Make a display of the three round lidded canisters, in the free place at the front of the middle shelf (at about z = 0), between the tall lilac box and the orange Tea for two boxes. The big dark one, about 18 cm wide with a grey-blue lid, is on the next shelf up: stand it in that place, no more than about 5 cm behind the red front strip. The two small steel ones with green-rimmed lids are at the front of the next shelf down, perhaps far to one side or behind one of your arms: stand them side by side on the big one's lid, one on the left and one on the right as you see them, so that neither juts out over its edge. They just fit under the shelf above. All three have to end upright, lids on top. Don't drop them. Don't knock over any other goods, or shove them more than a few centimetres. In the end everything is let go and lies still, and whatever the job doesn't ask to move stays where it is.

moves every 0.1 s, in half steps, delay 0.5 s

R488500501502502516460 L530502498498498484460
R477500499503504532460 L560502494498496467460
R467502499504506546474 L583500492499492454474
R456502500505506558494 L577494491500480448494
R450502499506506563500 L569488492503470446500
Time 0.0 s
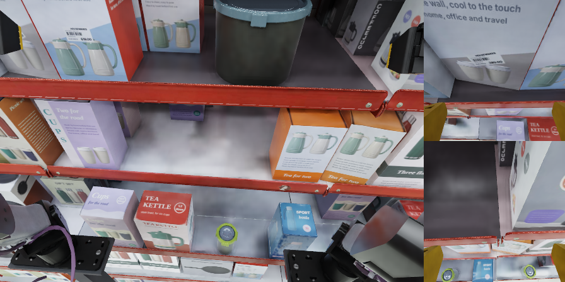C545 R583541340508557582600499491093 L405539351504554584600502494093

R447502499505504565500 L556484499503462443500
R443504497506504567500 L547482510501454440500
R441500493506504567500 L545480517501450437500
R439500495506504567500 L547476518503448436500
R439494495508504566500 L551476520504450433500
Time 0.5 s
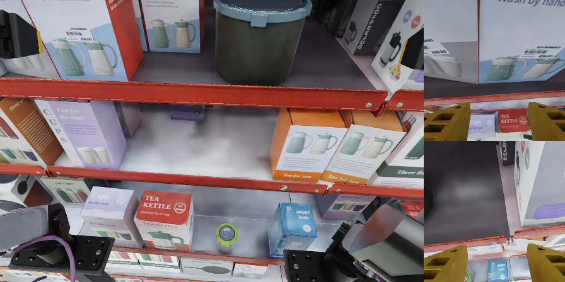C545 R581541340503556583598515487049 L422542349524557579597482484049

R438492493510504565500 L555474522502452432500
R442488495511504563500 L561476523501456433500
R446482500513504562500 L571478520501460433500
R447480501515504561500 L578478515501466433500
R449478505515504561500 L580478511500468431500
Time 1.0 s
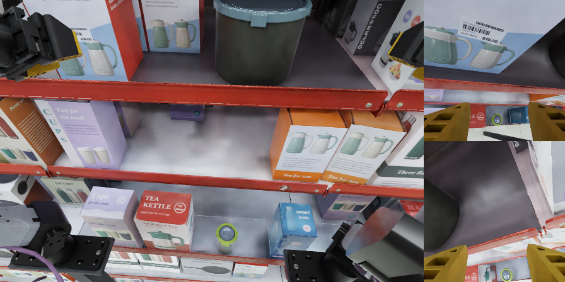C545 R575543341488553584585549481049 L440544344536553576588453491049

R451476504516504560500 L581476510501472430500
R455472503517504557500 L583474509501474430500
R458470503517506557500 L584474506501476430500
R464470504514506554500 L581472506501478433500
R471470504512508548500 L570472504500480438500
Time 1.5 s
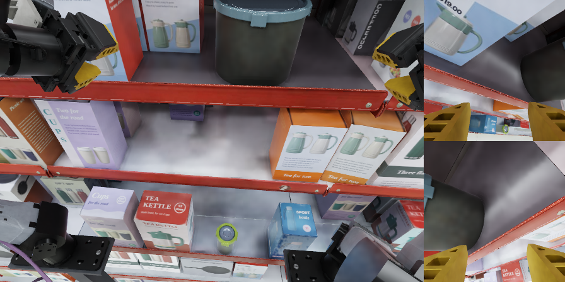C545 R566545339477544587561576477049 L456544345541543580568427505049

R485468506512514541500 L555472505500482446500
R497470507513514528500 L535474504501486460500
R503472508512516523500 L524474505501486464500
R507474507511516519500 L522478504502488469500
R501476504512512516500 L524488502500490473500
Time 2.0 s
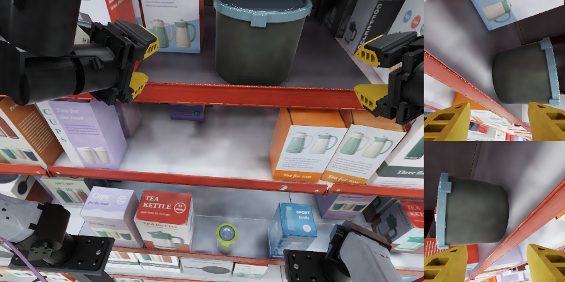C545 R556545339464530588530593480049 L474545344546530584540409512049

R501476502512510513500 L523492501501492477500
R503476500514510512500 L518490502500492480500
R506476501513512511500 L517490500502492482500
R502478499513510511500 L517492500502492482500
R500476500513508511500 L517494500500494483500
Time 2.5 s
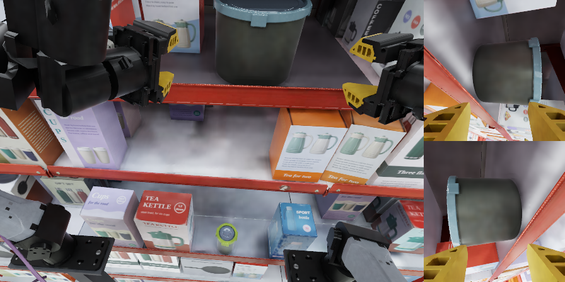C545 R553545339462523590512597480049 L482543344546522586520403514049

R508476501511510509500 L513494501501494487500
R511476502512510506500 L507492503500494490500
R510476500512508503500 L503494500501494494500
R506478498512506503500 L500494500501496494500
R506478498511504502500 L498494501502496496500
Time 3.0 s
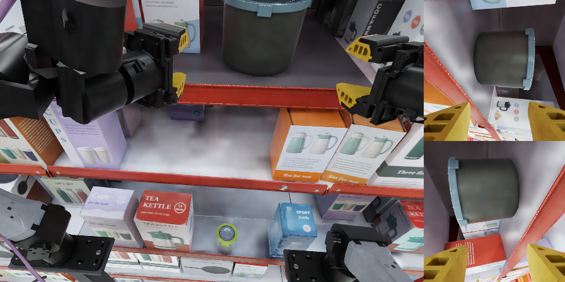C545 R551545339461520590505598480049 L486543344547518587511402514049

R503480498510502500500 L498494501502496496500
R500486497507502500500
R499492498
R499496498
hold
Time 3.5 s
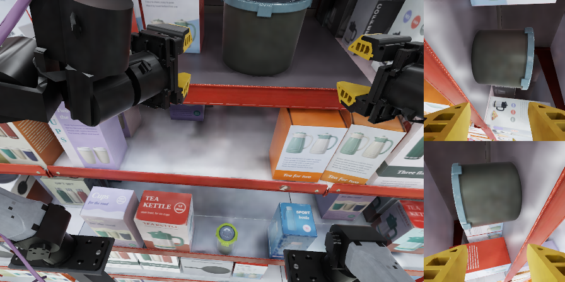C545 R552544340464518592501598481049 L487543344547516587507401515049

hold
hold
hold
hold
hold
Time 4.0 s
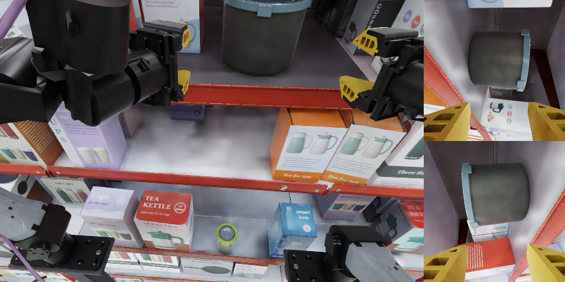C545 R552541340465514593501599486049 L487542344545515588505401514049

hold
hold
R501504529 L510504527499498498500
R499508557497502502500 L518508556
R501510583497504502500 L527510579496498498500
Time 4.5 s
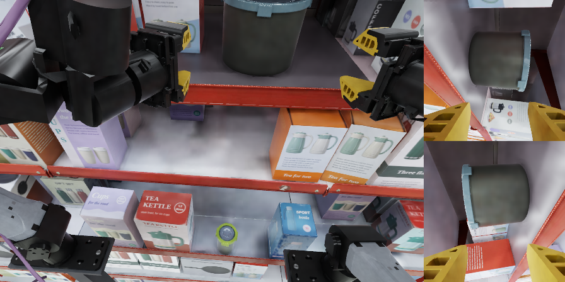C545 R552541340466514593501599486049 L487542344545515588505401514049

R501508576497504502500 L525506561
R503504582498506504500 L531500557498506497500
R504498581502506503500 L533490560500506493500
R503496589502506503500 L535486576500504493500
R502498575501506502500 L529478560501504492500
R501500576501506502500 L529468558503506490500
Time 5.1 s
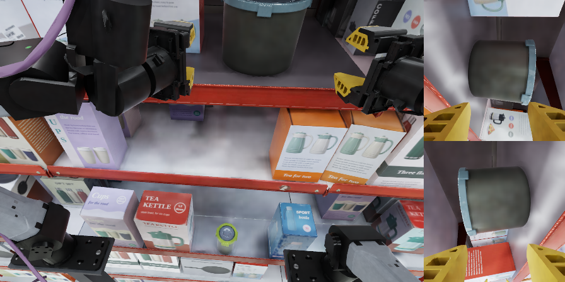C545 R552543346466515593500599484049 L489545353540517590505401516049

R502496578502506503500 L530466562503506488500
R505496588502506503500 L531470581503502490500
R504498574502506503500 L527474562503504490500
R504492574504506502500 L527472562504506492500
R505482575507506503500 L526468567504506492500
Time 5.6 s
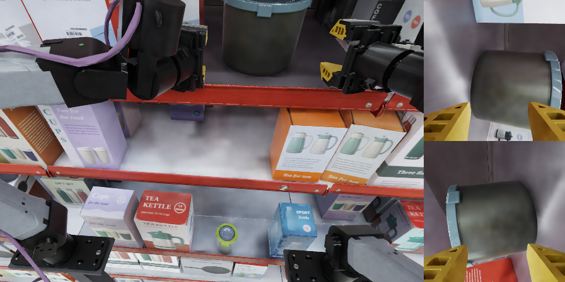C545 R553546361469518593498598481049 L493550366538520590506402520049

R504474581510504503500 L526464580505504489500
R503470569510504503500 L522470565504504492500
R505464561511502502500 L519472553505506494500
R505454551514502502500 L516466545507508493500
R506452550513502501500 L511462546507506493500
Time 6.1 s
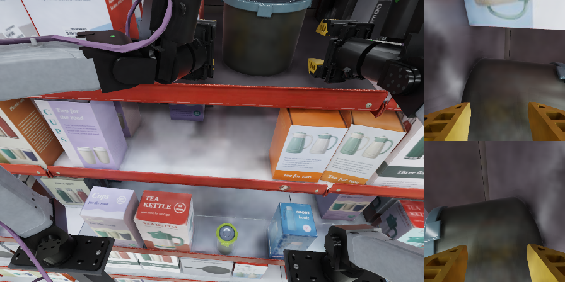C545 R553551376472522593496597476049 L498552380536522591503403522049

R504462546511502502500 L509464543508506494500
R504468539510500500500 L511466536506506495500
R505470534508500501500 L509468530506506495500
R505468531507500500500 L509468526506506495500
R506466528508500501500 L506470525506506495500
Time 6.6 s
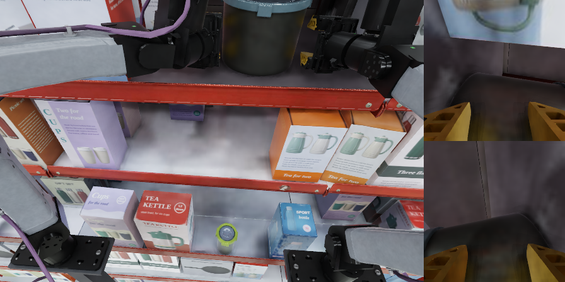C545 R552552388472522594495597476049 L500552392535522591502403523049

R506470528507500500500 L506468525506506495500
R506472528507500500500 L507468527506506495500
R508472524507500500500 L505468521506506495500
R507474520507500500500 L505468514506506495500
R508472514507500500500 L504470509508504497500
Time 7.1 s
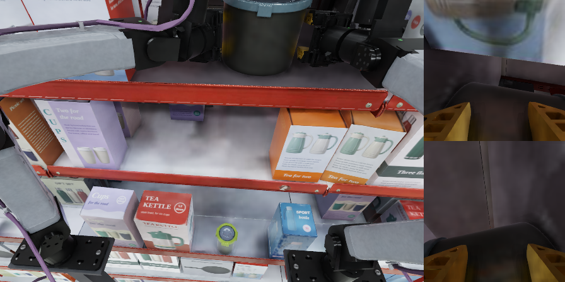C545 R552551394472521594495597477049 L501552398535522591501403523049

R507472513507500500500 L504468509508504497500
R507474513507500500500 L504468509508504497500
R507474513507500500500 L504468509506504495500
R506478508 L503474508506504495500
R504488505 L501484504505502496500
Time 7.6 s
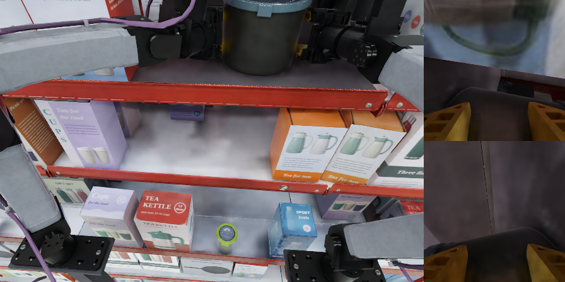C545 R552551397472521594495597477049 L501552400536522591501403524049

R498496501 L501494502
hold
hold
hold
hold
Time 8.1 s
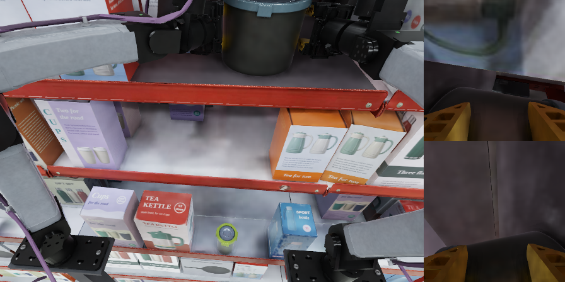C545 R553548398474518595495598480049 L502549401537519591500402521049

R487500499498492501500 L510502500499506498500
R478500501500486503500 L519502499499514498500
R464500499500482503500 L537504493499518498500
R452502495500480503500 L549504486499520498500
R440500489500476503500 L564506473498524497500
R427498484500470503500 L575508463498530497500
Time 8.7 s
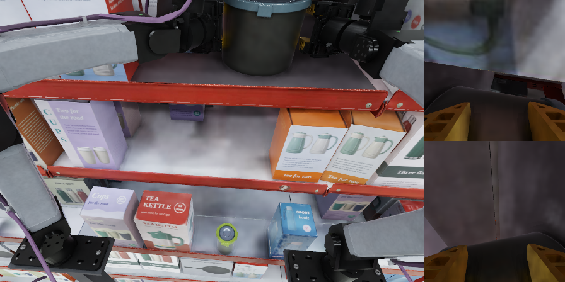C545 R553548398474518595495598480049 L502548401538518591499402520049

R412490477502462506500 L588504448498538494500
R397484471503454508500 L602498436500546490500
R398462465503454510500 L598478434499544491500
R400440464503454510500 L595458434499544491500
R400420447503456510500 L587440419497542490500
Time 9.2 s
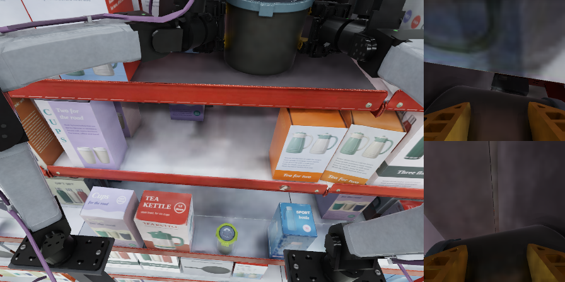C545 R551548399469518594496598480049 L504549403541519589500402520049

R398414428504458509500 L580432403499540488500
R394418409505458511500 L573436386499540488500
R396438415505458511500 L573456390497540490500
R395428399508456511500 L570446378498542487500
R398438411508454511500 L575456389499544486500
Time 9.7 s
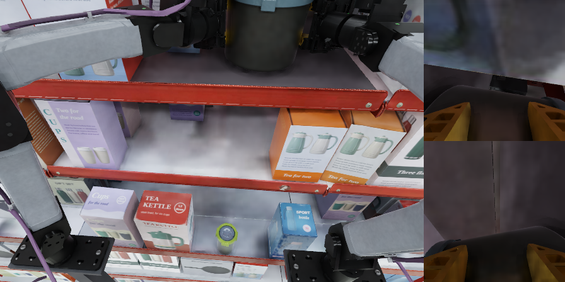C545 R552543400470517594496598481049 L504544403541518589500402519049

R403446424508454511500 L579466401499544486500
R404458436508454511500 L583476413498544487500
R406464445505456511500 L584484422498544487500
R407466446505456511500 L584484425498544487500
R407466446505456511500 L584484425498544487500
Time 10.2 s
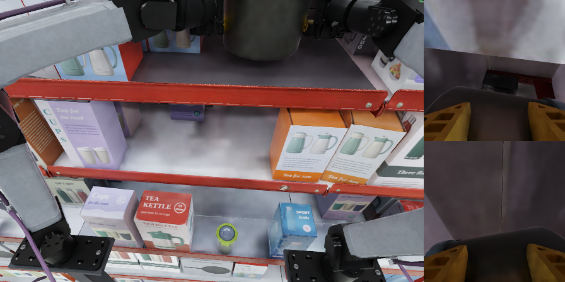C545 R550536394471517594497598481049 L503537398540517590499402519049

R407466446507456513500 L585484423498544487500
R407466446507454513500 L585484423498544487500
R401476421502458513500 L568490399496542488500
R395486396498462514500 L553498375492540489500
R397488399497460512500 L555498379492540489500
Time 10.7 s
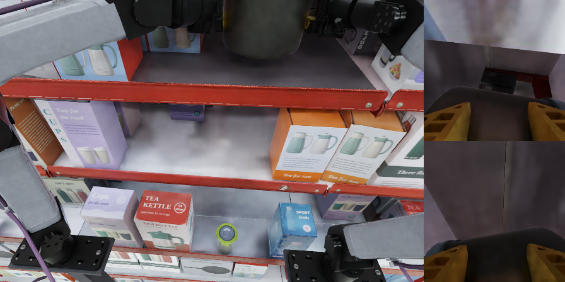C545 R550534392471516594497598482049 L502535396540517590499402518049

R402500396493462515500 L551506376491538491500
R407508399491466514500 L551514379490538493500
R402518396488468514500 L541526372488536494500
R406514400491468514500 L541518376490536493500
R407510399493468515500 L542516373490536493500
R410514402492470513500 L540520375490536493500
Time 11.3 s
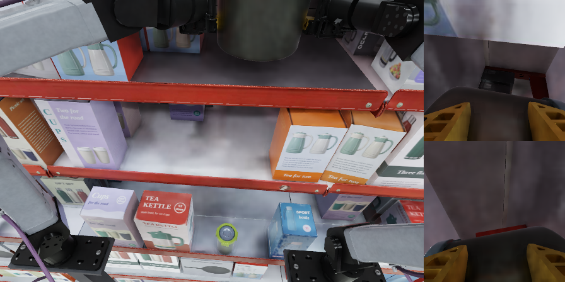C545 R546531383471515594497599483049 L498532387541516590499402518049

R417518422491470511500 L547524394488534494500
R413520427489468513500 L544526397488536494500
R410522430489468513500 L543530400488536494500
R400524424489468513500 L532534398488536494500
R397524422491466514500 L528532396488538494500
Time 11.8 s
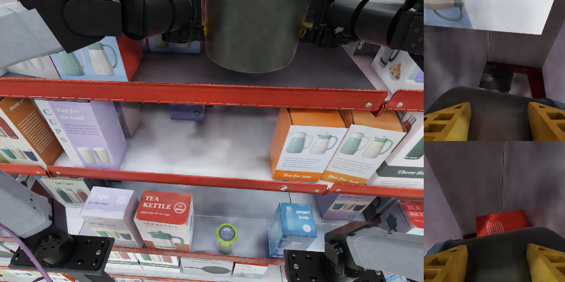C545 R539530368472516595496598483049 L492531372540516590500402518049

R400524424491468514500 L531534399488538494500
R403526427488470514500 L530534404485536493500
R404528429487472512500 L525532408487534492500
R407528429487474512500 L526532410486532491500
R403526427488474514500 L524532406486532491500
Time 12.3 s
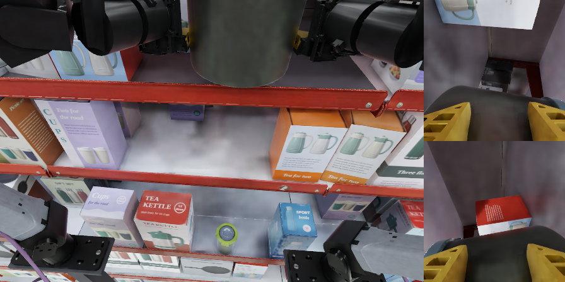C545 R533530356469515594497599483049 L486530360542516589500402518049

R399524425488476514500 L521530406485530489500
R399538425488476514500 L518544408485530486500
R397554426486478515500 L516556409484530485500
R404558439486480515500 L524558424483528483500
R418576451486480522500 L536570437483528480500
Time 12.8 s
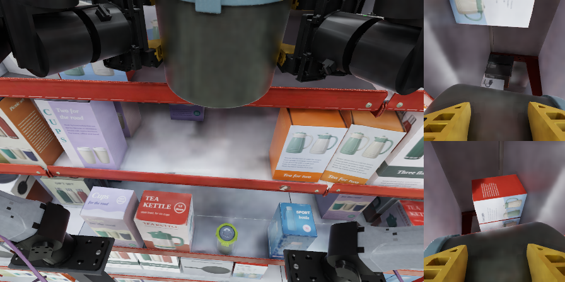C545 R524530343462515591497598483049 L477530347546516587502401517049

R426588460486480528500 L547582446481528474500
R434598464485476531500 L550594454482528471500
R441590466486474532500 L556588455482530468500
R443562469486474532500 L558558458482532468500
R443560469487474534500 L556556457482532468500
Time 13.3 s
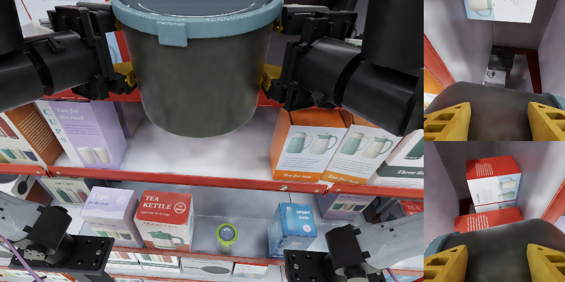C545 R516534332458515589498599483049 L471535336550515585501401516049

R444564471489474535500 L554560459481532467500
R444560471487472534500 L556556457482532468500
R446558470487472537500 L556554457481534464500
R447558472487472537500 L554556459480534462500
R447554472487472537500 L554552459481534464500
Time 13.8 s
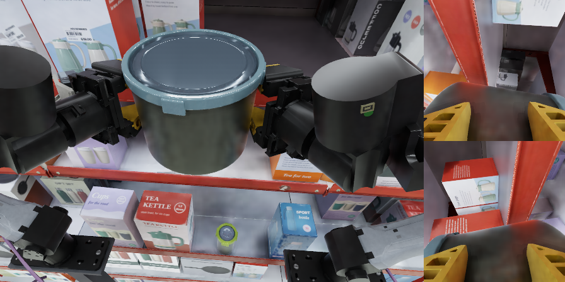C545 R515553332459515590498598483049 L469553335549515586501401516049

R447554472488470538500 L556552457481536464500
R449554470488470541500 L556552457482536461500
R446548470488470541500 L556544457482536461500
R441546473488466538500 L558542461482540461500
R438544476489464540500 L560540464482542461500
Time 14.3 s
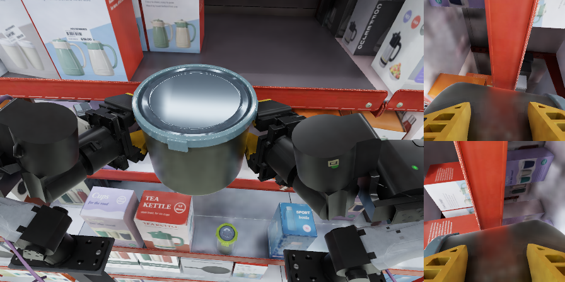C545 R515569332460515590498598483049 L469569336549515586502401516049

R437528474489462540500 L561526461483544463500
R432520480491462539500 L561520468484542465500
R426512490491466539500 L560514477487538465500
R420512501493466537500 L561516488488538467500
R416508507495464538500 L561512493489540468500
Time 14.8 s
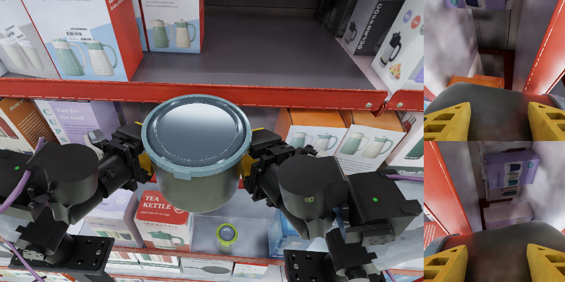C545 R515584333460515591498599483049 L469585336548515586501401516049

R411492513497462540500 L562496500492544469500
R404482518501460539500 L562486504497546468500
R394466525503458538500 L555476512499546468500
R388454529505458538500 L553468516503546470500
R394448520507454534500 L563454509507550468500
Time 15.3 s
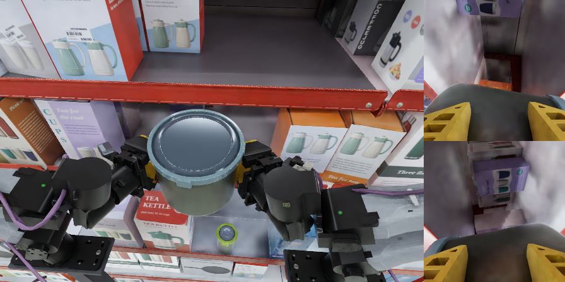C545 R514596338465515592498598483049 L468597342545516588501401517049

R402438514509452530500 L573444502510552466500
R408436510511452529500 L581442496510554466500
R410436508511452529500 L581440496513552466500
R408436510513452528500 L579438497514550468500
R408434512513452528500 L580434499515550469500
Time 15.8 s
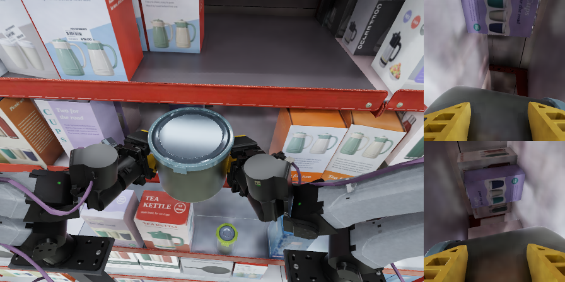C545 R511604351470517594495598481049 L463604354540518590501402520049

R408432512514454529500 L580430501516548471500
R409432511516454528500 L582424505519548472500
R412432512516456528500 L585424508520546473500
R413430513517456527500 L585424508520546473500
R412432515517456527500 L585426508520546473500
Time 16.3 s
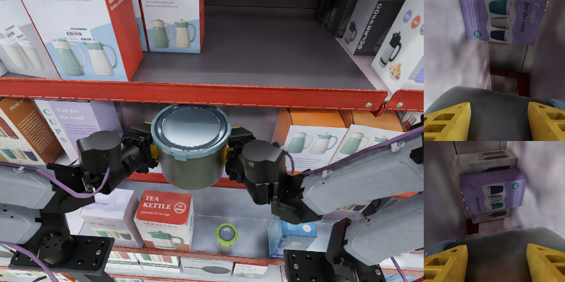C545 R510606361470518594496598480049 L463607364541519589501402521049

R410432516517456527500 L583426509521546475500
R411434517519456526500 L584430511520544476500
R412434519519456526500 L585430512521544478500
R414436518519456526500 L588432513521544478500
R413436513520456525500 L587434508521546478500
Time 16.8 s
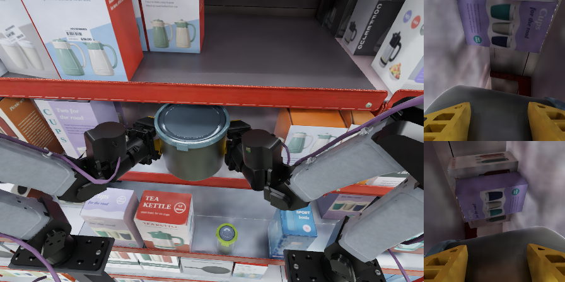C545 R510609370470519593497598480049 L463609373541520589500402522049

R412434505519456523500 L586432499521546478500
R410434498519456523500 L584432493521544478500
R411432493519456523500 L583432489519542479500
R413434492518458524500 L584434486519542479500
R413436489518458524500 L583436485518542480500
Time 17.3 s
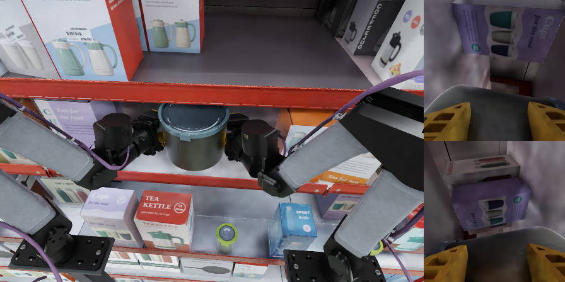C545 R511611379470519594496598479049 L464611382541520589500402522049

R413436489516458523500 L583436485518542480500
R413436489516458523500 L581438486518542480500
R412436487516460523500 L582438483518542480500
R413436482516460523500 L580438477518542480500
R412436477516458523500 L579436473518540480500
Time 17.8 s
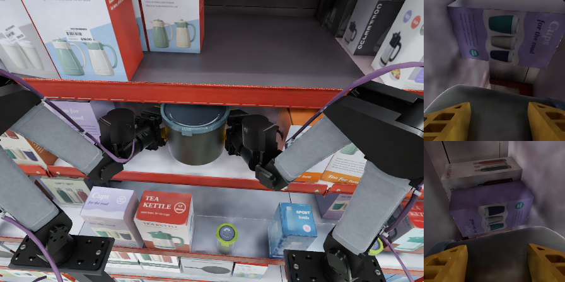C545 R511612385470518594497598480049 L464613388541519589500402521049

R412434475516458523500 L581434469518540480500
R412434475516458523500 L581434469516540481500
R414434473516460523500 L579434470516540481500
R414434473516460523500 L579436470516540481500
R413436472516460523500 L581436469516540481500
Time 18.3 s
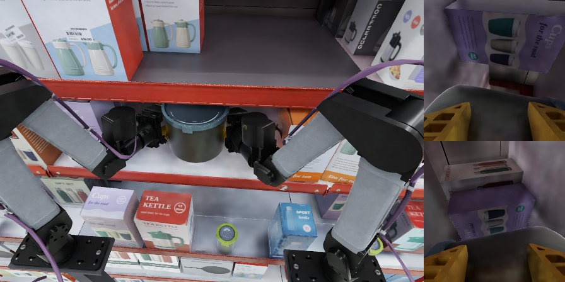C545 R511612387470518594497598480049 L464613390542519589500402521049

R413436472516460523500 L581436469516540481500
R413450469519460526500 L577448464519540479500
R415466465520462528500 L577460459522540476500
R412482457518460529500 L579476453520542476500
R410488447517456527500 L584484442520544476500
R411484441517456527500 L584484439517544475500
R412482440516458525500 L584484439515544477500
R412478440513458525500 L581482439510542480500
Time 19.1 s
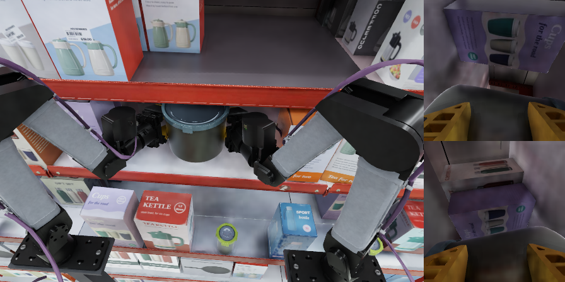C545 R511613388470517594497598481049 L464614391541519589500402520049

R413474442511460522500 L580478440509542481500
R415472443510460520500 L581478441505542484500
R416472445508460519500 L581480444504542485500
R417474447507460520500 L581482444502542486500
R417476447506460518500 L581484444502542486500
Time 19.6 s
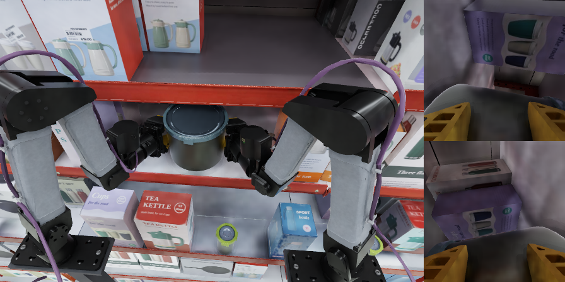C545 R511623387469517594497598481049 L464623390541518589500402520049

R415478448506460515500 L581488444501542487500
R417478447506460515500 L579490445501542487500
R417478447506460515500 L579490445502542489500
R418478448506460515500 L581488444502542489500
R416478449506460515500 L581488444500542490500
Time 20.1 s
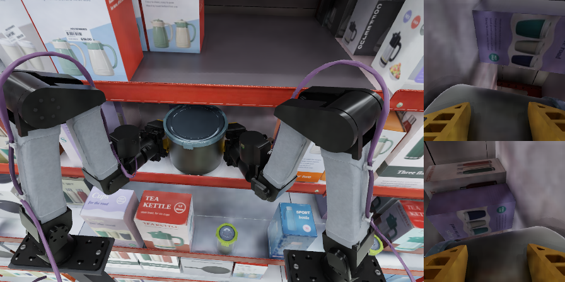C545 R511625386469518593496598480049 L464626388541520589501402521049

R416478449505460514500 L581488444500544490500
R416478449503460515500 L581488444500544490500
R416478449503458515500 L581488444500544490500
R416478449503458515500 L581488444500544490500
R416478449503458515500 L581488444500544490500
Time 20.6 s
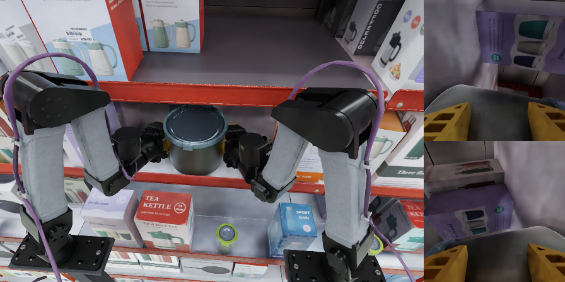C545 R511626385470518594497598480049 L464627388541520589500402521049

R416478449503458515500 L581488444500544490500
R445488461503472510500 L556492457500532493500
R472496471500484507500 L532498469498518494500
R476496473500486507500 L529498469498518494500
R492502481500494503500 L513500481499508496500
R511506492497504500500 L495500494499498498500
R520500490499516498500 L485494493500486500500
R531492488499526496500 L475486493501476502500
R526480461499522498500 L477474465501480502500
R523468436499518498500 L475462439500486500500
R519464414496510498500 L477458418497492500500
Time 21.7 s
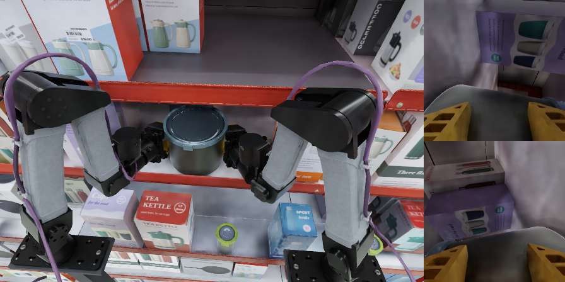C545 R511626385470518594496598481049 L464627388540519589500402521049

R521482430492508496500 L480478438496492501500
R524494431491508494500 L480490438491492501500
R525502425489508491500 L478500429488494504500
R525502408487506489500 L475492412488496504500
R527508431487508489500 L473500436488492504500
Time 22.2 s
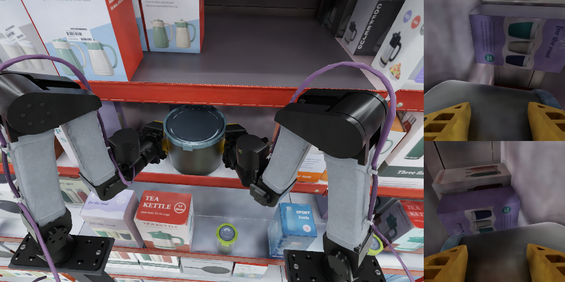C545 R510619379474513596494599485049 L463620381536515592499401517049

R531502431489510485540 L472506434488490511540
R533504419489510478540 L469512423486492518540
R533508427496506464525 L471512430495496531525
R537518449501504450505 L464524457503494545505
R544542476506506434500 L466556480505494565500
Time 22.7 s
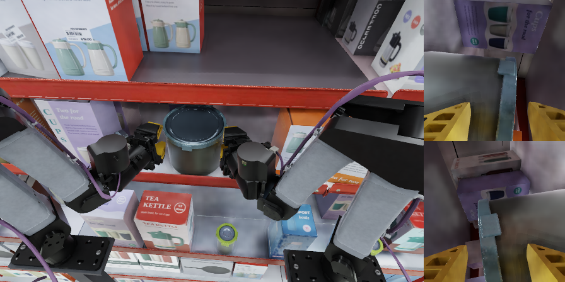C545 R508611367471511595491599486049 L463610369539511591495401514049

R541548478508504425500 L473558483510498572500
R534536475512500425500 L478538479516504567500
R528524474514496428500 L480524480521506564500
R530522476514496428500 L480518480523506562500
R531522478514496428500 L483522480521508564500
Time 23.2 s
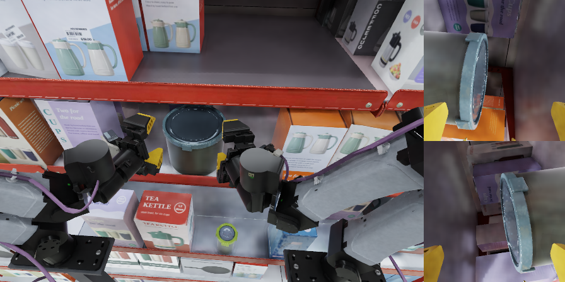C545 R506602355469508595495599490092 L463601358541507591498400509092

R528524477516494427500 L483522480521508564500
R526526478516494427500 L484522482521508564500
R525528477515494425500 L489524481521508566500
R522526476515492425500 L490524480521508566500
R522526476515492425500 L492520481522510565500
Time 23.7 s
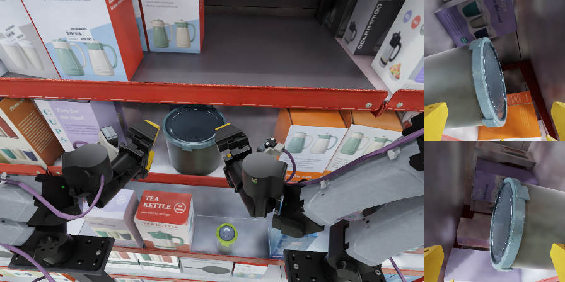C545 R507601353468508594527596501092 L463602355542509590530405495092

R521528478515492425500 L491514484523508562500
R518532477515492425500 L491508484525510561500
R516532478515490425500 L497506482523512560500
R515530479515490425500 L497500482523512560500
R514528478516488427500 L500498483524512557500
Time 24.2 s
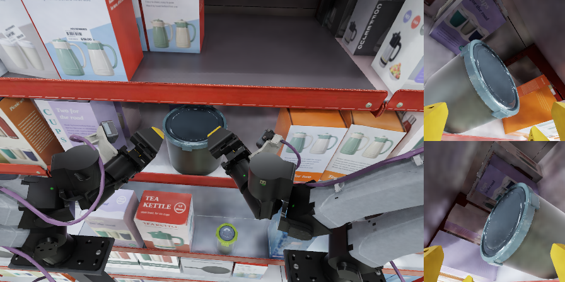C545 R507597350465506593554583515092 L462600352546508588557421478092

R511526477516488427500 L500498483523512560500
R508524477514488428500 L499500481524512557500
R505520479514486428500 L499498481524514557500
R502516479516486429500 L499498481524514557500
R500510480517486431500 L497498482524512557500
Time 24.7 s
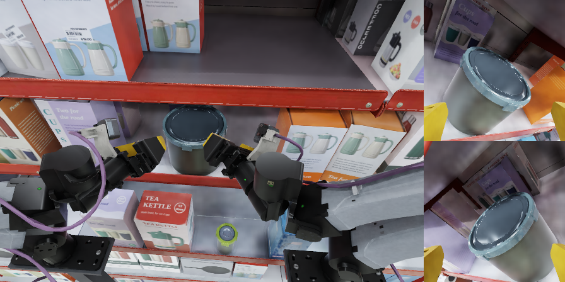C545 R508595348462507592577558527092 L461598350549508587575446463092

R501510477517484431500 L500498480524514557500
R503516483511488447500 L497502485518510542500
R506518488506492464500 L494506492510506527500
R506524491501496474500 L494510495505502516500
R504522492499496481500 L494506495501502509500
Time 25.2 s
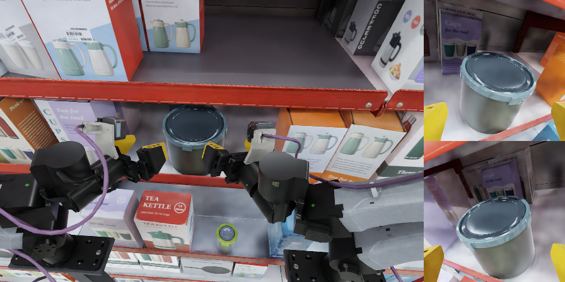C545 R508594345459510591589526537092 L462595347552510585584478451092

R504518492498498484500 L495504496
R505518494498498487500 L495502496
R505514494497498490500 L498502497
R505508496
R503506498
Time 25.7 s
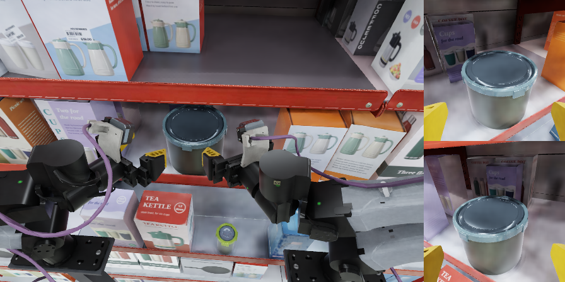C545 R508593343457512590590504542092 L462594345554513583584500445092

R502504499
hold
hold
hold
hold
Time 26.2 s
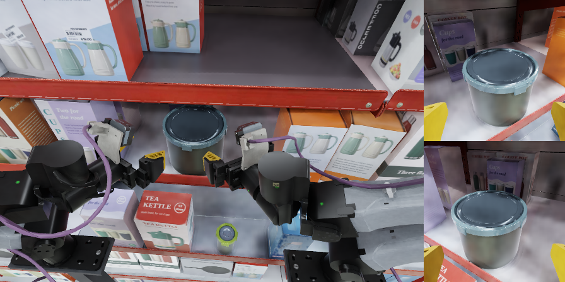C545 R508595343457515589590500543092 L462595345555515583583501445092

R511498502498484501500 L506508495
R524500502494470499500 L516520491497498500500
R535504504492458496500 L522530489
R536528499489452485500 L520538493497492500500
R523560484486444473500 L515540497498490497500
R516574471483438470500 L512540496498488494500
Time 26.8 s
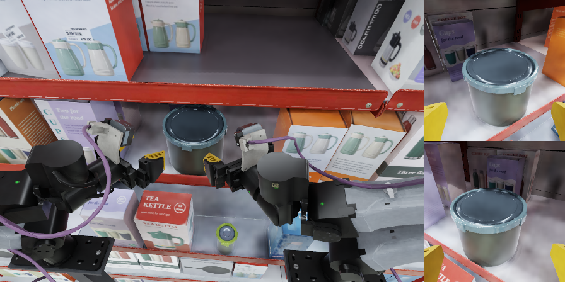C545 R508595342456517588590499545092 L462595345555515582583501444092

R520574453482438471500 L510540497498488494500
R530564439481440477500 L509538496498488494500
R540554436480452480500 L508536497499488491500
R550542439481464484500 L506534498499488491500
R537530449483472487500 L500528500499488491500
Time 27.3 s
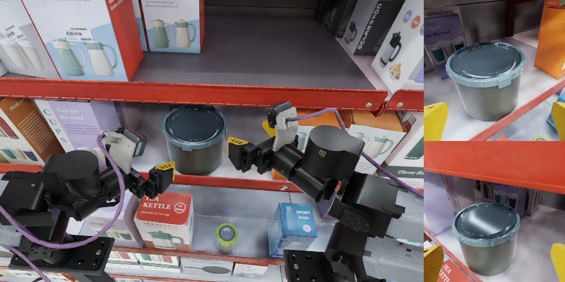C545 R520587346440514579580502561092 L468600341557518580581504441092

R542522460486486491500 L500526500499490491500
R549520469488498494500 L499528498499490491500
R541514478490502497500 L497526500497490492500
R548514488492512499500 L497530500498490494500
R550514491492516499500 L499534498498490494500
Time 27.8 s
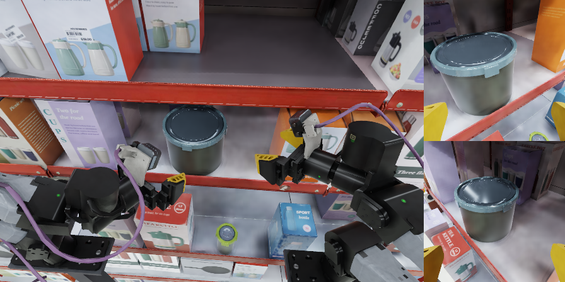C545 R532593343432526569571499570092 L473606339556520580581505442092

R544510496494516499500 L497528500498490494500
R549510499494520499500 L497528500498490494500
R552514500496522501500 L499528498499490491500
R544512500495520504500 L496524501498490494500
R550514501495524504500 L500524500498490494500
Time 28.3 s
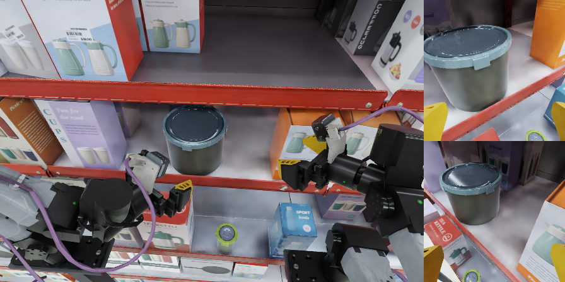C545 R545595341440533573577500563092 L476611337555520581582505443092

R553516501495524506500 L502520499499490491500
R543512501495520506500 L500520500500492493500
R553516499496524508500 L503518500500492493500
R556516496497524507500 L507514500497490490500
R548514498500522507500 L504514499499490491500
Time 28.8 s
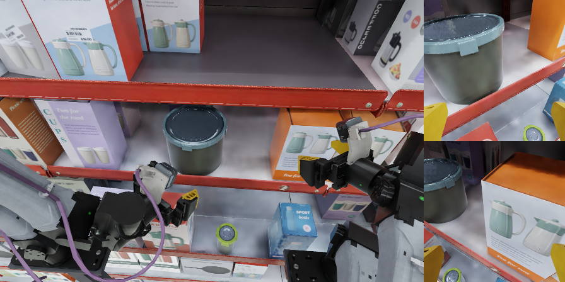C545 R558596342460535585590497544092 L479616335555522581582505443092

R551516495500522507500 L504518499500490493500
R554518493503524508500 L503522500500490493500
R549520492501522509500 L500520503499490496500
R553526489501524512500 L504524499498490494500
R557532486503526510500 L510530497500490493500
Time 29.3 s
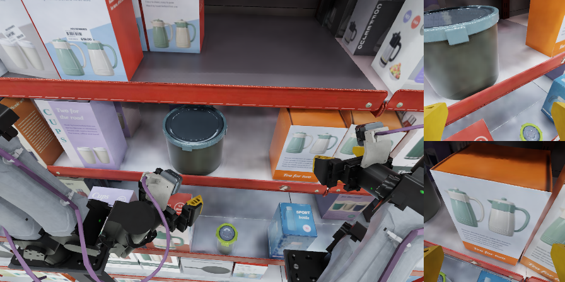C545 R574598341484537592598497518092 L482621333554523581582505444092

R551532488502524513500 L506534498499490496500
R554540483503524510500 L508540497501490494500
R560540481506524508500 L510538497501488492500
R566540479506526508500 L512544496501488494500
R566544475506524505500 L510544497501488494500
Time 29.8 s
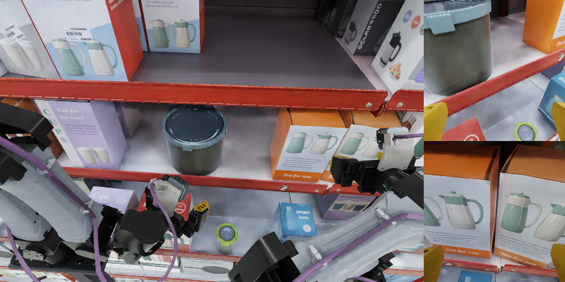C545 R583598339500535594600495502092 L485625332553523581583504444092

R564544473508520501500 L508542497501486492500
R569550470508522501500 L508550497501486494500
R568556468509520499500 L506552498502486496500
R564556469509516496500 L503550500503486498500
R564556466510514493500 L501552502503486498500
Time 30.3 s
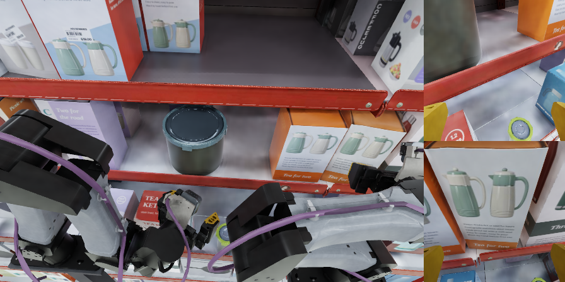C545 R597604334521536591597499478092 L492634329552524582584504445092

R546540474509508491500 L491540504503488500500
R542542477507506490500 L491544504503488500500
R541546475508504487500 L492552503504488502500
R541552475507506490500 L494564502505488504500
R540564473509504491500 L491574501505488506500
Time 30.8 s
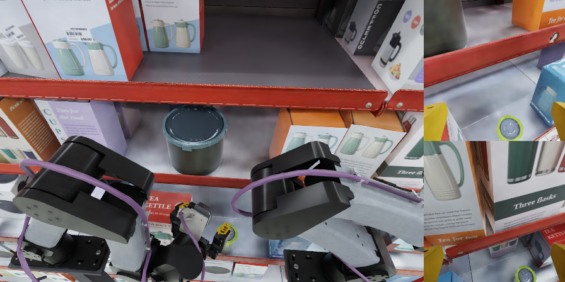C545 R610613327535535587592503462092 L498643326551523583585502448092

R540562476508500487500 L490576503505488506500
R533546481505498484500 L486564505505488506500
R533546481504498482500 L480574507506488508500
R539542479505496476500 L477582509507488510500
R541544478506498481500 L476584508507488510500
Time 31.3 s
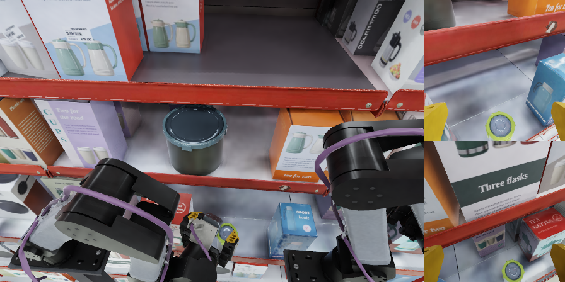C545 R621623321541534585589506455092 L503651324549522584586499450092

R536552479507498483500 L471586508507488510500
R530554481507496483500 L470584509507488510500
R526566478507496485500 L469590512507488510500
R514544485506496488500 L462572515508490511500
R503548490507496490500 L457572516509490513500
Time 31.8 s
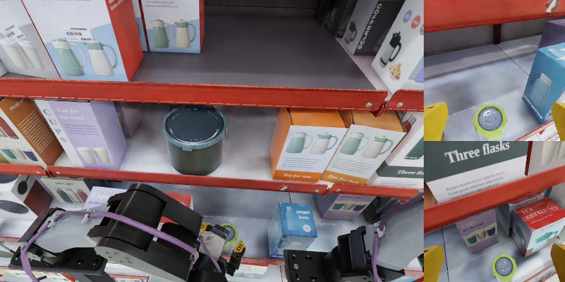C545 R628637316542533584588507453092 L508663322548522585587497452092

R496558495509494491500 L456574514508490511500
R495580494512494496500 L461586514507488510500
R488562497510496497500 L456572514508490511500
R481558501510494497500 L453572517508490511500
R473562507510494497500 L451578518509490513500
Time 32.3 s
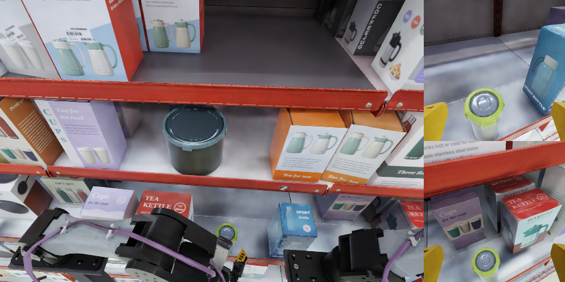C545 R636649311544531584588502453092 L511676321546523586588497453092

R468580511513492501500 L453590517508490511500
R462564513512494503500 L450574516509490513500
R461560514514494502500 L448572518509490513500
R461562514514494502500 L450574516509490513500
R456580517514494505500 L450588516509490513500
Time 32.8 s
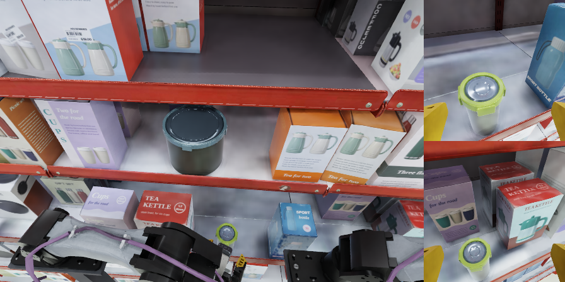C545 R639663309542530586590499456092 L512688321545523586589496455092

R450562519514496509500 L444576518509490516500
R446562524517496513500 L440552519510490517500
R449566525517494510500 L442528519512490516500
R448576528517494510500 L448520518512492513500
R444560525517494513500 L448520518511492512500
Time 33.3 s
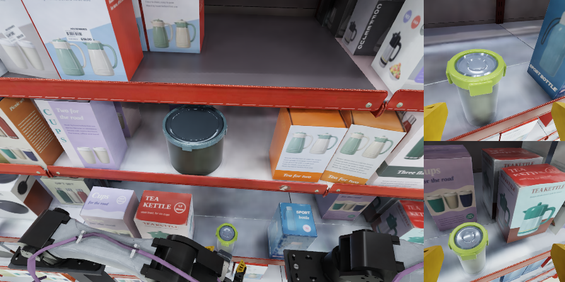C545 R639678309540529587592494460092 L513700321544523587590494456092

R441546531518494514500 L448520518509492513500
R443538531519494516500 L447520519511492515500
R442538532519494516500 L453518517509494513500
R439534532518496519500 L464512511507496510500
R439526532520496520500 L479506508504498505500
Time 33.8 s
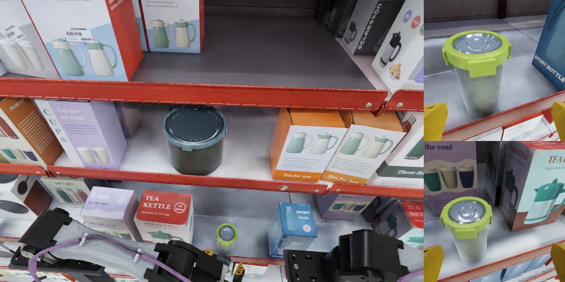C545 R638694310538529588593492463092 L512706321543523587590495457092

R441520531520498520500 L492500503
R444516528518498519500
R443514527518498519500
R447514526517498517500
R447514526517498517500
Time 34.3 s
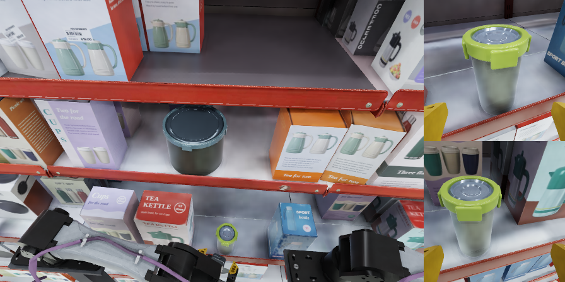C545 R637703311535528589593490466092 L506708323539522589591501460092

R446510524517498517500
R446504524518498519500
R448500523517500517500
R445498523518500519500
R445498523518500519500
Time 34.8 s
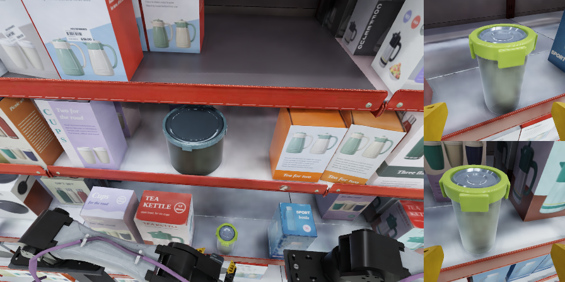C545 R636707313534528590594491467092 L505708323539521590592502460092

R448498523518500519500
R452498520515500517500
R466494515511500515500
R479492508507500510500
R491496504505500506500
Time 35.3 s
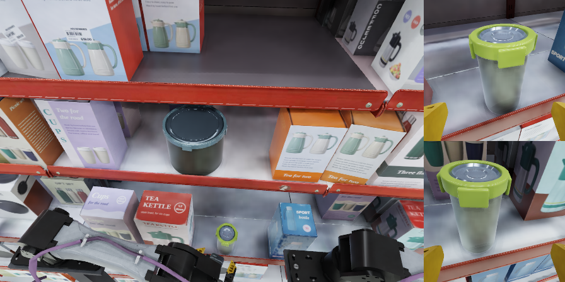C545 R636708313534527590594491468092 L505708323539521590592502460092

R496498501
hold
hold
hold
hold
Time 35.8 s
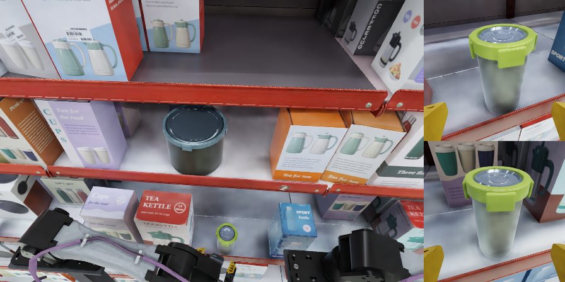C545 R630707315532523592595499467092 L505708323539521590592502460092

hold
hold
R513508518505490496500 L515506517506490498500
R525512534511480495500 L527512534512482496500
R528516549514474495500 L533514545515476497500
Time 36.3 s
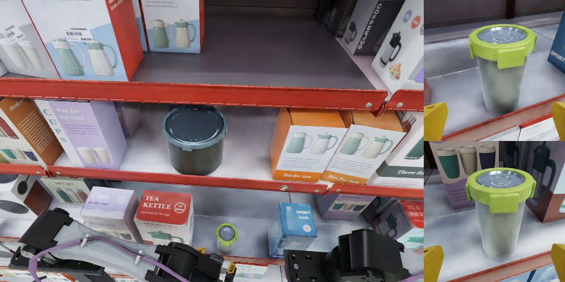C545 R630707316532522592595501467092 L505708323539521590592502460092

R527514547514476495500 L517514557518474504500
R518508539514482499500 L503510552517476510500
R508506531512486503500 L497510540517480513500
R506506525509488506500 L495506531514484512500
R506504523506490505500 L494504526511486512500
R508504519504492502500 L494504526508488511500
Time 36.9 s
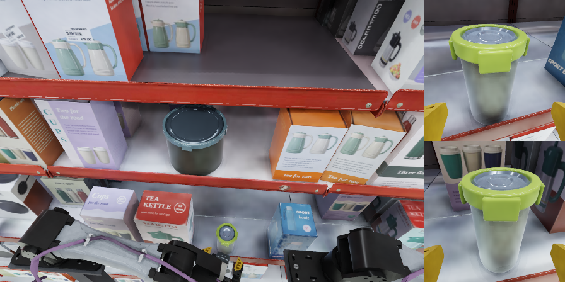C545 R633710321522518596597499478092 L512710326535517592594495466092

R506506518506492501500 L496506525508488511500
R506508518504492502500 L496506525507488510500
R508508519504492502500 L495508524508490511500
R505504514503494500500 L491506519507492513500
R506502508 L492504513505494511500
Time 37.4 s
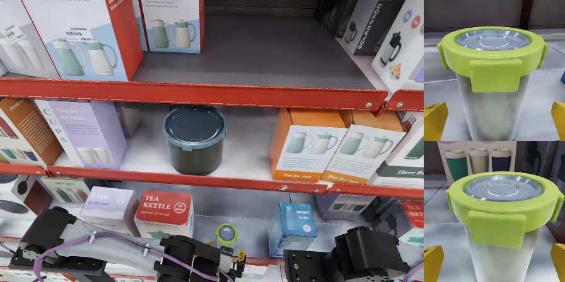C545 R634711327512513598599500487092 L513711333526512596597497475092

R504502502 L493500507505494506500
R504504502 L495498506504494505500
R506504501 L495498506504494505500
R506504501 L496500505504496505500
R506502501 L499498506
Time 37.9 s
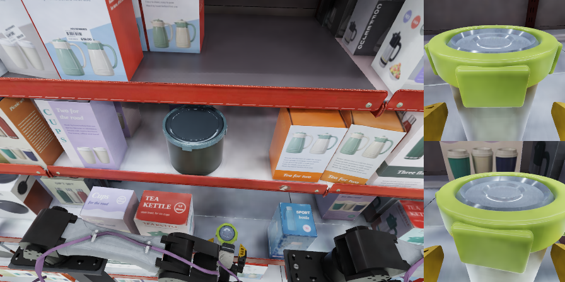C545 R635711330508512599600500492092 L514713336522511597598499478092

L501498504
L497502502
L496502501
L497502500
hold
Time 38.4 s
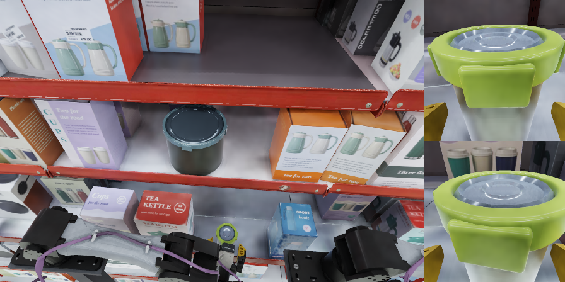C545 R635712331507511599600501493092 L513713337520510597598501480092

hold
hold
R500500500500500500460 L500502500500500500460
R500500500500500500460 L500502500500500500460
R500500500500500500475 L500500500500500500475
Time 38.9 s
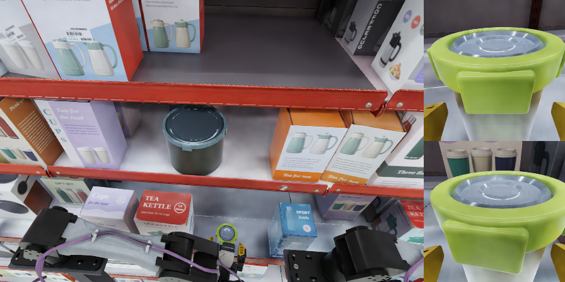C545 R635712331507511599600501493092 L513712337519509598598502481092

R500500500500500500488 L500500500499500498487
R500500500500500500488 L500500500499500498487
R500500500500500500488 L500500500500500500487
R500468500 L500468500
R502434499 L501436502
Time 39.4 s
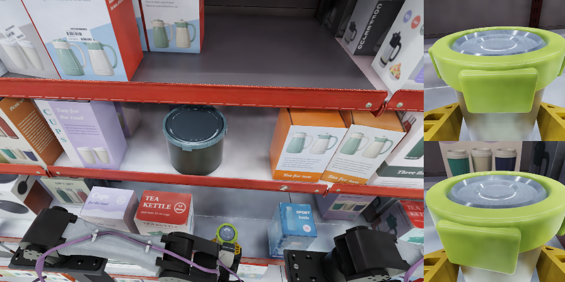C545 R635712331507511599600501493061 L513712337519509598598503481063

R501410492499502498490 L504402499
R520392483497506492490 L526370498499500488490
R535392460492516486490 L550340494496502478490
R533422464492516486490 L555368495497502472490
R524432448487522485490 L544370493497502475490
R518416450485522486490 L527372493496502481490
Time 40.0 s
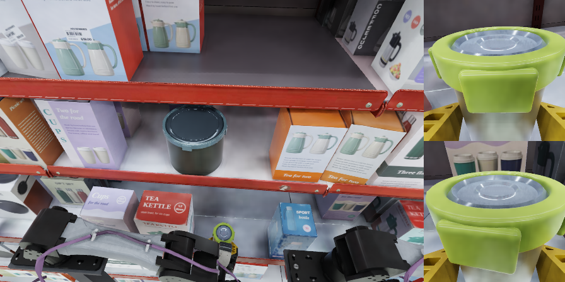C545 R631709331506511599600506493061 L507711338518510598598510481063

R517382448483524487490 L513354493496504488490
R531354458485522483490 L519340492498504484490
R539346469488516479490 L525338490496504481490
R529346482489512481490 L511342492497504482490
R518348487489512485490 L500346493498504487490
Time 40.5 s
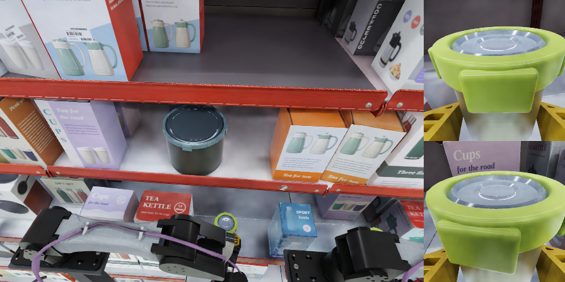C545 R630694326514513598598509485061 L509692337519510598598508480063

R500350493492510489490 L486354495497504490490
R490354497493510490490 L479364495499506491490
R482360498493510493490 L470370497498508494490
R470366502494508499490 L466374497500508493490
R462378505496508505490 L463374500499508491490
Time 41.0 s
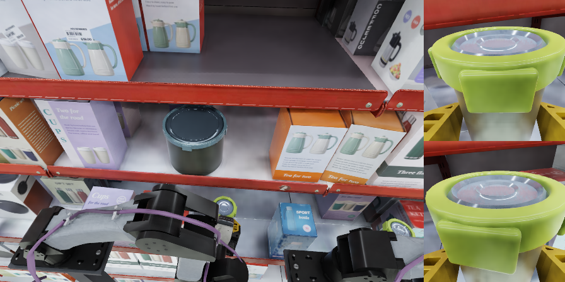C545 R629666321525517595596506474061 L507666337520511597598507479063

R457388506499508508490 L461374501499508488490
R440400516498504514490 L457374502501508487490
R430406526500498517490 L454378501499510488490
R414412538498490518490 L454382504499510488490
R401418547498484521490 L456384507499510488490
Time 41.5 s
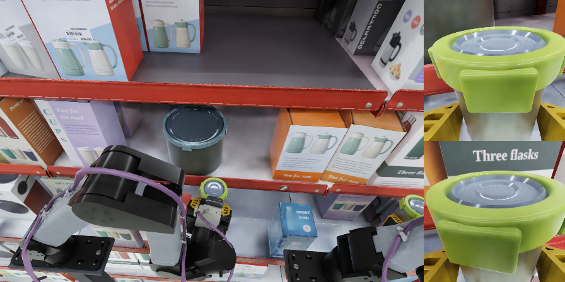C545 R625636322530518594595496470061 L498643338522511597597508477063

R404432542497480520490 L463406507501508494490
R417442535496480515490 L470430509500508500490
R425450530497480512490 L476448508500508503490
R446466521495486506490 L484464505500508503490
R446466517494484499490 L485460506500506500490
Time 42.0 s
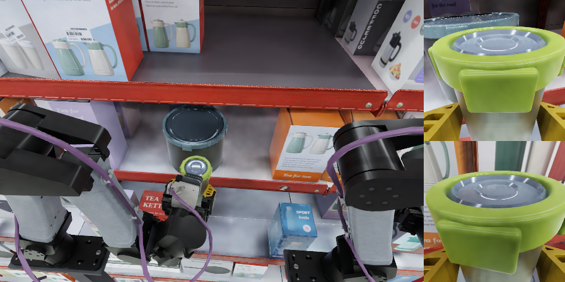C545 R614613327527518594596493474061 L488621339526510596596503474063

R440464516496480495490 L483456507500506500490
R430464519497476492490 L480446510500506497490
R421464517496472488490 L477440512499506496490
R419464514498470487490 L477444512500508497490
R427464511499472488490 L477450512500508500490
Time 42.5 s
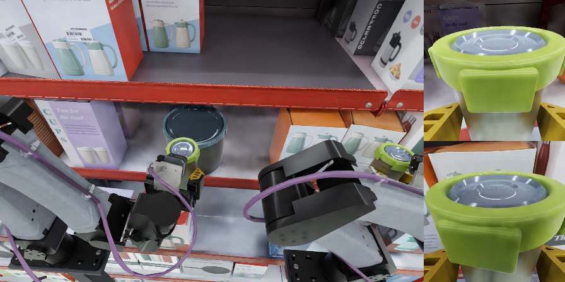C545 R596604335508520598600503491061 L481609341527509596596503472063

R426468507499472491490 L477450512500510500490
R424468504500472490490 L478448511500510500490
R432468502500476490490 L480450510500510500490
R432468502502476489490 L492464503500510500490
R435468503505476489490 L503476500500510497490
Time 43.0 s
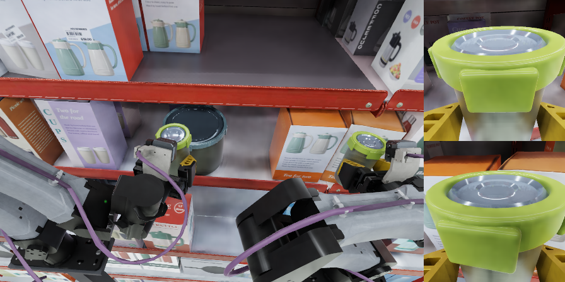C545 R581600339488521597599504512061 L477600343527508596596502473063

R452468505508482487490 L509482496499510496490
R459474508510488490490 L509480496499508491490
R461480514513490491490 L508478497500508490490
R457478519517492490490 L508474497501506487490
R463466527521498492490 L508474497501506487490
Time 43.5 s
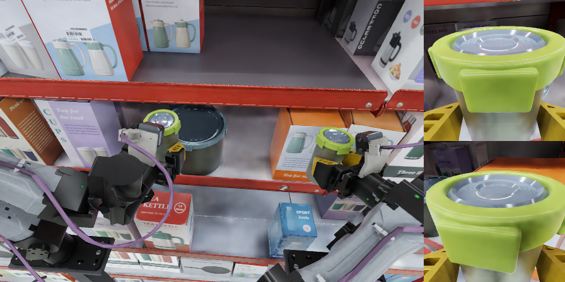C545 R561597339461522589592507538061 L471594346527508596596505473063

R475458540527512493490 L506478498501504487490
R481448548532522497490 L506482498500502490490
R483440555537532500490 L504486499500500493490
R485432561539540506490 L503490500500500493490
R488428568541550512490 L503492500
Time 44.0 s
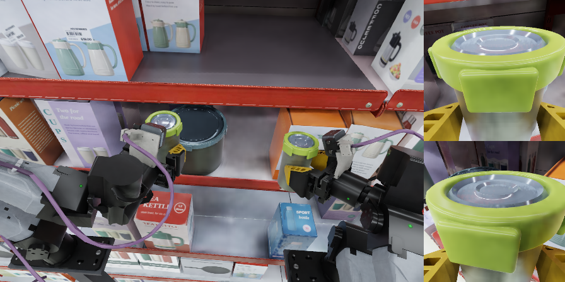C545 R543599335436526572576511564061 L472594346529509595595507470063

R490420574541558520490 L501496502
R492408575543566526490 L500498500
R492394575543572533490
R497384571545582539490
R503380565544586544490
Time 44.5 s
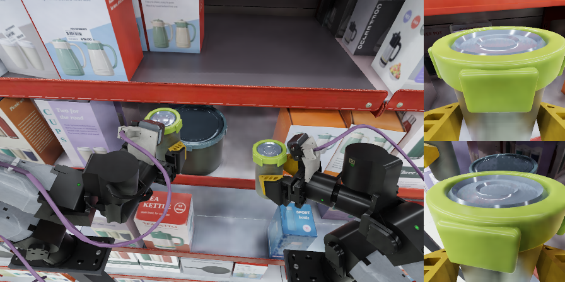C545 R529603333429533562567505574061 L473592346531508595595503469063

R519380558538576549490
R530376545535576556490
R532372534532574558490
R521378519530568555490
R523390518523556552490
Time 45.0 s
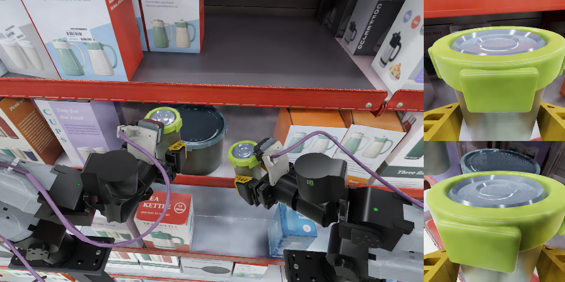C545 R518606336444535575576488563061 L473591346531508595595502469063

R530396518521554554490
R529400513520554552490
R520406508520554548490
R515416504518552546490
R525426507516546543490
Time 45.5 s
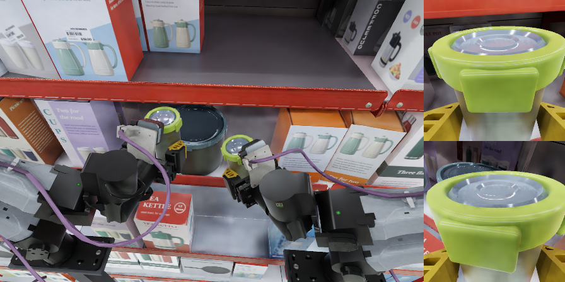C545 R516603338464525590589480541061 L473591346531507595595502469063

R534432510515538538490
R537438510515532534490
R533442508514528529490
R530444508513526528490
R527446507513524528490
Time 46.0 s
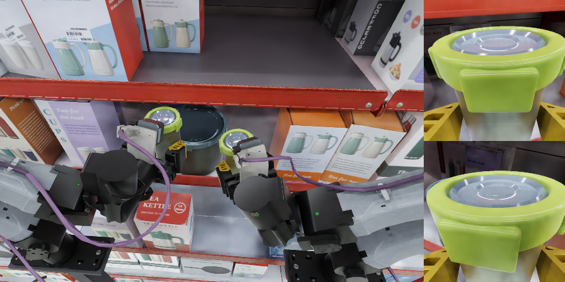C545 R514598338478517596596485525061 L473591346531507595595502469063

R525450507510522525490
R524458505508518521490
R518466504507514517490
R517480503504510509490
R510494503504506502490
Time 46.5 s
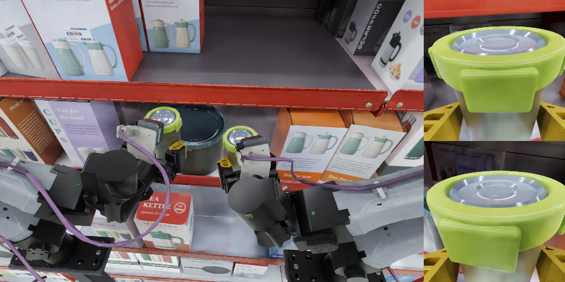C545 R515596338484514598598490518061 L473591346531507595595502469063

hold
hold
R500508500498498494490
R500510500500498493490
R500510500500498493490
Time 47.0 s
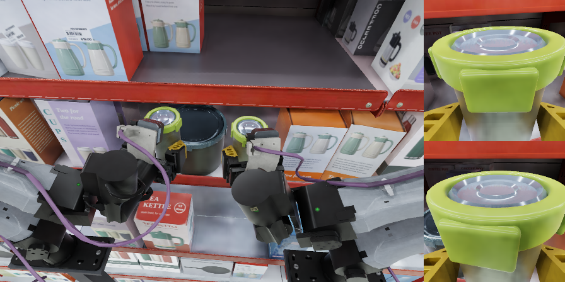C545 R518590339490508599600500510061 L473591346531507595595502469063

R500510500500498493490
R500510500
R500510500
R500510500
R499508498
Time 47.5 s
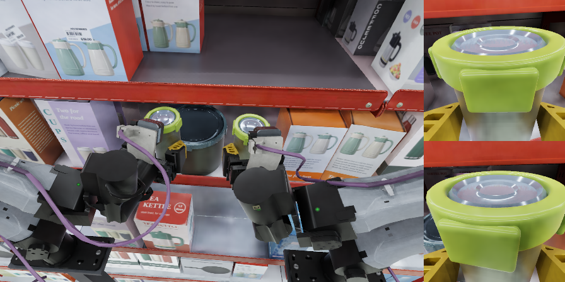C545 R518589339491507599600502509061 L473591346531508595595502469063

R497504500
hold
hold
L508496511500498500490
L514492522500496500490
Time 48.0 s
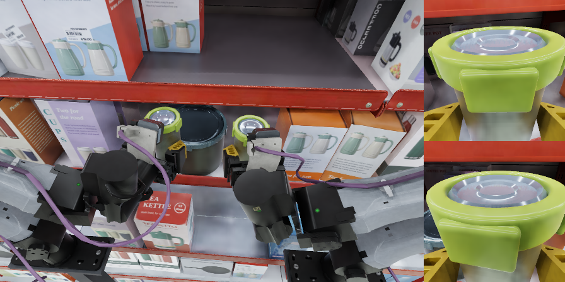C545 R518590339491507599600499509061 L473591346531508595595502469063

L519490530500494500490
L527494530500496500490
L529496531502496499490
L532496534503498498490
L531496537505496496490
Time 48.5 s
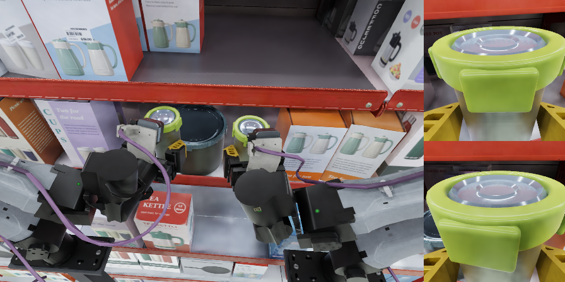C545 R518590339491507599600500509061 L473591347530507595595501470063

L531494537505496496490
L533494535505496496490
L532496534505496496490
L532500534506496498490
L531504537506494498490
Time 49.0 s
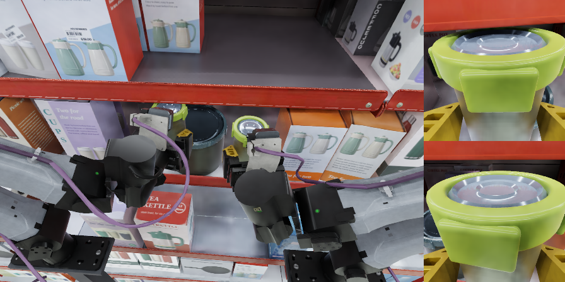C545 R518590339491508599600500510061 L475590354522508597597502478063

L526508528506496498490
L522510521
L514518509504502499490
L512522506501502502490
L510518503501502502515
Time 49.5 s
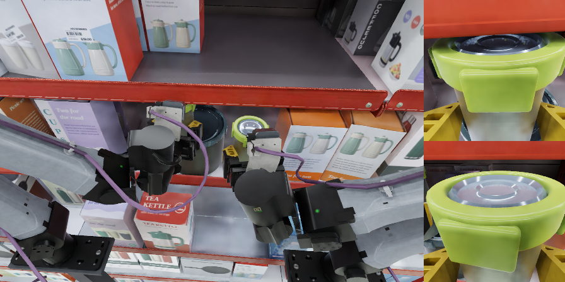C545 R518590339490508599600500510061 L480591361515506599599501485063

L507514503501504502515
L504512502501504502511
L504516502499502506500
L503520500499502508500
L504520502500504510500
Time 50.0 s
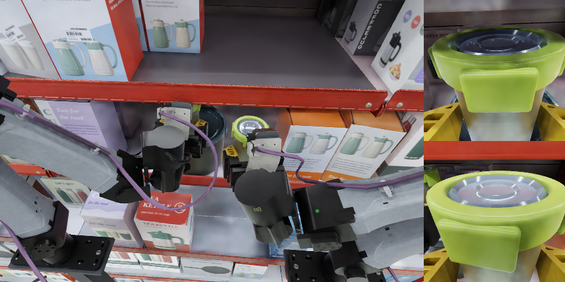C545 R518590339490508599600500510061 L482593364513505599599501487064

L512524499504518505500
L518526494507530500500
L516532491509540499500
L516528491509544499500
L514514492508534497500
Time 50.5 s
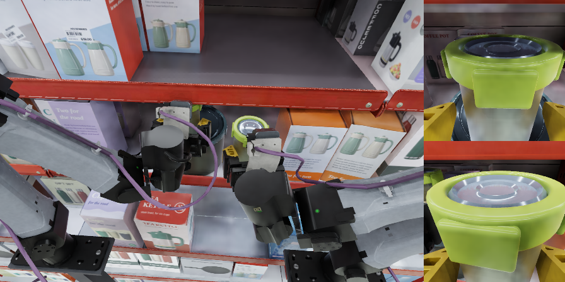C545 R518590339490508599600500510061 L483592364513503599599499487076

L513506493506526498500
L510508493504520499500
L499518496502516503500
L495526496502514506500
L495526496500514507500
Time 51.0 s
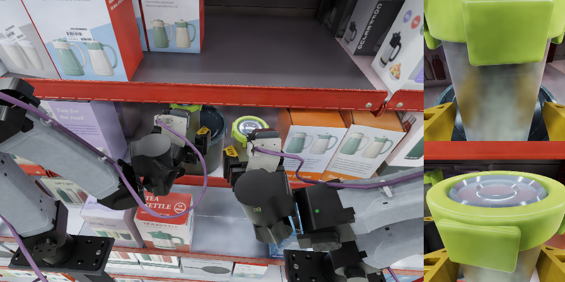C545 R518590339490508599600500510061 L483598365527501596596500473076

L496522495502512506500
L498514494501510504500
L500510493500508503500
L500508493500506503500
L497508492
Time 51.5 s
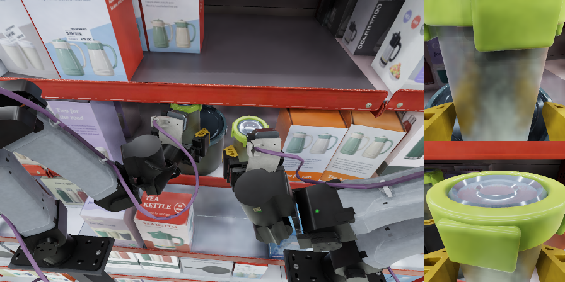C545 R518590339490508599600500510061 L484599365536499593593499464076

L495508494
L496506495
hold
hold
hold
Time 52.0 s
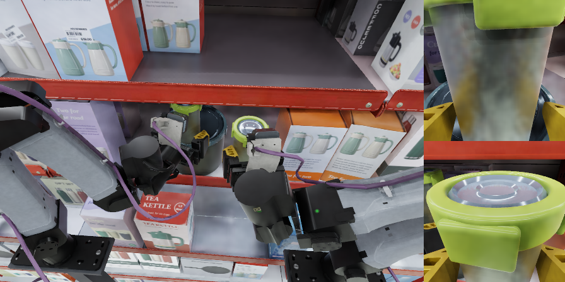C545 R518590339490508599600500510061 L484601365539499592592500461076

hold
hold
L497498500502500499474
L500498500502500499474
L500498500500500500487
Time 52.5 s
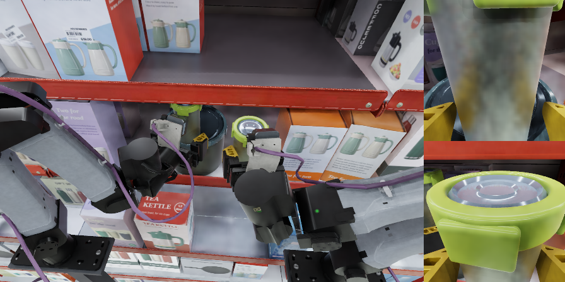C545 R518590339490508599600500510061 L484602365540500591591502460076

L500498500500500500489
L500498500500500500489
L500498500500500500489
L504498502500512500490
L508496504500526500490
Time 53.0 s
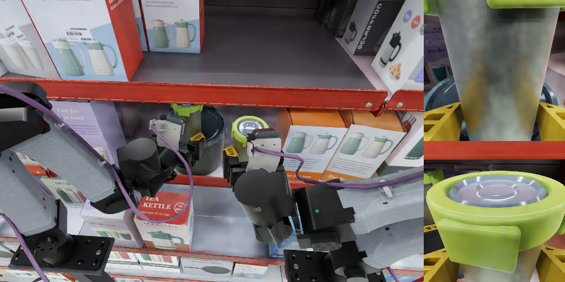C545 R518590339490508599600500510061 L483602365540500591591502460062

L505496506500532500490
L504494505500534500490
L507492503499534498490
L508492504499534498490
L506494505500534497490
L505494506500534497490
L504494505499534496490
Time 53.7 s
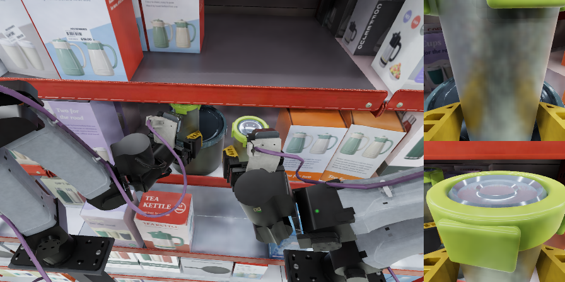C545 R518590339490508599600500510061 L482602367547500588588502453062

L501496504499532496490
L502496503499532496490
L502496503499532496490
L508498497499526496490
L509498499499520496490
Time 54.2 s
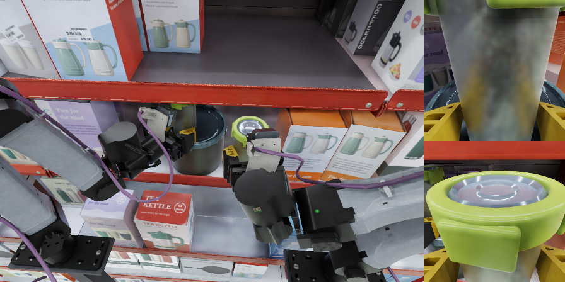C545 R518590339490508599600500510061 L480602371561501580579502439062

L510498500499516496490
L505498506499512496490
L501498512498508497490
L499498516498506497490
L501498514
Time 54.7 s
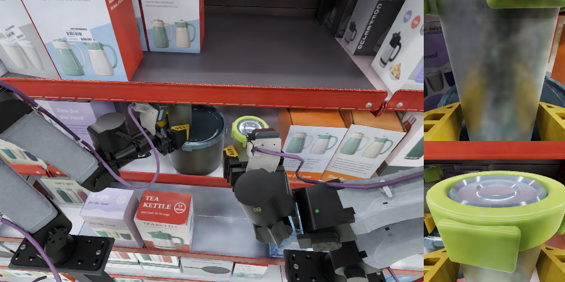C545 R518590339490508599600500510061 L477602374571501571571501429062

L504498512
L508498511
L510498510
L510498510
L507498510
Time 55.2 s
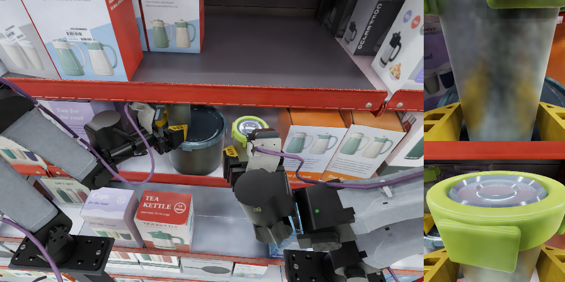C545 R518590339490508599600499510061 L476602375574501567567501426062

L506498508
L504498505
hold
hold
hold
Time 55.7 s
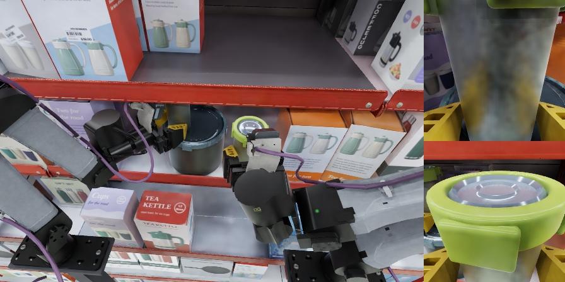C545 R518590339490508599600499510061 L476602375575501566566501425062

hold
L500500500500500500517
L500500500500500500517
L500500500500500500513
hold
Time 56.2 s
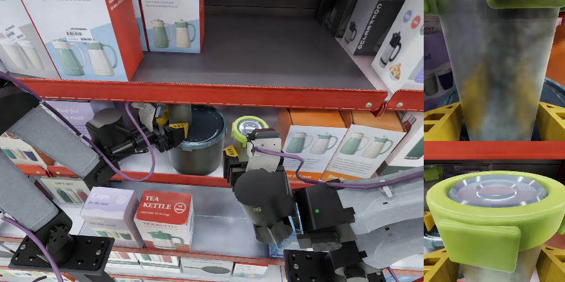C545 R518590339490508599600499510061 L477602376575501566566499425062

hold
hold
R482496503498498501490 L480506480
R465494506500496503490 L463508463500502503500
R450492509499494506490 L441516449495498504500
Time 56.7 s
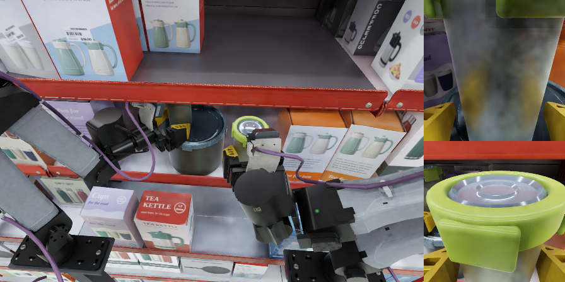C545 R518590339490508599600499510061 L477601376575500566566499425078

R442480512500492510490 L432516448494492505500
R447470511501492514490 L446526453490486510500
R451464511500492517490 L460542458483480515500
R454464508500492517490 L464552464480472520500
R455466510502494516490 L464562467476468522500
R447468511501492514490 L456568453474468529500
R441470513501492514490 L448574439473468534500
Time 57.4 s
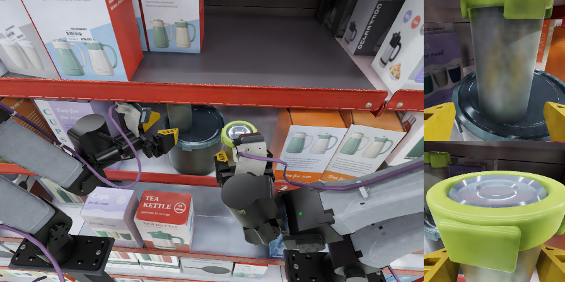C545 R513594340489509599599493511061 L468601370574500568568499426078

R447468511501492514490 L451576446473472534500
R453468510501494514490 L451566464475478530500
R460470509501494514490 L453562480477482529500
R463470510502496513490 L460530479484490519500
R470472507501496512490 L474510484491494511500
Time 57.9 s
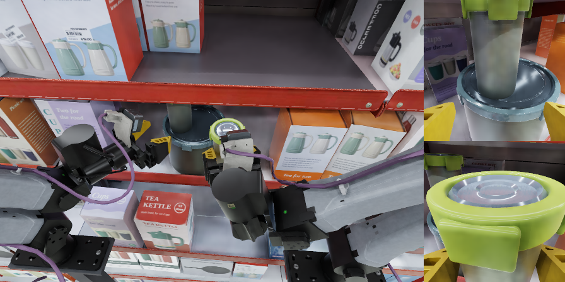C545 R507593341487509599599494514061 L465600361567504574574499433078

R472470506501496512490 L483500487493496507500
R473468507501496514490 L488506487493498507500
R473472507501496512490 L487492485
R473474507501496512490 L486484488498498501500
R475474506501496512490 L487486489500498500500
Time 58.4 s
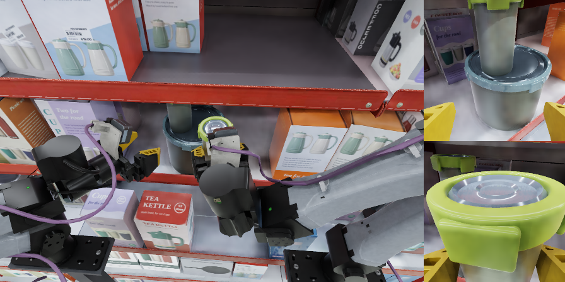C545 R501593342485510598599494516061 L459600352561512578579501438078

R475472506499496513490 L489490491
R475470506501496514490 L490490490
R475472506501496512490 L490486490500500500500
R477476506501496512490 L490486493
R479474505501498512490 L490492497
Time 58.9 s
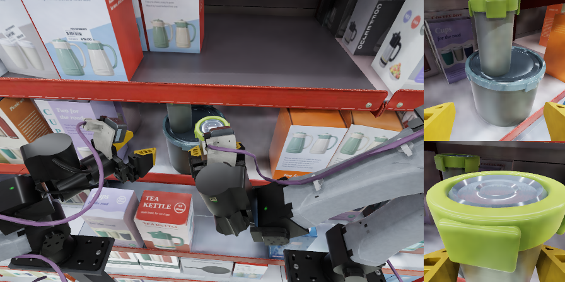C545 R500593343484510598598494516061 L457598350562513577578500437078

R479472505499498513490 L493498497
R481472504501498514490 L493498497
R482474506501498512490 L494496499
R488482504501498509490 L496494498
R491488501500498507490 L496494498
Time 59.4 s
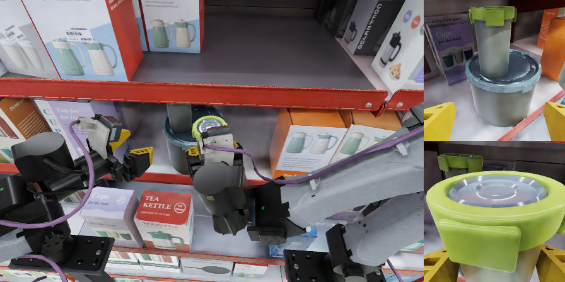C545 R498593343484510598598494517061 L457596348563512577577500437078

R493492500 L497496500
R496494501
hold
hold
hold
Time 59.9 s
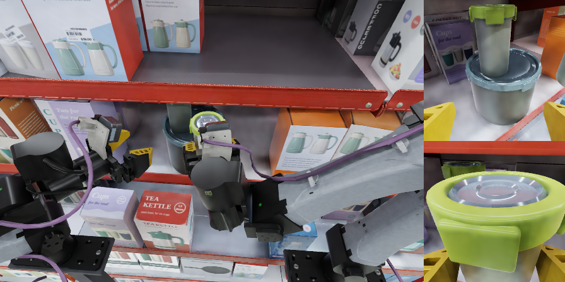C545 R497591344483509598598498517061 L456596348563513577577500437078

hold
R498498511499502498490
R496496522499506498490
R495492534500508500490
R493496535500508497490
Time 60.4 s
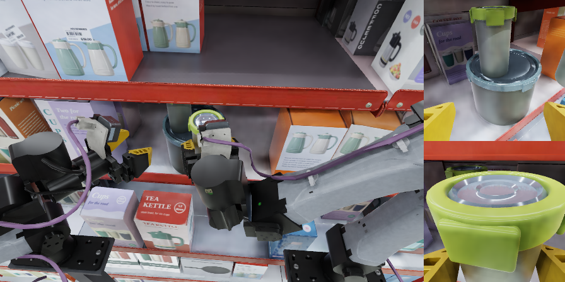C545 R496590344482508598598500518061 L456596348563513577577500437078

R493498535502506496490
R491496536503506498490
R490494541503508500490
R488496545504510502490
R486498549504512502490
R486502549506512501490
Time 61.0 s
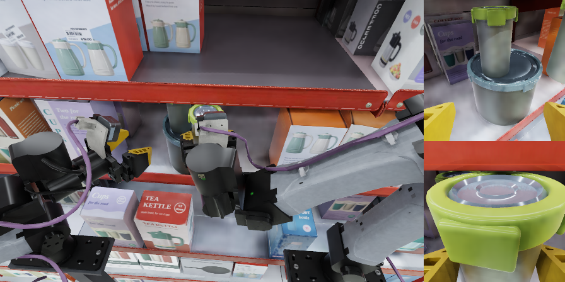C545 R495589350488508599599500512061 L456596348562513577578500437078

R490508537506510501490
R492512526504506502490
R495516511
R498518504501500502490
R498512501500500500516
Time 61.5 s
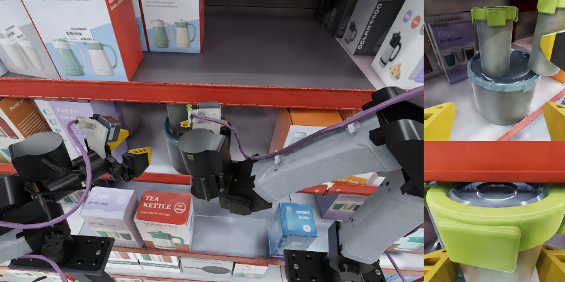C545 R494589359496506600600499504061 L456596348562513577578500437078

R500510500499500498516
R502508499500500497512
R502510499
R502512499
R503518498497500492500
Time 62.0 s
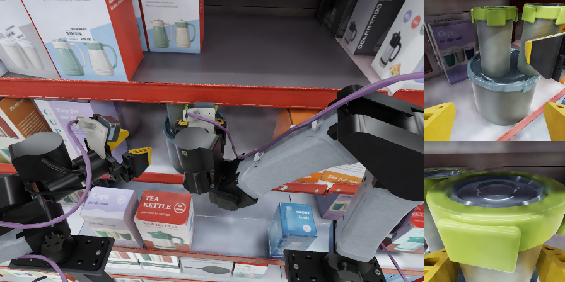C545 R493592363500505600600500500063 L456596348562513577578500437078

R496524495501488494500
R490528493504476499500
R490538493506464498500
R491538494506460498500
R491524494507466500500
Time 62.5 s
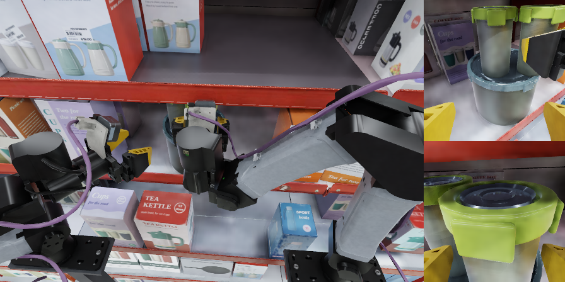C545 R492591363500504600600503500075 L456596348562513577578500437078

R491516494506474501500
R493516493504478499500
R501520494502482496500
R505526496501484494500
R508526497501486494500
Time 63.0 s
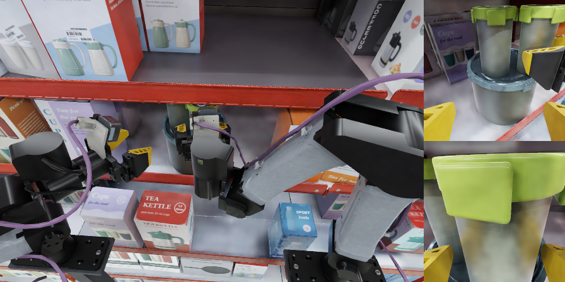C545 R492596363487502599599501513075 L456596348562513577578500437078

R505524496499486496500
R503520493499490496500
R501514492500492497500
R501512492500494497500
R501514492499494498500
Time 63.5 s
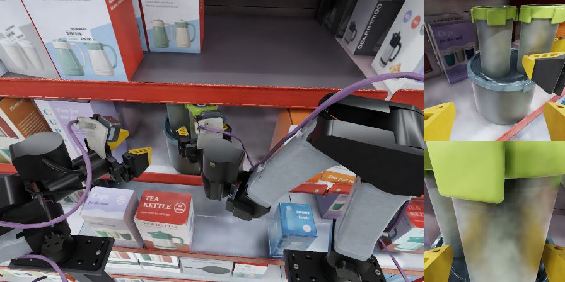C545 R492598364477500597597501523075 L456596348562513577578500437078

R504514492498494497500
R504514492498496497500
R504510495
R502502496
hold
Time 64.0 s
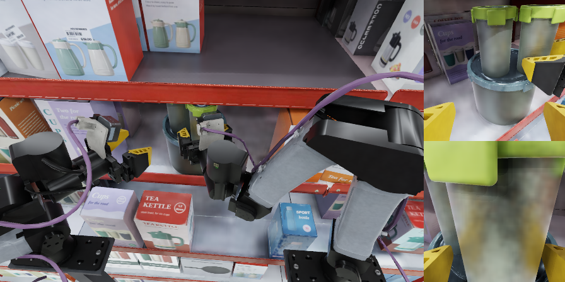C545 R492599364475499597597501525075 L456596348562513577578500437078

hold
hold
R499496498
hold
R501496502
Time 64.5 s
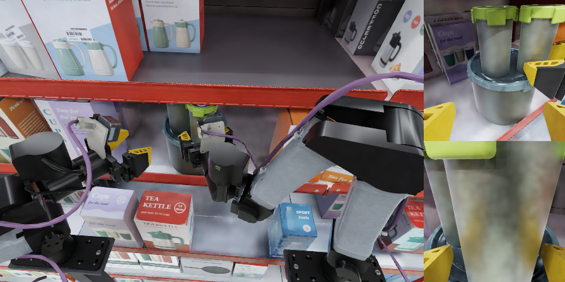C545 R492601364473501596596499527075 L456596348562513577578500437078

R504496505
R504496505501500502475
R504496505501500502475
R504496505501500502486
R502496503501500502491
R502496503501500502491
R502496503501500502491
R497496507501486502490
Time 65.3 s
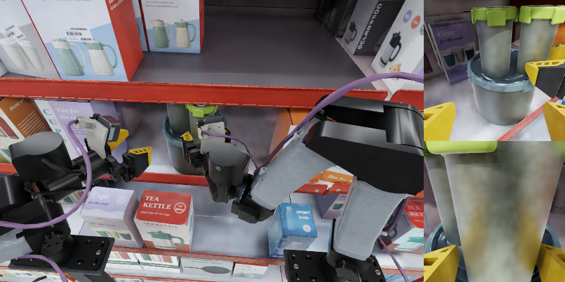C545 R492601364472501596596499528060 L456596348562513577578500437078

R491494509500472500490
R493492510500466500490
R493492507500464500490
R493492507500464500490
R491492509500466500490
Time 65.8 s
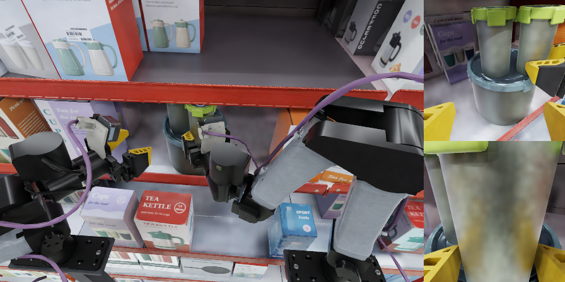C545 R492601364471501596596499529060 L456596348562513577578500437078

R493492510500466500490
R494494509498466501490
R493494507498466501490
R495496506498466501490
R490496500498474501490
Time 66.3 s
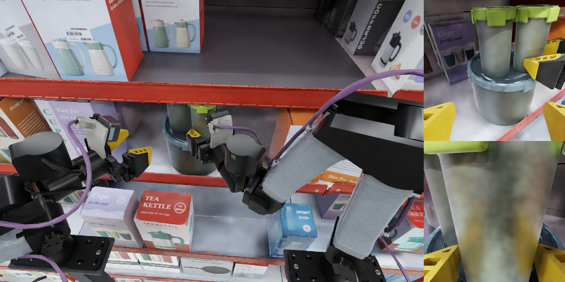C545 R494601368456501590590499544060 L456596348562513577578500437078

R492496499498480501490
R494496499498486501490
R498496504498488501490
R503498508498492501490
R505498511498494501490
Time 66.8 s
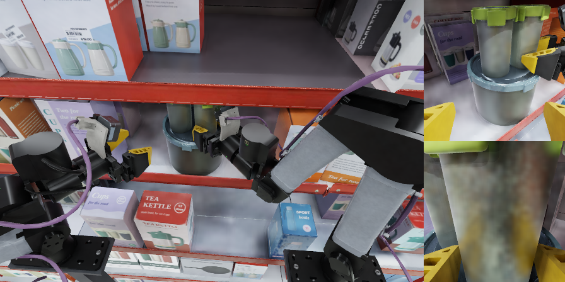C545 R495601372441501581581500559060 L456596348562513577578500437078

R501498509
R498496504
R496496501
R496496501
R496496501
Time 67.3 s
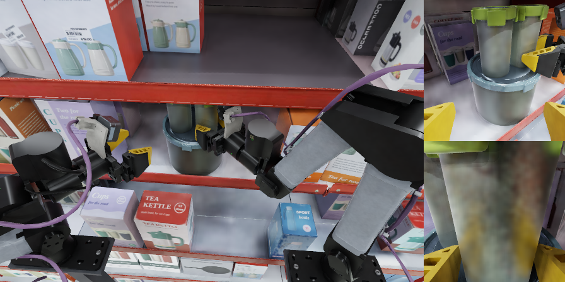C545 R496601374435501576576500565060 L456596348562513577578500437078

R496498501
R497498502
R496498501
R496498501
R496498501
R497498502
R496498501
R497498502
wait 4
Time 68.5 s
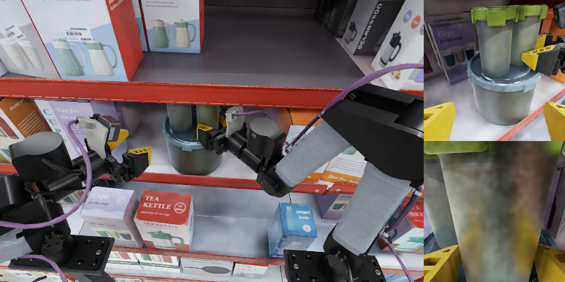C545 R496601374435501576576500565060 L456596348562513577578500437078

hold
R500498500502500499519
R500498500502500499519
R500498500502500499513
R501494502
R501494502
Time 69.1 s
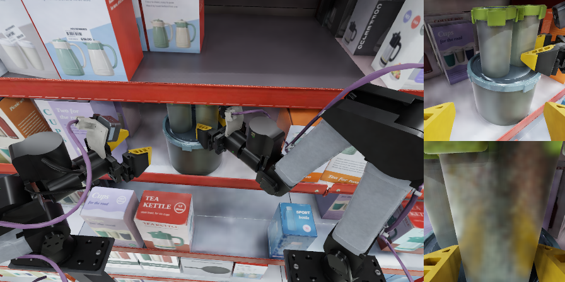C545 R496601374434501575575501566060 L456596348562513577578500437078

R501494502
R519494482
R535494463
R556502447500506500500
R567518442495510496500
R556526452493518493500
R545530460490526490500
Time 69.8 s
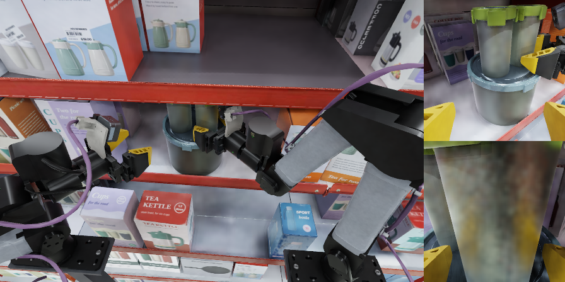C545 R496602374434502575575501566077 L456596348562513577578500437078

R537538466488532487500
R538548467484534485500
R548556453481536477500
R553560440477536472500
R550558449480532472500
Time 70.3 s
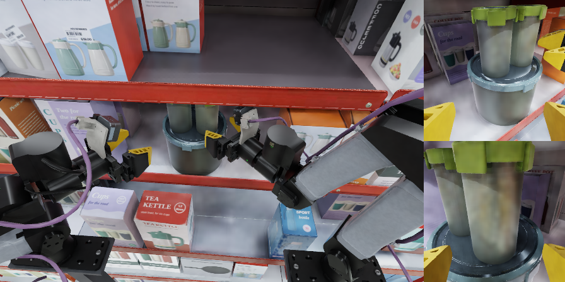C545 R504598365436500577577501564077 L456596348562513577578500437078

R552542462482524478500
R552532470482516481500
R549510459485508489500
R539496452487502492500
R527520468486504488500
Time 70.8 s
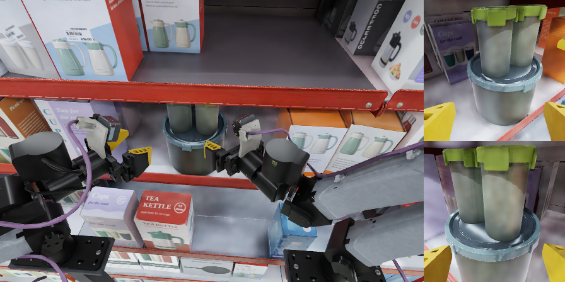C545 R505597354444505583583500556077 L456596348562513577578500437078

R516540488487506482500
R511540502491508484500
R508534504493508487500
R506524505494508492500
R506522505495508494500
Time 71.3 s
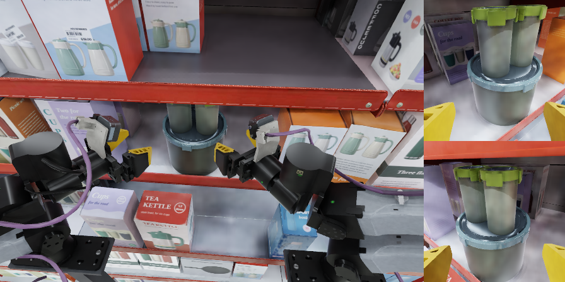C545 R511590345445506584584503555077 L456596348562513577578500437078

R505518504495506494500
R504510502
R503504500
hold
hold
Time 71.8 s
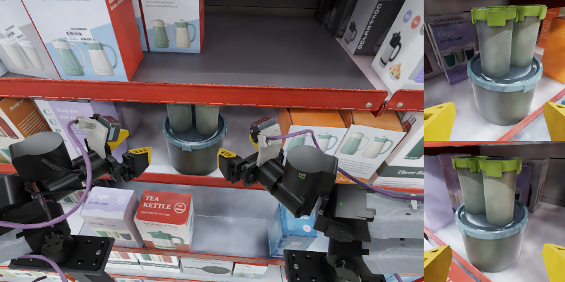C545 R512593344447511584584501553077 L456596348562513577578500437078

hold
hold
hold
hold
hold
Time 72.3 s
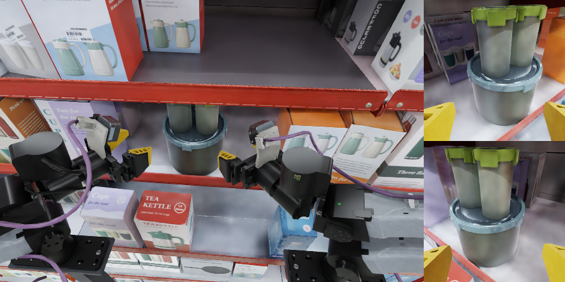C545 R513595344449514585586500551077 L456596348562513577578500437078

hold
hold
hold
hold
hold
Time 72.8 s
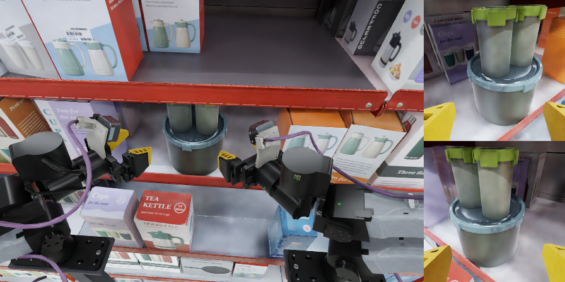C545 R513595344449514585586500551077 L456596348562513577578500437078

hold
hold
hold
hold
hold
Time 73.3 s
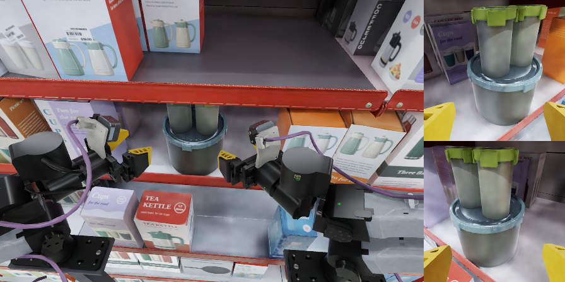C545 R513595344449514585586500551077 L456596348562513577578500437078

done
